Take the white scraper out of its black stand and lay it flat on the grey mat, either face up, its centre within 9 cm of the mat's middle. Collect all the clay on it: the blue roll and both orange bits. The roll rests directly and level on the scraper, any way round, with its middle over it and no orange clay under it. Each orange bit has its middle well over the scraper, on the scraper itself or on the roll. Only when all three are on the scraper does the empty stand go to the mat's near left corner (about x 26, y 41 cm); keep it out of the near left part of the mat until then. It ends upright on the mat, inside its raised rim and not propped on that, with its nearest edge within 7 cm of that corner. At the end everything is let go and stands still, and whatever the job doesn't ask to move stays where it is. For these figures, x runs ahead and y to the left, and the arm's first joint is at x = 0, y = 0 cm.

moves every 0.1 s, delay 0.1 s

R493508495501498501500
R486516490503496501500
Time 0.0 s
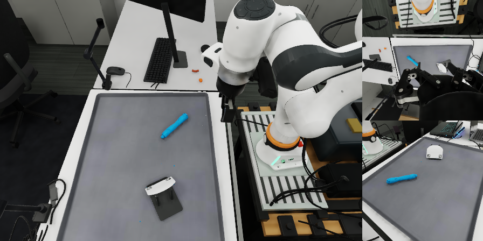C553 R534640363499599513497513401088e651583376

R478525484504494502492
R473531480506492502492
R470534478506492502489
R469534478507492501500
R469533478507492501492
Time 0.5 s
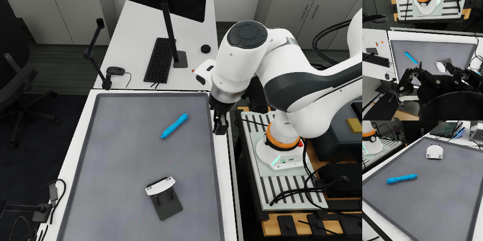C553 R525650357495598518505518402075e645580374

R468533478507492502500
R468533477507492502492
R468533477507492502495
R468533477507493502492
R467532477507493501500
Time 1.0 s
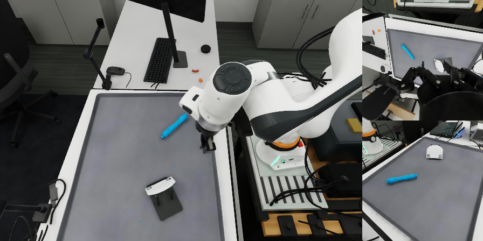C553 R515662349490596525516527405066e633574371

R466532477507493501493
R464530477507493501500
R463530477507494501492
R462530477507494501495
R461531476506494501492
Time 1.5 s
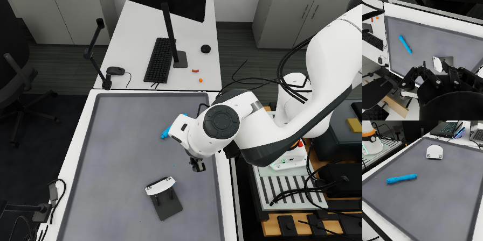C553 R506674341486593533524536410054e617570369

R461532476506494501495
R461533475506494500493
R462534475506494500500
R463535475505494500493
R465533477504495500495
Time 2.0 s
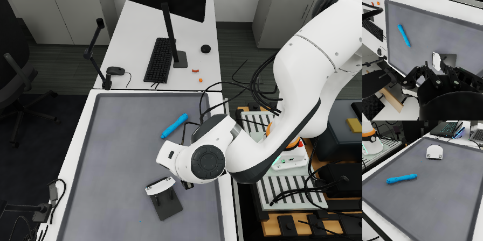C553 R496686334481589541532545417045e597570367

R470527481503496500500
R474523485502497500500
R478519488503498500500
R482515491503498500500
R485513492503499500500
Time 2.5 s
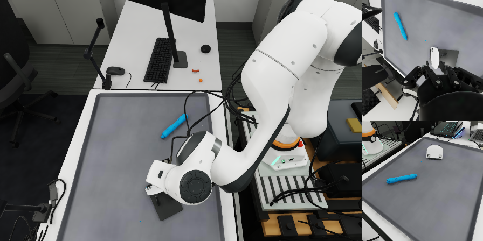C553 R488696330479588542538547420041e580573367

R488508494
R490506496503500501495
R492505497503500501495
R493506498504500501500
R493506499504500501500
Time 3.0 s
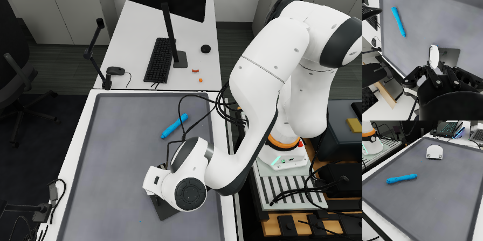C553 R486699329478588543539548422036e574575368

R493506499503500501500
R493504499
R494501499
R494499499
R494497500
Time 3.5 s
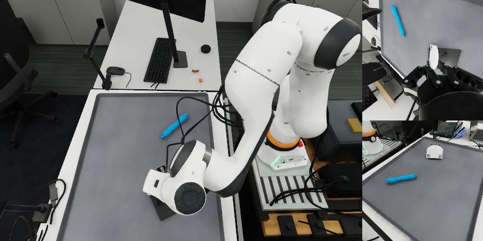C553 R486702329478587544540549423036e572576368

R494497500
R494497500
R495498500
R497499500
hold
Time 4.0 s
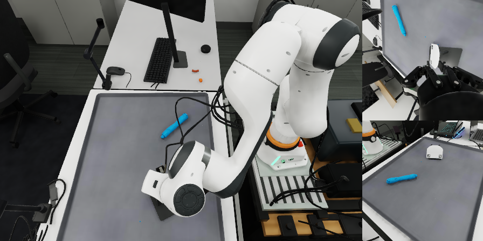C553 R485701329478586545539550423036e571576367

hold
hold
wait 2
R503509494505500502500
R506518487509500505500
R506529486512500506500
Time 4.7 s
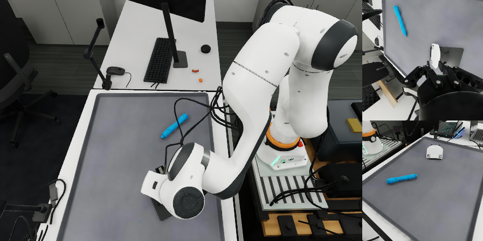C553 R484701329476585548538553424036e569577366

R504536486512500506500
R498536495511500505500
R493532503509501504500
R491526508505501502500
R491520509
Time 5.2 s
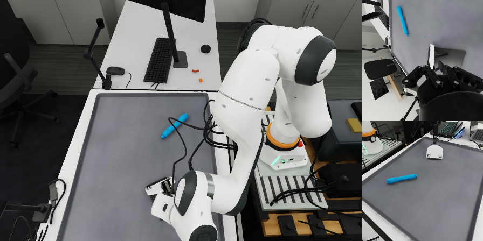C553 R485713327469574560533568434036e559584361

R493514509
R495510507
R497508505
R498508504
R498507502
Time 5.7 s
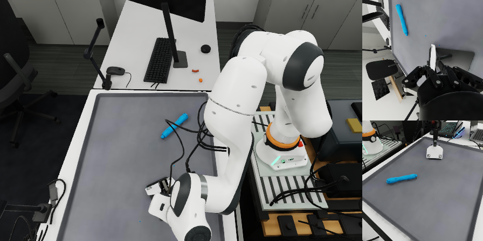C553 R483717330470572562532569435036e555587360

R498507502
R499507501498500499493
R499507500498500499493
R499506499497499499488
R500504498497499499494
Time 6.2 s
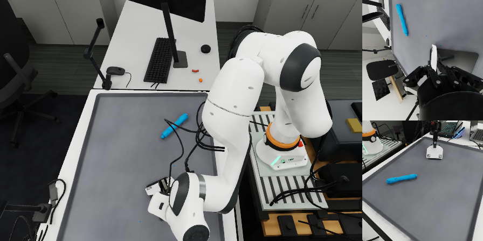C553 R483718332470572563532570436028e554588360

R500503497497499499488
R501503496497499499493
R501502496497499499479
R501502497498499499484
R501501498498500499487
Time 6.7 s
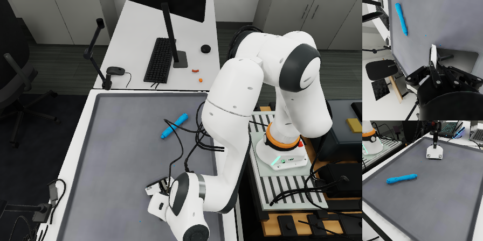C553 R482719331470572562532569435003e554588360

R501501498
R501501498
R501501499
R503493496
R504484494
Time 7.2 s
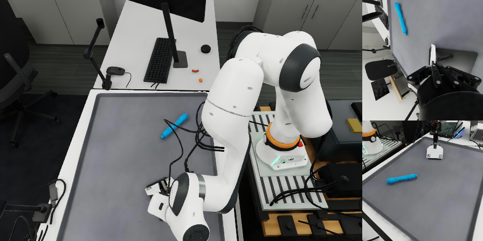C553 R482719331469573561533569435003e555588360

R507469489
R510455487
R509459492
R508468499
R507481506503499499497
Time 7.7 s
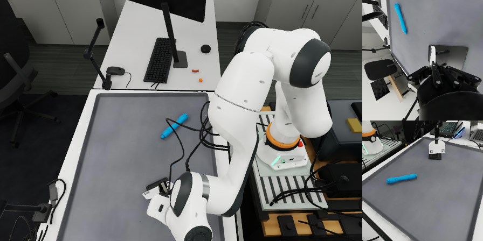C553 R483711325469575559532566432003e558585360

R508490509504500498497
R507495508503500498497
R505496505
R503497502
R501497501
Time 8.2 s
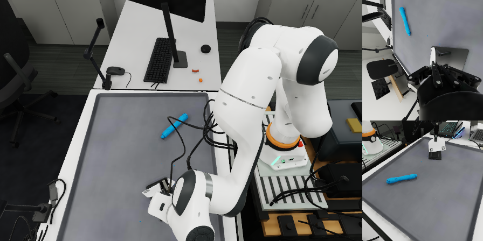C553 R485708327470574561533568434003e561583361

hold
hold
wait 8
R495501509501500500497
R490501519502500501497
R485502531503500501497
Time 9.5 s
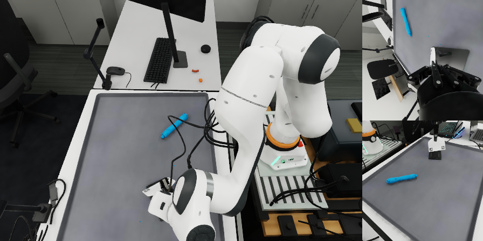C553 R485707328470574561533568434003e561583361

R480503540504499502497
R478504544504498503497
R477505543503497503497
R477505542503497503497
R478505540503497503497
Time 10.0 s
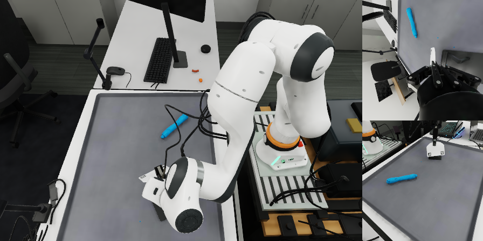C553 R479709342471570565531571437003e560583364

R478505540503497504497
R478506539503497504497
R478507539503497504497
R478508539503497503497
R478510538502497503497
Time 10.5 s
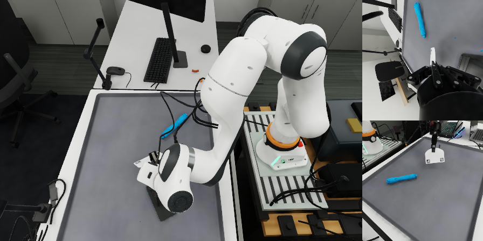C553 R471710360469566569529575441003e559583368

R478513537502497503497
R479515533502497503497
R481517529502498503497
R485516517501498502497
R487517512500498503497
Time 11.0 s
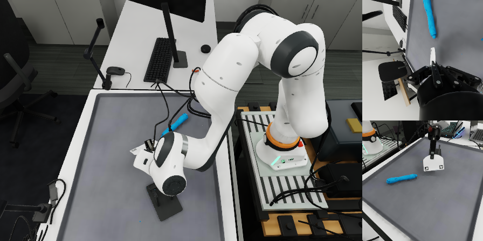C553 R466712374468562571529578445003e557584371

R486518509500498503497
R487516505499499503497
R488519503499499503497
R488520501498499503497
R488518499498499503497
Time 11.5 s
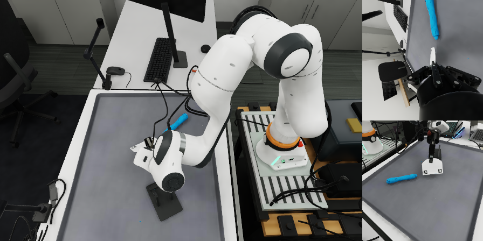C553 R466715377467561572530579446003e555585372

R488519499498499503497
R489518498498499503497
R489517497498499503497
R489517497498499503497
R489517497498499503497
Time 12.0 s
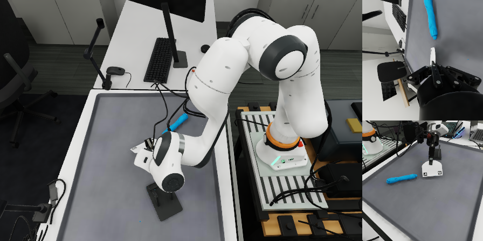C553 R465718378467561572530579446003e553587372

R489516497498499503497
R489516497498499503497
R489514496499499503497
R489512496499499504497
R490510496499499504497
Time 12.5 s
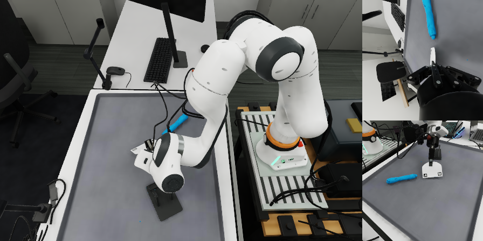C553 R465720378467562572530579446003e552588372

R490508497499499504497
R490508497499499503540
R490508497499499503540
R491508497499499503540
R491508497499499503540
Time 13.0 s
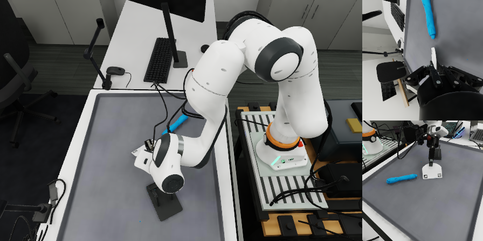C553 R465721378467561572529579446020e551588372

R492508497499500502540
R494506497499500502540
R496504496499500501535
R498501497500500501525
R500499498500500500516
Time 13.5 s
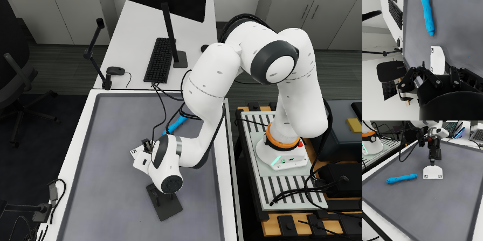C553 R462723377465562571528579445069e549590372

R501498500500500500506
R501498501
R502498502
R502498501
R502498501
R502498501
R502498501
R502498501
R502498501
R502498501
R502498501
R502498501
R502499501
R502499501
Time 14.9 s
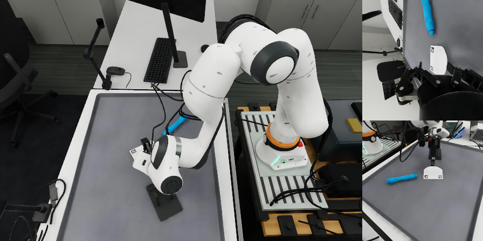C553 R462723377465561571527579445080e549590372

R502500501
hold
hold
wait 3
R505492493
R509483487
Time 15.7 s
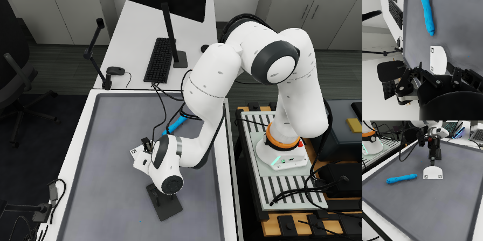C553 R463722377465562571527579445080e551589372

R518478495495497495500
R526475506491495490500
R530478522486492486500
R532481536484492484500
R532486543483491483493
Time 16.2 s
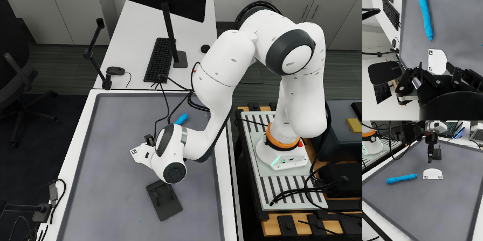C553 R469718377469572562536569438080e559583375

R532490543483490484493
R531494541483489484492
R530496539482489485500
R529497538482488486495
R527497538482488486500
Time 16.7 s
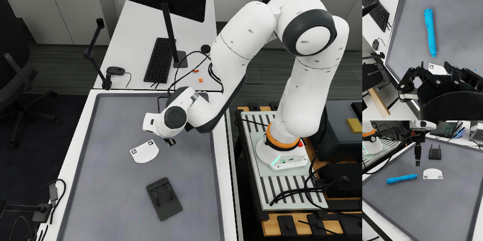C553 R481715395483591537556540428070e573575383

R526499537482487487495
R523500534483488489500
R518501525487489492500
R515503521489490493500
R512504515490491494500
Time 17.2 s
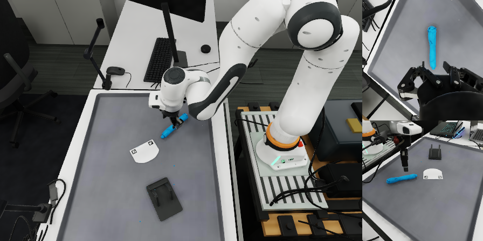C553 R489714408492598516567517428064e579573386

R511505512491492494500
R510505511493493494500
R508505507495494495500
R506506504495495495500
R504508502495495495500
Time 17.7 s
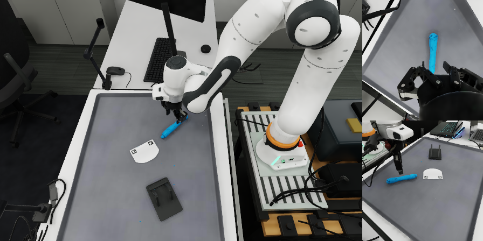C553 R492715413494600508571509431064e580573387

R503510502494495494500
R502511503494495494500
R500512502494496495500
R497510501495496496500
R496509499496497496500
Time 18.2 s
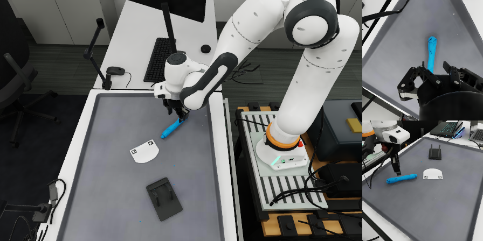C553 R495717415497600503574504432064e580573388

R495507497497497496500
R495506497497497497500
R495506497498498497500
R495506497498498497500
R495506497498498497500
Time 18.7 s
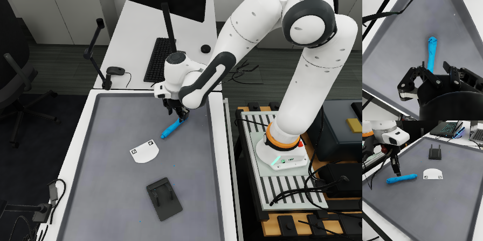C553 R495717415498600502574502433064e579573389

R496504498
R497503499
hold
hold
R502498501
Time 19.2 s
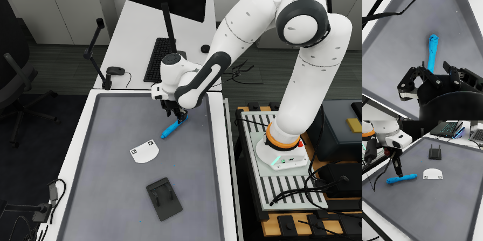C553 R493719414500600500575499434064e576574391

R502498500
R502498500
R502498500
R502498500
R502498500
R502498500
R502498500
R501507500501501501500
R501515500501502500500
R501522500
R498527501501503501500
R496529501500503502500
R496528501500503502500
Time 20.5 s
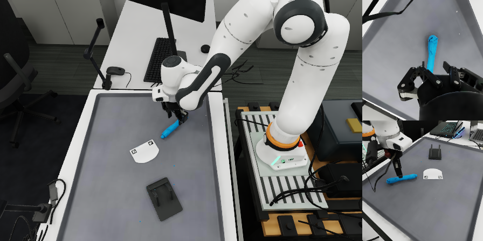C553 R494722414501600500576499434064e575575392

R496525501500503501500
R495522501501503501500
R494519501501503502500
R493517501501503502500
R493516500501502502500
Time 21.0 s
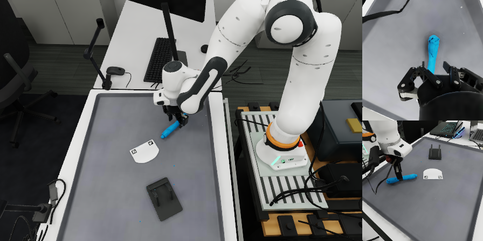C553 R495728414501600499575498434064e571577395

R494515500
R493514500501502501492
R493513500501502501492
R493511500501502501489
R492509500501502502495
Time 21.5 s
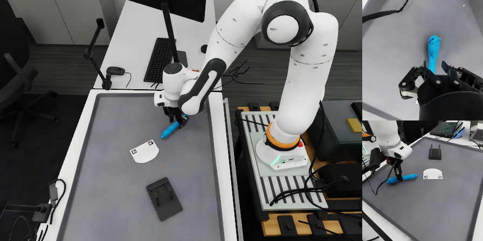C553 R495730414502600499575498434056e569578396

R491508500501502502492
R491507500501502502500
R492507500501502502460
R493506499501502501460
R495505499501502501460
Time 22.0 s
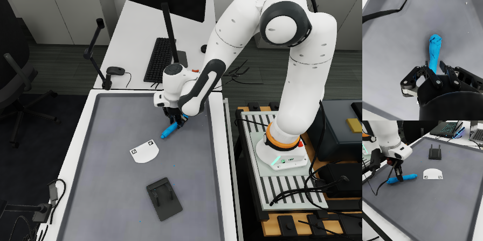C553 R494731414500600500574500433034e568579396

R497503500500501500466
R498501500500501500475
R498501500500500500479
R498494500500500500479
R498487500500500500479
R498474500
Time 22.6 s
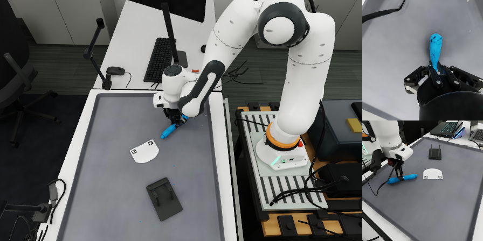C553 R493732414500600500574500433021e568579396

R499461500
R501463499
R505469498
R508479498
R510486497
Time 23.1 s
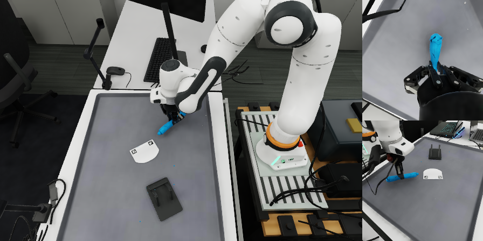C553 R490724415499600501573502432021e571577394

R511490497
R511490497
R510490498
R508492500
R506495501
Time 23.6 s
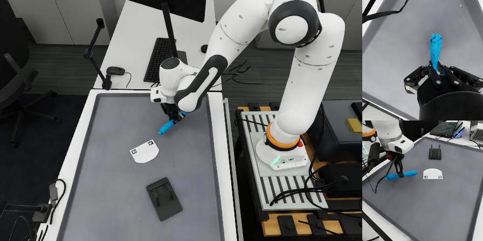C553 R492723414500600500573500432021e573576393

R504498501
hold
R499502500
R498502500
R497502500
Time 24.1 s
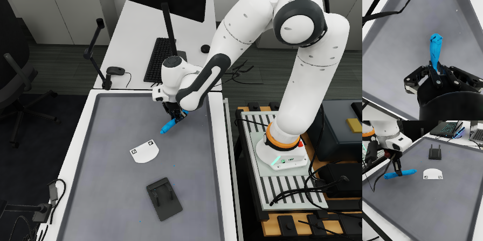C553 R494721414500600500574500433021e574575392

R497502500
R497502500
R497502500
R497502500
R497502500
R489500493500502501490
R481499487500504501490
R471499479500507500490
R465500473500509500490
R462502469500509499490
R461503469500509499490
R461504471501509498490
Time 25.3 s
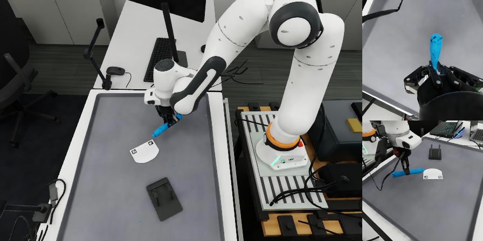C553 R484720406499600499569500428021e571577391

R462505473501509498490
R462506474502510498490
R462507474502510498490
R462508475502510498490
R463508476502509498490
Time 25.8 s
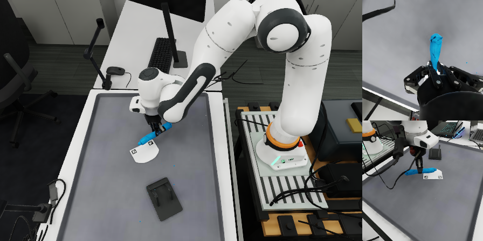C553 R470721393499600498561499421021e562581391

R466510480502508498490
R469511483503508498490
R474513488503507498490
R478514491503506498490
R485512496503505499490
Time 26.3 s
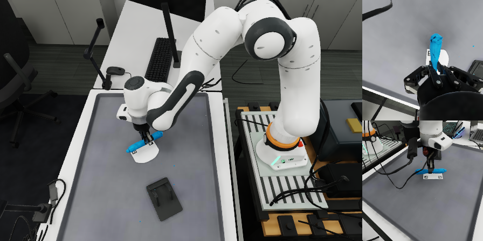C553 R460723386499600497556498417021e555586390

R489513499504504499490
R493513502504503499490
R494511502504502499490
R495511502504502499490
R495511503504501500490
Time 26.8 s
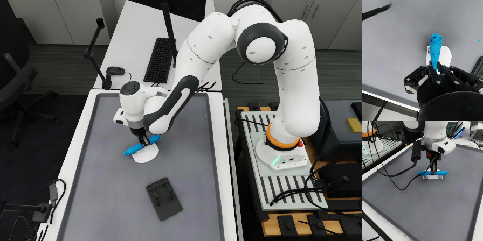C553 R458727384500600497554498416021e551589390

R496509503503501500490
R496509503503501500490
R495509503503502501490
R495509503503501501490
R495509503504501501490
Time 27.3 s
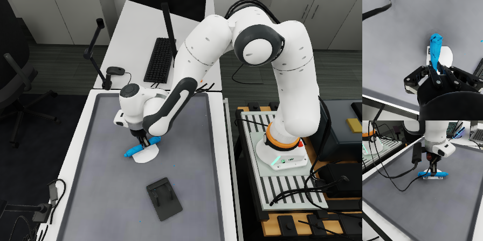C553 R458730384501600497554497416021e550591391

R495507503504501501490
R495506502504501501490
R495504502503502501490
R495503502503502501490
R495503502503502501490
R495502502503502501490
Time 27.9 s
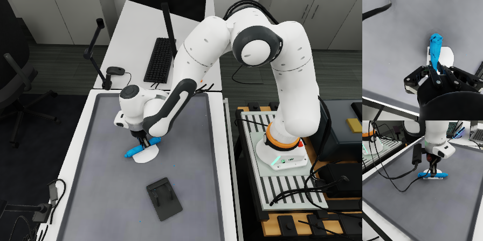C553 R458731384501600498553497415021e549591391

R496502502503501501525
R497502501502501501525
R498502501501500501525
R500501501500500500516
R501501501500500500507
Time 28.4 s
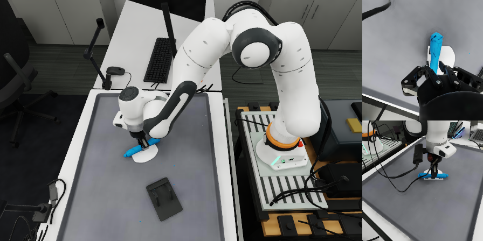C553 R456731385500600500552500415046e548592390

hold
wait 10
R501489502
R501478504
R504473517501500499500
R508470529502499497500
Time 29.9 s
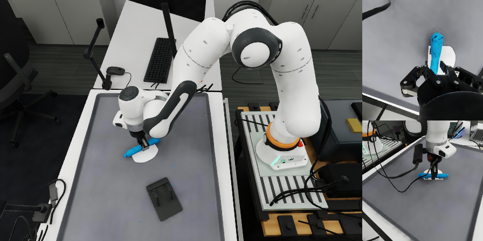C553 R456729386499600501552501415046e549591390

R515473540503499495500
R518478547504498494500
R520483549504497493500
R522487548504497493500
R522489547504496493500
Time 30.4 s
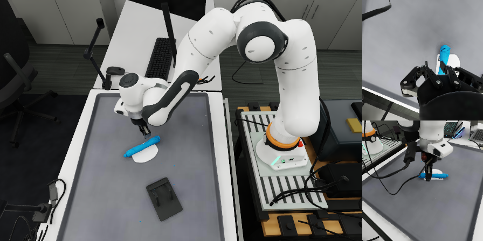C553 R459724399503600505551503414046e553588392

R522489546504496493500
R522489545504496493500
R523489545504497494500
R523489545504497494500
R524489545504497493500
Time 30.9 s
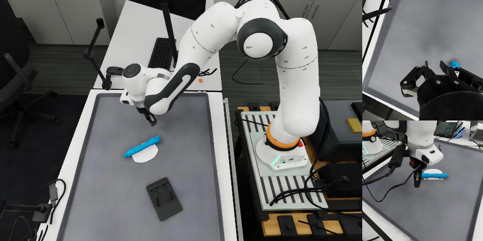C553 R465723416508599511552505415046e554588395

R525489545504497493500
R525489544504497493500
R524489544504497493500
R524490544504497493500
R524490544504497493500
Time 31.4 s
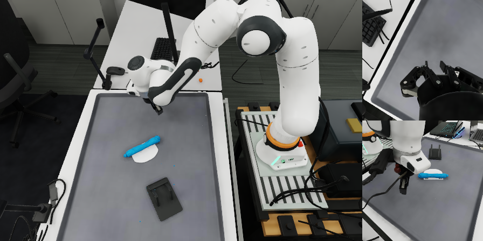C553 R472723433514598517554507416046e556587398

R525490544503497493500
R525491544503497493500
R525491544503497493500
R524492543503497493505
R524493543503497493505
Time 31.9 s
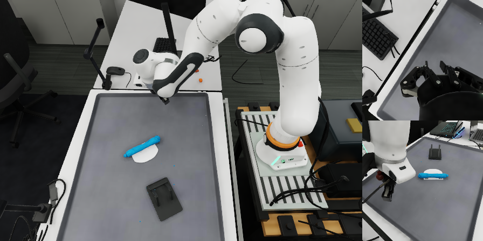C553 R480722449519595523555509417046e557587401

R524494543503497493500
R524495543503497493500
R524496543503498493500
R524497544503498493500
R523498544503498492500
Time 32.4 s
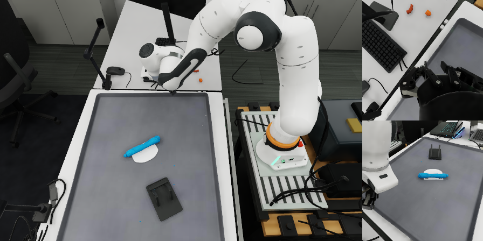C553 R490721467524592530557511418051e558588404

R523498544502498492500
R523499544502498492500
R523499544502498493500
R524499544503498493500
R525499544503498493500
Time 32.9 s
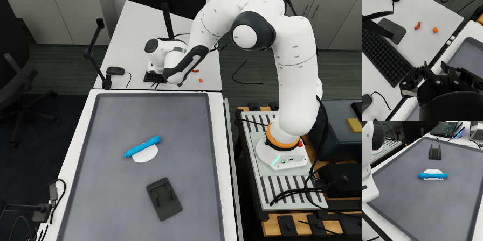C553 R499721482530589535558512419051e558589407

R524500543503498493500
R524500543503498493500
R524501544503498493500
R524501544502498493500
R524502543502498494500
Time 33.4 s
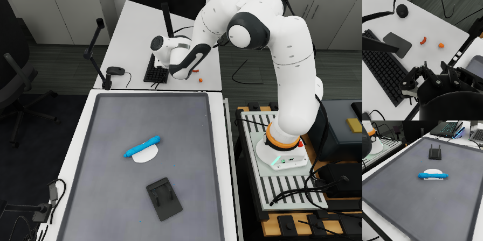C553 R508721497536584540559512420051e557592411

R522503540502498494500
R517503532501498495500
R513503526501497496500
R510503522501497497500
R510503520501498497500
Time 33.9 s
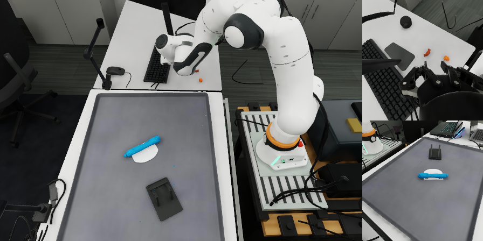C553 R515722507540581543560512421051e557594414

R509502518
R507502515
R505502514500498499505
R505503512500498499505
R505504512
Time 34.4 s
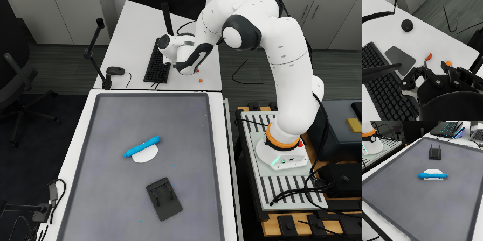C553 R518723511541580544561512422054e556595416

R506505511499499498500
R505505511
R503503510
R502501509
R501500507
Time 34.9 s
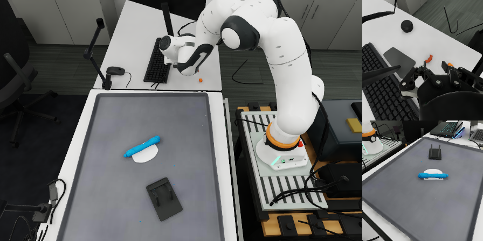C553 R520724513542579545561512422056e556597417

R501499506
R501499506
R501499506
R501500505
R500500504
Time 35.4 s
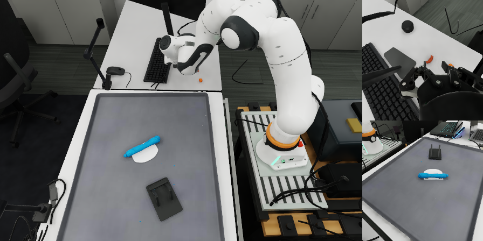C553 R520724514542579545562511422056e556597417

hold
hold
R499501498
R499501497
R499500497
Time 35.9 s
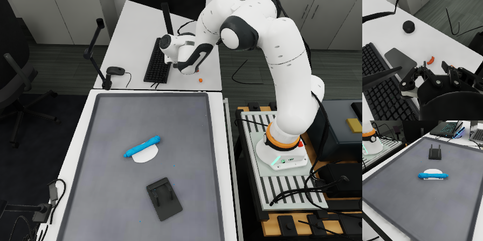C553 R520724515542579545563511423056e556597418

R499500497
R500500497
R501500498
hold
hold
hold
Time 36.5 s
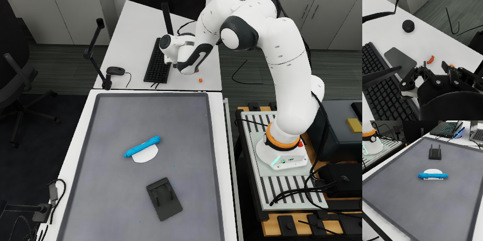C553 R520724515542579544562511423056e555598418

R504506504501505499500
R507513509501510499500
R510518512502513499500
R510521515503514499500
R509520514503511499500
R508517513503507499500
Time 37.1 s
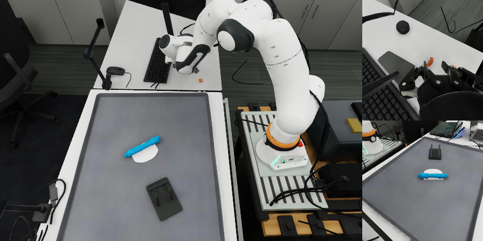C553 R524729517547579539554509416056e554602421

R506513511503505499500
R505510510503504500500
R504508509503503500500
R504507508503503500500
R503506507503502500500
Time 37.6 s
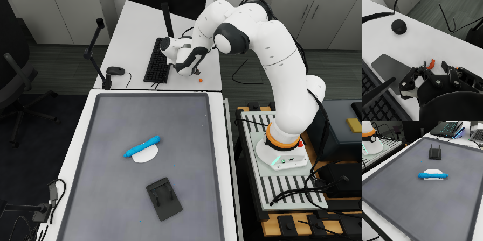C553 R526734519549579538552509415056e552605423

R503505507503502501500
R502505507503502501494
R501505506503502501494
R500504506504502501490
R499503506504501501495
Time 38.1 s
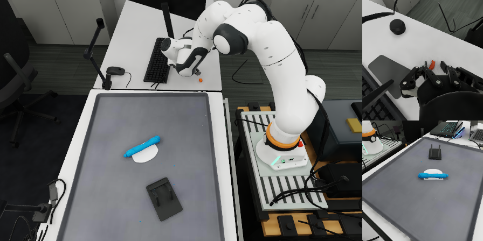C553 R527735519550579537551508415049e552607424

R498503506504501501491
R499503505503501501495
R499503505503501501500
R499502505503501501500
R499502505503501501500
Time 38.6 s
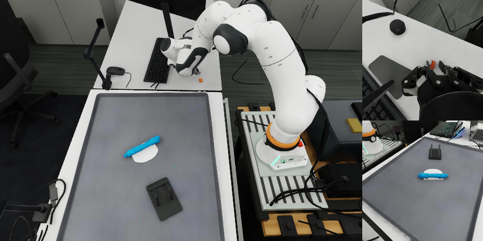C553 R527735519550578537551509414040e552607424

R499502504503501501500
R499502504
R499502504
R499503503
R499503503
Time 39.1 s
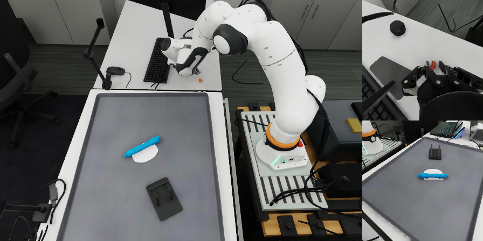C553 R527735520549578538550510414040e552607424

R499503502501499500460
R499503501501499500460
R500503501501499500463
R501500499500499500474
R501500498500499499484
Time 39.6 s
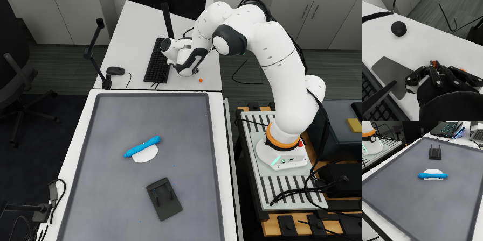C553 R526735521549578539550512414011e551607424

R501499497500500499488
R502499497500500499488
R502499497499500500488
R502499497
R502499497
R502499497
R502499497
R502499497
R502499497
R502499497
R502499497
R502490495
R502482493
R501469485
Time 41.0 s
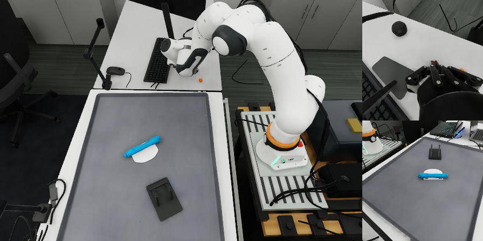C553 R526735521549578539550512414011e552607423

R500456478
R499460479
R501467483
R502478487
R504486492
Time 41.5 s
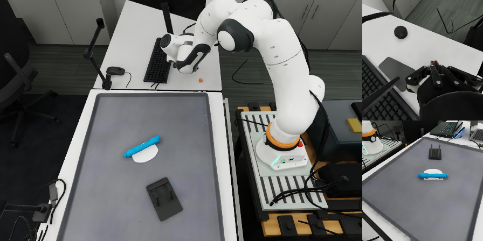C553 R525726516547579539550513414011e554600420

R504489494
R502490496
R501489497
R500491498
R500494498
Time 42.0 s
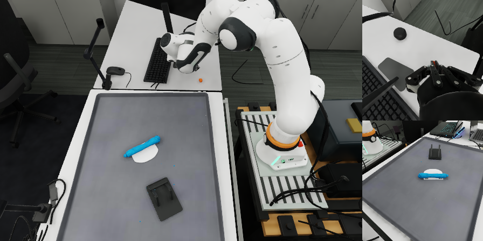C553 R526725515549578539550511414011e555599419

R500498499
hold
R500502501
R500502501
R500502501
R499502502
R499501502
R499501502
R499501502
R499501502
R496499491
R493496480
R489494466
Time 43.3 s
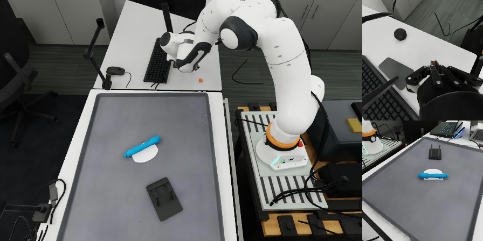C553 R526724514549578539551511414010e555597417

R486492455
R486490451
R486490449502503500490
R487490449502505501490
R488491451502505501490
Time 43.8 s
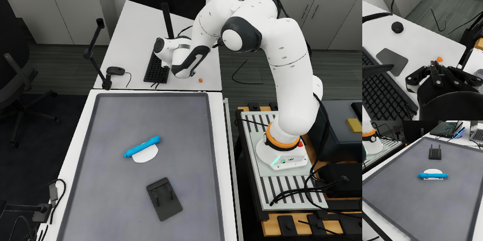C553 R519723500549578539552510415010e555595412

R488493451501506501490
R488493451501506501490
R487494451501506502490
R486494451501506502490
R486494451501506502490
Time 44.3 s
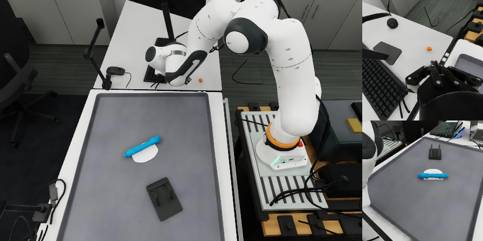C553 R512721482550578538550511414010e554592406

R487494451500507501490
R487494452501507501490
R486495452501506501490
R485495453501506501490
R485495453501506501490
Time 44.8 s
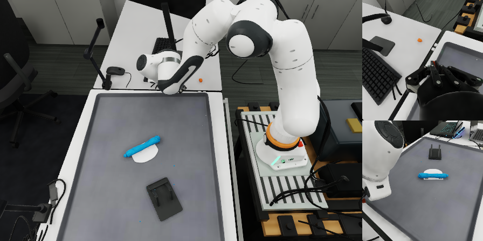C553 R506721467551578536547510412010e553591401

R485495454501506501490
R484494455501507502490
R482494455501507502490
R481494456501507501490
R481495456502506501490
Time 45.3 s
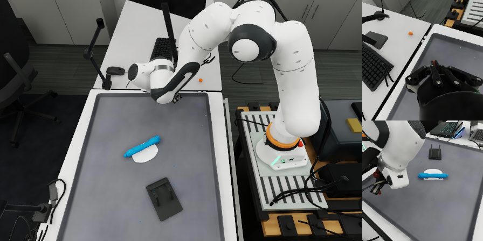C553 R499720449552578534543510410010e551590395

R480496456502506501490
R480497456502506501490
R480498456501507500490
R479500456501507500490
R478502457501507500490
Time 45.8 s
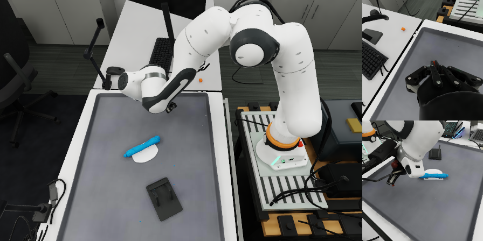C553 R493718434553578533541511409010e550591391

R477504457502507500490
R477504457502507500490
R477505456502506500490
R477505456501506499490
R477505456501507499490
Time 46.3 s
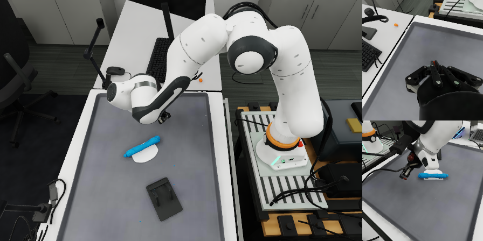C553 R485718416554578531537511408010e546594386

R476505456501507499490
R476505456502507500490
R476506456502507500490
R477507455502507500490
R477508455502507499490
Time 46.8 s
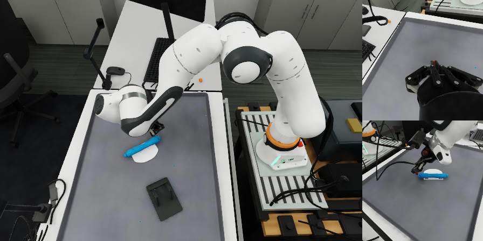C553 R478718400555578529534511407010e541599382

R477509455502507499490
R476511456501506499490
R478513459501506500490
R480515462501506500490
R485512474502506499490
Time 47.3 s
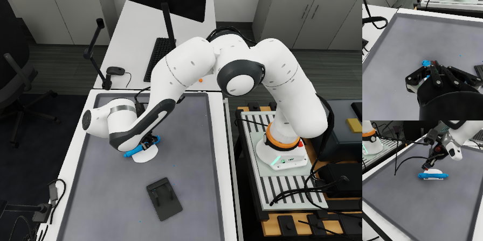C553 R472720384556578527531511406010e536605377

R488514480502506499490
R490516483502506499490
R492514487501505500490
R495516490501504500490
R497516492501504500490
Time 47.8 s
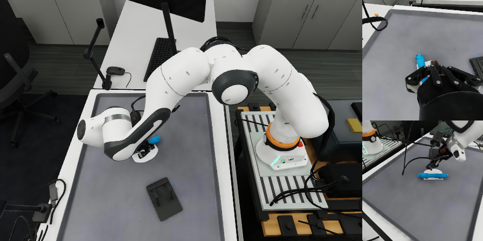C553 R470724379557578527530511405010e533610375

R497513493501504500490
R497514494501504501490
R496514495501504501490
R496513495501504501490
R495513495501504502490
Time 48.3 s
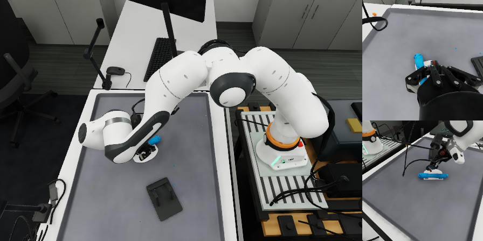C553 R471727379558577527529511405010e532612375

R495514495501504502490
R495513496501503502490
R495513496501503502490
R495511496501503502490
R495510496501503502490
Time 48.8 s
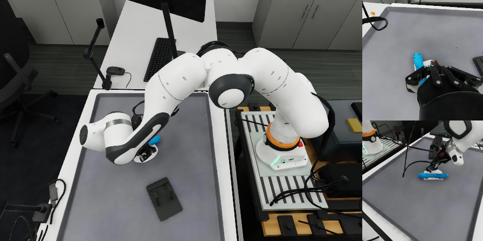C553 R471729379559576527529511405010e531614375

R494508496501503502490
R494507496501503502490
R495506497501503502490
R496505498
R498502499
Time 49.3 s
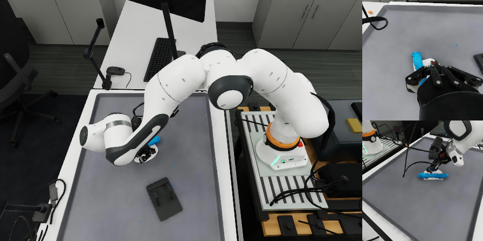C553 R470731378558577526527512404010e531615375

R498501499
R499501500500500500521
R500501500500500500521
R500501501500500500521
R501502500500500500511
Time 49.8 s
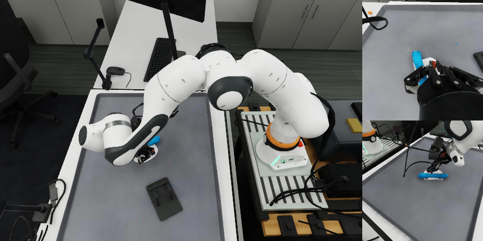C553 R469731378558578526526512404024e531615374

R502502500
R502502500
R502502500
R502502500
R502502500
R502501500
R502501500
R502501500
R502501500
R502501500
R502501500
R502501500
R502501500
R502501500
R502501500
R502501500
R502501500
R502501500
R502501500
R502501500
R502501500
R498491500
R493481500
R501476511499499500500
R508472523498498500500
R517470535498496500500
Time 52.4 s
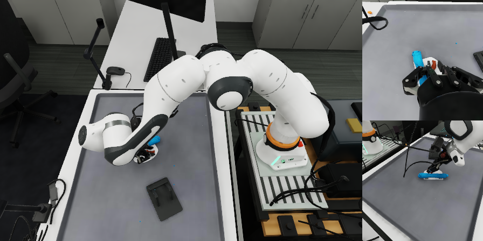C553 R469730378558578526526513404031e531614375

R524470543497495500500
R528471548496494501500
R530473551497493501500
R531474552497493501500
R532476551497492501500
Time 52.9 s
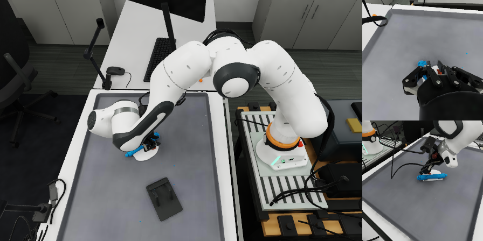C553 R477726393557579524527510404031e537605380

R531477551497492502505
R530478550497492502505
R529477549498492502506
R528477548498491502500
R527478548498491502500
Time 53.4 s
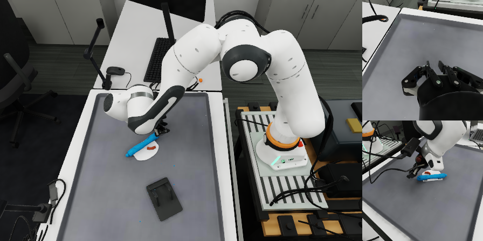C553 R486725408555580525531508405036e543597385

R527478547498491501500
R526479548498491501500
R525480548497491501500
R524480548497492502500
R524480549498492502500
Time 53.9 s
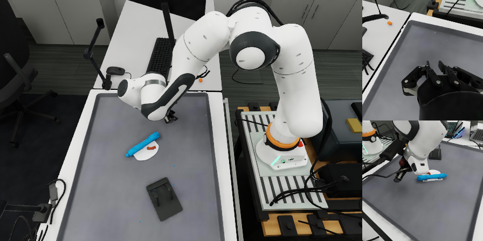C553 R496723426553581525536506407037e550590390

R524480549498492502500
R523481548498491501500
R523481548498491501505
R522482548498491501505
R521482549498491501505
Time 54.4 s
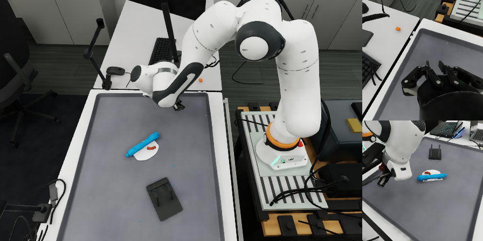C553 R504722443550583526540504409042e555587395

R521482549498491501500
R520483549498491501500
R520483549498491501500
R519484549498491501500
R519484550499491501500
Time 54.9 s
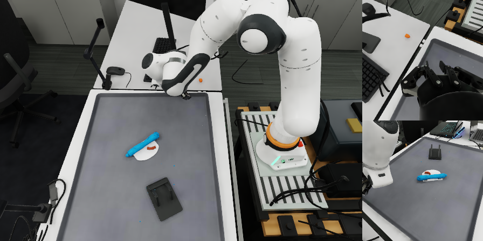C553 R512721459548584526545502411043e559585399

R519485550499491501500
R518485550499492501500
R518486550498492501500
R517487550498491501500
R515490551499491500505
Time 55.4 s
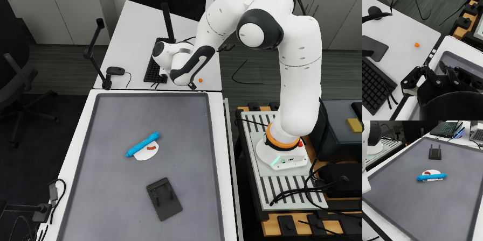C553 R518720474545585527549502413043e562585404

R512492548499491500505
R508494540499492500500
R504497535500493499500
R501499532500493499500
R500500530500494499500
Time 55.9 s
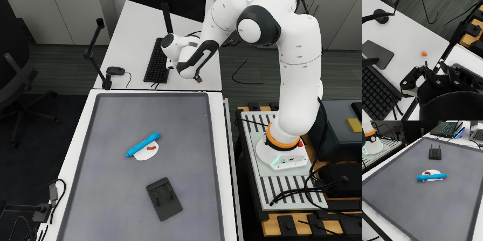C553 R524721487542587527553501415048e563586408

R499499528500494499500
R499497525500494498500
R498497522500495498500
R497498519501495499500
R497499518501495499500
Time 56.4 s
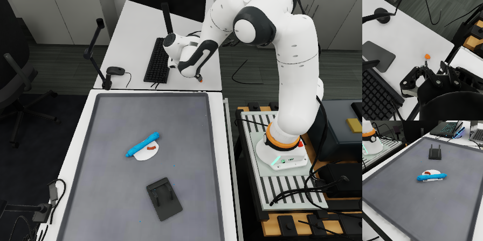C553 R525724491542587527554501416048e562588411

R498500518500494499500
R499500518500495499500
R498498517500495499500
R498495516501495498500
R497493515501495498500
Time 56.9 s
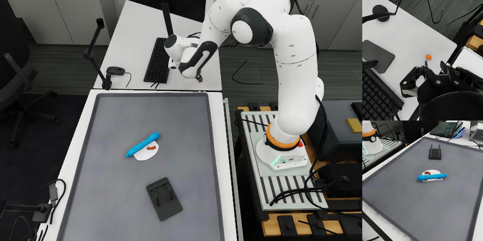C553 R526726493541587527555500416048e561589412

R496491514501495499500
R496491513501496499500
R496491513501496499500
R497492511500496499500
R499495507
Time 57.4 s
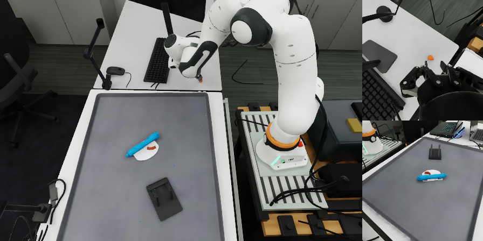C553 R525725495541587529557501418048e561589412

R500497502
R500499499
R500500497
R501500497
R501499498
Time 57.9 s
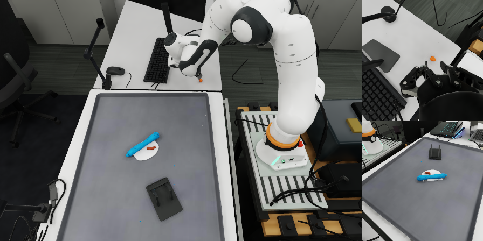C553 R525724496540587530559500419048e562589413

hold
hold
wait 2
R504507502
R508515504
R510520506
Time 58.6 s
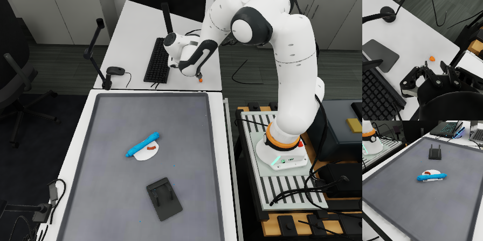C553 R526725496541586529558499419048e561590413

R510524507
R508523508
R506521508
R504517507
R502514507502500502500
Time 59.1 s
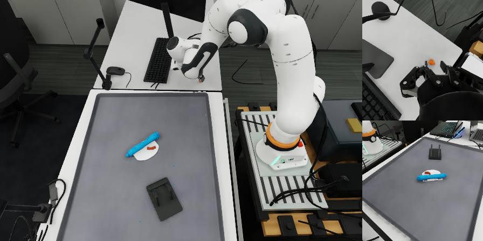C553 R530731498543586528558497419048e560592416

R501512507502501502500
R500511507502501502500
R499510506503501503500
R499509506503501503500
R499509505503501503500
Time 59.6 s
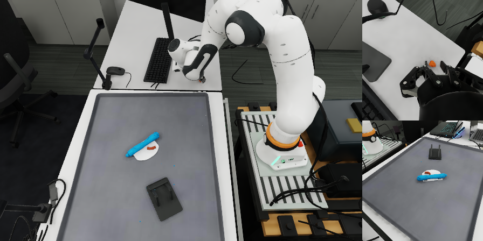C553 R531734499543586528559497419048e559594417

R499508504502501502500
R498507504502501502493
R498506504502501503493
R497505504502501503495
R497504504502501503500
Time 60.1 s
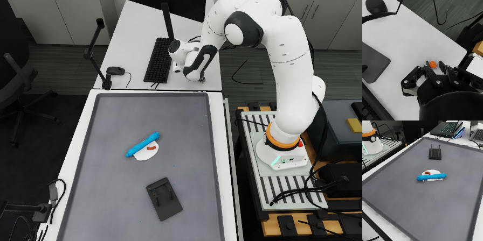C553 R531735499543586528559497419041e559595418

R497504503502501503500
R498503503
R500502502
R500502500
R501502499
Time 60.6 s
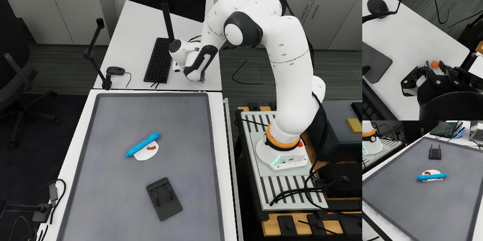C553 R531736500541587529558500418041e559595418

R501502498
R501502498500500499495
R501502498500500499495
R501502498
R501502498
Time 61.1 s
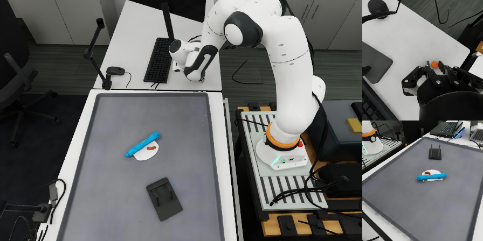C553 R531736500541586529558500418036e559595418

R501502498
R501502498
R501502498
R501502498
R501502498
R501502498
R501502498500500500463
R501502498500500500463
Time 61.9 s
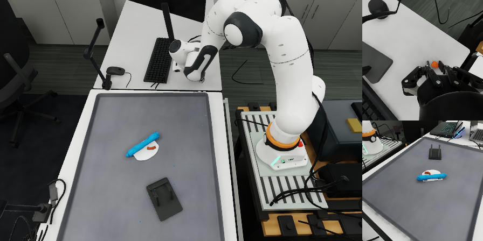C553 R531736500541586530558500419035e558595418

R501503498500500500466
R501503499500500500477
R501503499499500500481
R501503499499500500481
R501503499499500500481
R501503499
R501503499
R501503499
R501503499
R501503499
R501503499
R501503499
R501503499
R500495498
R500487498
R498474497
R497461496
R497462495
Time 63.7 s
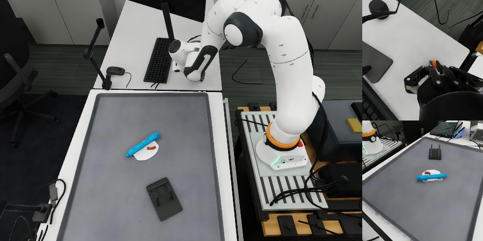C553 R530735500541586530558501419019e559594417

R498465494
R500473493
R502479492
R502483492
R501485493
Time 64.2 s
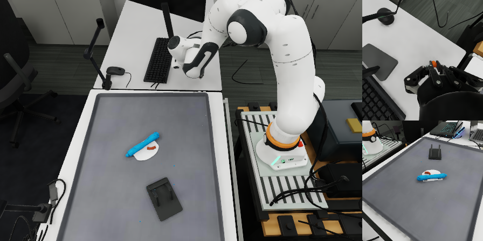C553 R530729501541586531558502418019e560592416

R500488495
R500493497
R501498499
R501502500
R500504501
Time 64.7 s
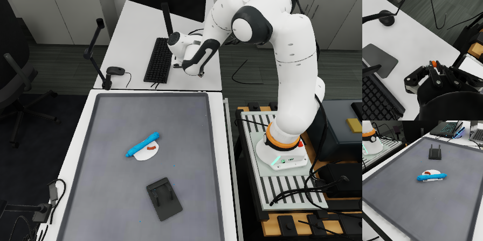C553 R530725499541586529558500419019e563589414

R500503502
R499503503
R499502503
R499502503
R499502503
R498502503
R498502503
R498502502
R497502502
R497502502
R497502502
R498501502
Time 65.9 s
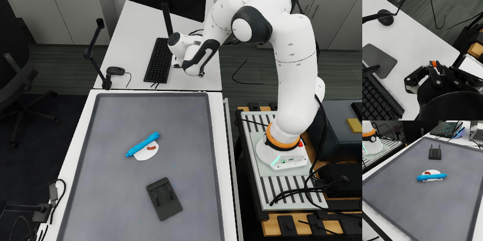C553 R530726499542586529558499419019e562589414

hold
hold
hold
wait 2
R496494492500498501490
R492487484499495501490
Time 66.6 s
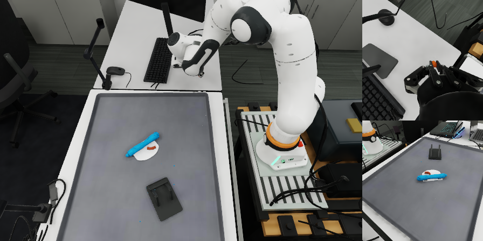C553 R529726499541586529558500419019e562589414

R487485472499493501490
R484482461498490501490
R484482454498489501490
R485483450499488501490
R486485450499488500490
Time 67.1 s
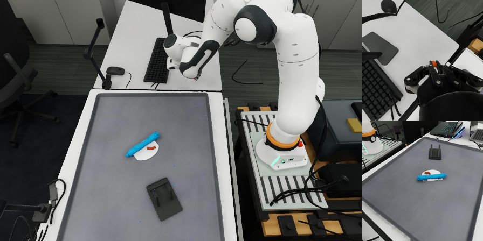C553 R522724490537588530564500423019e563587411

R487486451500488500490
R487488452500488500490
R487489453500488501490
R487489454500488501490
R488489454501489501490
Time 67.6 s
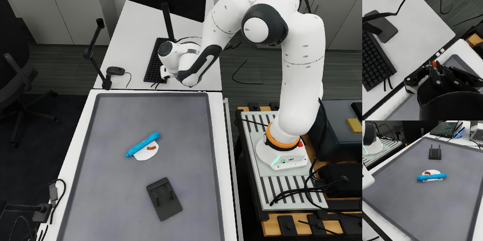C553 R513722474531589532574498433019e565583404

R488489454501489500490
R487490454502489500490
R487491455502489501490
R487491455502489501490
R487491456502490501490
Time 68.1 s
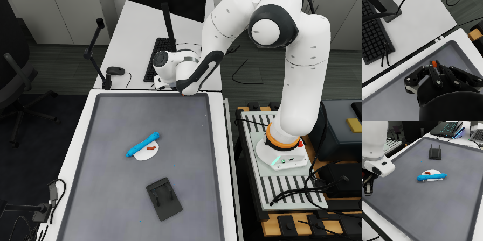C553 R504721458526590535583498444019e566581399

R487491456502490501490
R487491457503490501490
R487492457503490501490
R487492457503490501490
R487492457503490501490
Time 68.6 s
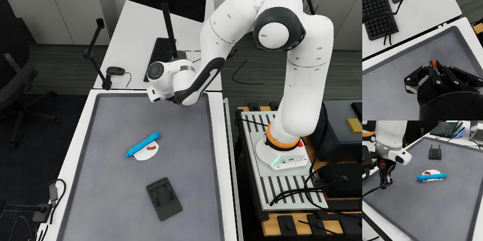C553 R494720440519591538590499456019e565580394

R487492458503490500490
R487492459504490500490
R487493460504490500490
R486492461504490500490
R486493462505490500490
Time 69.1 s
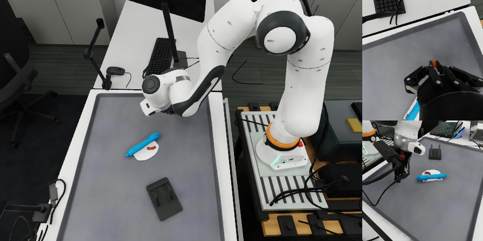C553 R487720425514591539595500468019e564580390

R484493463505490500490
R483494463505491499490
R482495463506491499490
R481497463506491499490
R480499463506491499490
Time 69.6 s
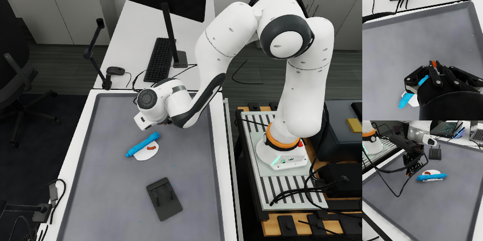C553 R479719408507591542598501482019e563580385

R479501464506491499490
R478502464506491499490
R478503465506491499490
R477503464507491499490
R477505465507491499490
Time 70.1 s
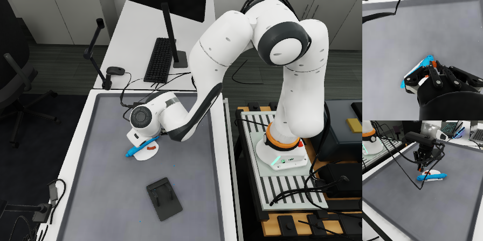C553 R471720392501590544600501495018e558583381

R477506464507491499490
R478508468507492499490
R479510472507492499490
R485508483506495500490
R488510489506496500490
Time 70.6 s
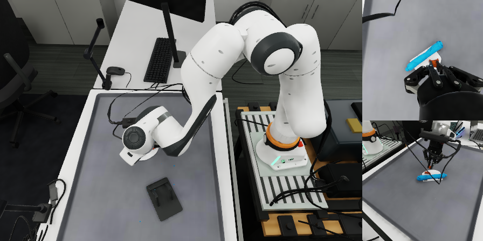C553 R463723378497589546600500506018e552587377

R490511493506497500490
R493508496506498500490
R495510498506499500490
R496510500505499500490
R497508502505499501490
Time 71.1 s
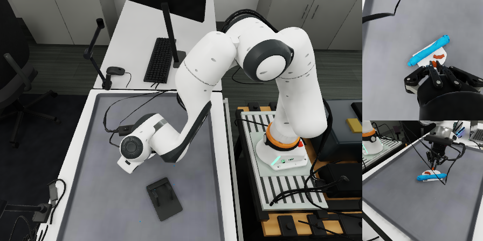C553 R461727376496589546600499509018e548591376

R498508503505500501490
R498507504505500501490
R498505504505500501490
R498505504505500502490
R498506505504500502490
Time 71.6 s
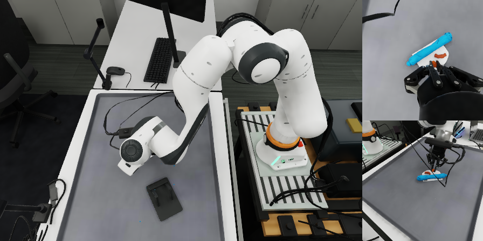C553 R461730376497588547600499510018e546593376

R498505505504500502490
R497505504504500502490
R497504503504500502490
R497503503504499502490
R498503503504499502490
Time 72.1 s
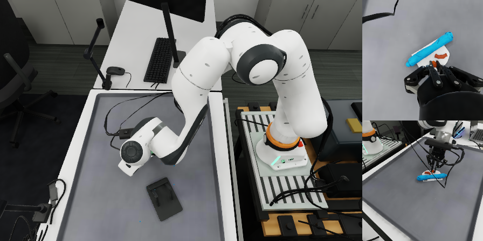C553 R461732376497588548600499509018e545594376

R498502503504499502490
R498502502503500502490
R498502502503500501490
R499502502
R499501502
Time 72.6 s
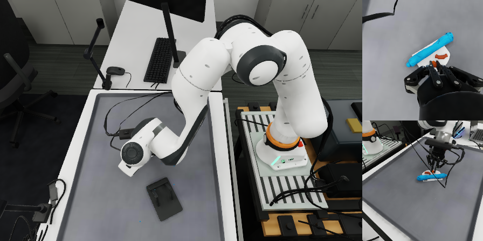C553 R460732377496587549600500510018e545594375

R500501501501500500517
R500501501501500500517
R500501501501500500517
R501501501500500500509
hold
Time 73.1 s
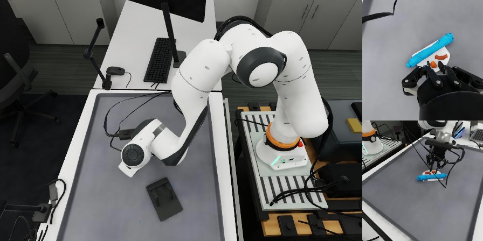C553 R460732377495586550600500510035e545594375

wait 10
R501490494
R502480488
R504470479498499499500
R507459472496498497500
R512454468493495496507
R516453467491493494507
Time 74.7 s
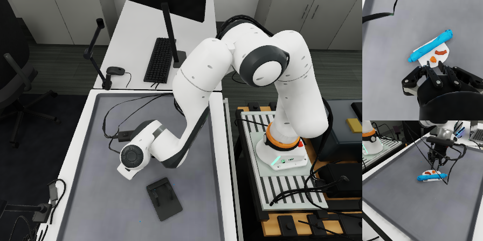C553 R460727370495588547599500511036e548592374

R522458467490491494513
R528462468489490493507
R531467467489489493513
R531469466488489494507
R530471465487489495513
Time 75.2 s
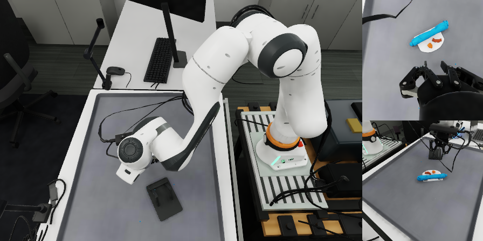C553 R465717355497594534598496520057e555585374

R529472465487489496507
R529473465487488497513
R529473465487488497507
R529475466487488498513
R527477470489489498507
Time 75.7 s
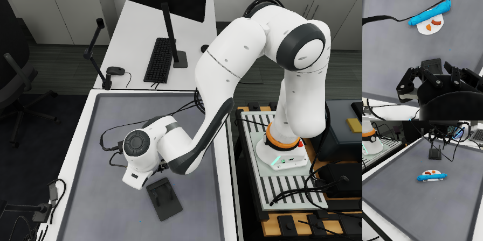C553 R473711341499598519595495531072e562581374

R523480478491491499506
R520484482493492499506
R517486485493493500506
R515488487494493500506
R513489490495494500500
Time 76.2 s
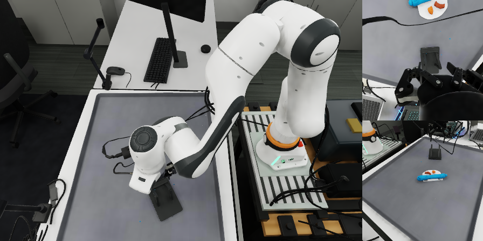C553 R479708331500600508592496538084e567578373

R511490493496494501500
R510492495496495501500
R510495496496495501500
R509497496496495501500
R509498496496495501500
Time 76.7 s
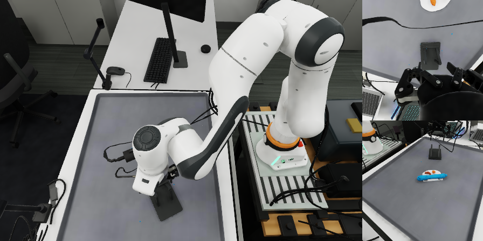C553 R481708328501600503591498542084e568577373

R508497497497496501500
R507495499498496501500
R505494500499497501500
R504493501499497501500
R504492501499497501500
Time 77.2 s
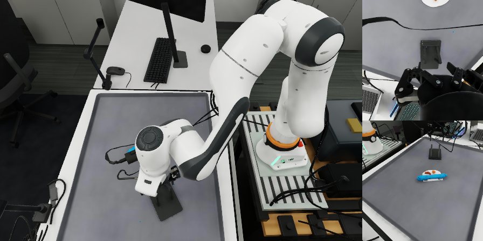C553 R482709326500600502590499543084e569577373

R504492501499497501500
R504493502
R503494502
R503496502
R502498501
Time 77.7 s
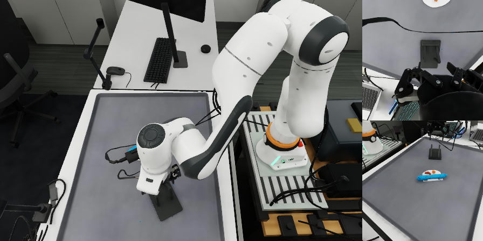C553 R483707327500600501589500545084e570576373

R500500500
hold
R499502499
R499502499
R499502499
R499502499
R499502499
R499502499
R499502499
R497512498
R495522497
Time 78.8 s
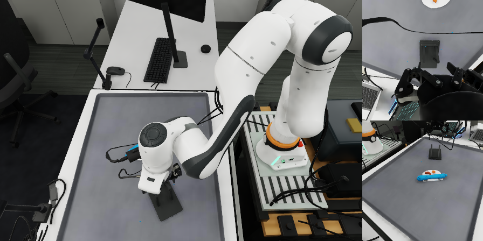C553 R483707327499600501589500546084e571576373

R495528498
R495532500
R496529500501502500500
R496526499
R497520499
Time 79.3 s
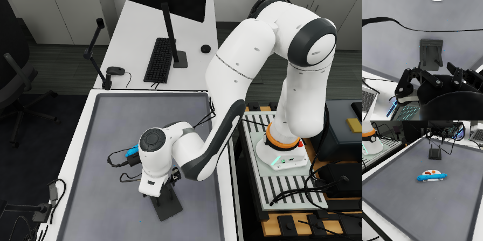C553 R483716327501600499589500546084e565579374

R497517498
R497513498
R496511498502502501500
R496509499502501501500
R496508499503501501500
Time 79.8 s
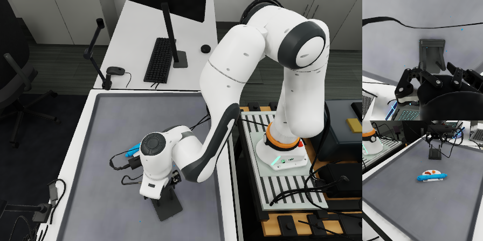C553 R483721327501600498589500546084e561581375

R496507499503501501500
R496506499503502501500
R495504498502502501500
R495502498502502501500
R495501499502501501495
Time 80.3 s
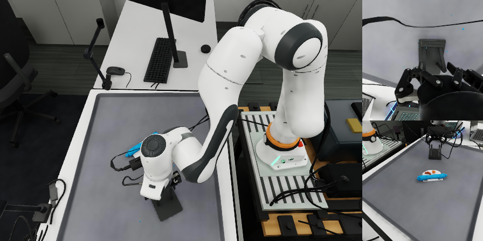C553 R483723327501600498589500546084e560582375

R495500499502501501495
R495500499502501501460
R495500498502501501460
R497500498502501501460
R499501499501501500460
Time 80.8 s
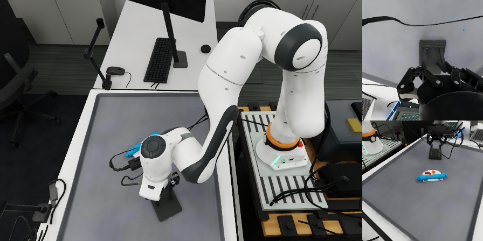C553 R482723326500600500589500545069e560582374

R501501501501500500460
R501501501501500499460
R501494501
R501487501
R501474501
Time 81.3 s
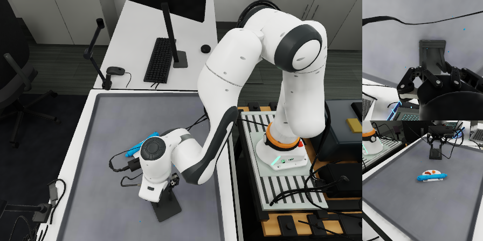C553 R482723326500600500589500545069e560582374

R501461501
R503464501
R505470502
R507480504
R508488504
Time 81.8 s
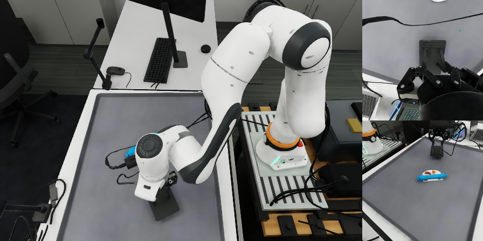C553 R480715325499600502590500543069e563580373

R508491504
R507493504
R506494504
R504496503
R503498501
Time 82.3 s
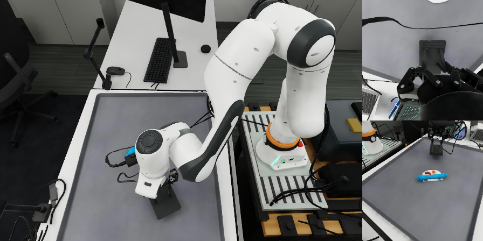C553 R481713326500600501589499545069e565579373

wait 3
R498501499
R498501499
R498501499
R498501499
R498501499
R498501499
R498501499
R507499493499504500490
R517498488499507500490
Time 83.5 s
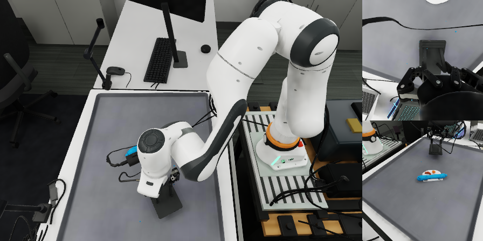C553 R483713326500600501589499545069e567578373

R528498481500511501490
R538498477501514501490
R543498475501515502490
R545497475501516503490
R544498477501517503490
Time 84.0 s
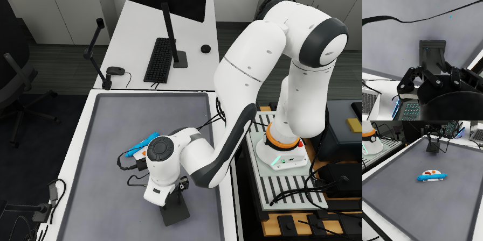C553 R492713319503600500594498534069e570577371

R543498478501517503490
R542499479501517503490
R542500479501516503490
R538502481501515503490
R535503483501514503490
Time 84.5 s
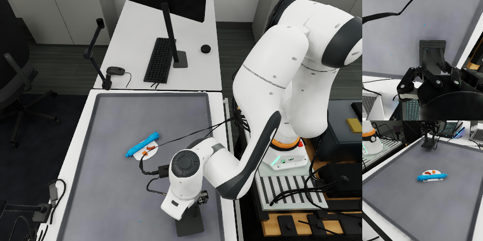C553 R509714309503600500599497515069e577574367

R524502489501511503490
R519504492500510503490
R515506493500509503490
R511505495500507503490
R510508495500505503490
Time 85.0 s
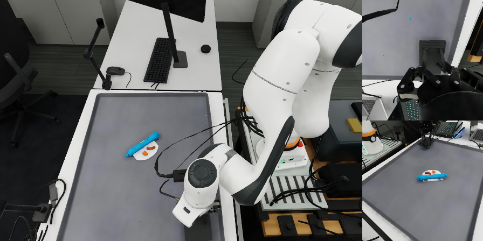C553 R516716305502600500600498504069e579573366

R507510495500503503490
R505509496500502502490
R503511497
R502512497
R501512497
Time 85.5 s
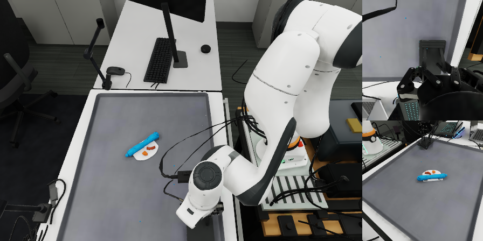C553 R518718305502600500600498502069e579574365

R500512497
R500512497
R500512497
R500511497
R500509496
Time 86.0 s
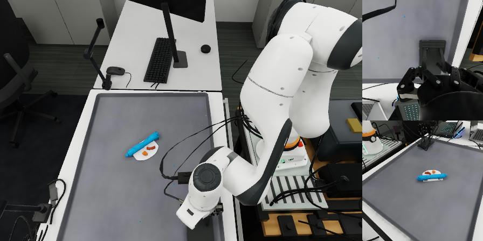C553 R518721305502600500600498502069e576575365

R500507496
R500505496
R500504496
R500503496
R500503497
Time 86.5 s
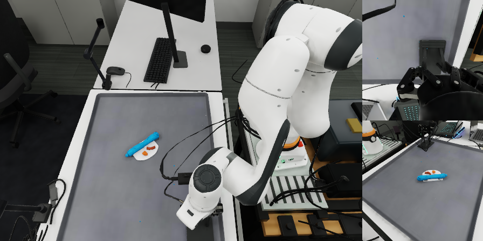C553 R518722305501600500600499502069e575575365

R501502498500500501519
R500501499500500501519
R500500500500500501519
R500500501500500500512
hold
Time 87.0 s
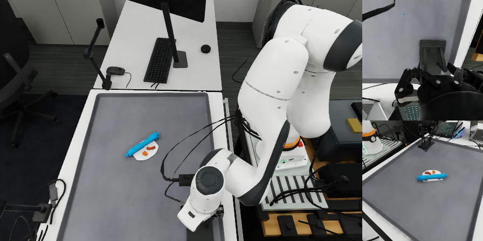C553 R518722304500600500600500501088e575575365

hold
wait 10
R500489501
R500479501
R500462501
R500447502
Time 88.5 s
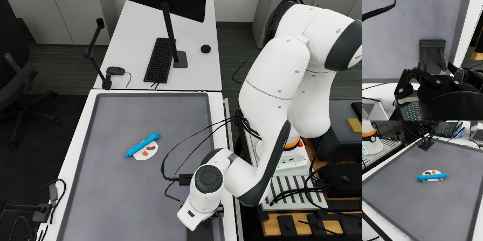C553 R518721303501600499600499500088e577575365

R500442503502499501500
R500442504503498502500
R501458504503498502500
R502474504
R503488503
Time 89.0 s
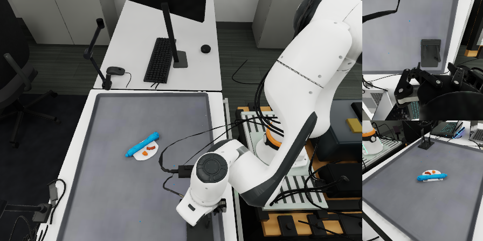C553 R517704303499600500600501501088e592571365

R503495502
R503498502
R503498501
R502498501
R501497500
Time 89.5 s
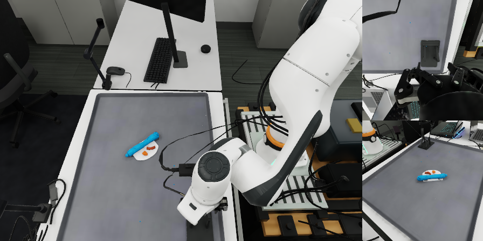C553 R518703304499600501600501502088e594570366

R500497500
R499497500
R498498500
hold
hold
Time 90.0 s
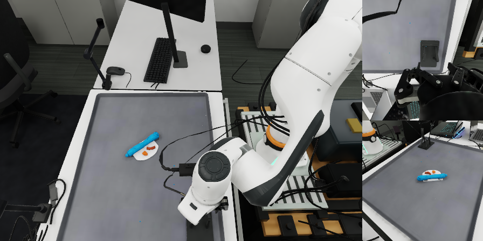C553 R518702304499600501600501502088e595570365

hold
hold
hold
hold
hold
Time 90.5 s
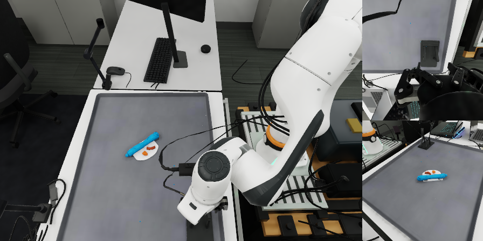C553 R518702304499600501600501502088e595570366

hold
hold
hold
hold
hold
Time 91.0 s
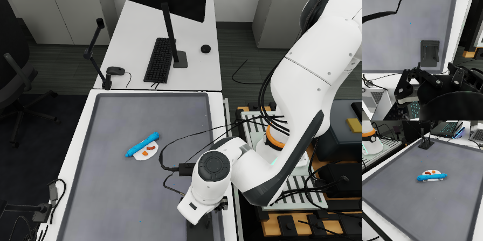C553 R518702304499600501600501502088e595570366

hold
hold
hold
hold
hold
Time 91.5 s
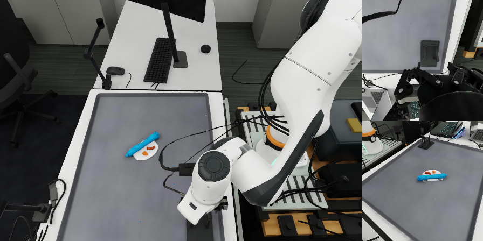C553 R518702304499600501600501502088e595570366

done
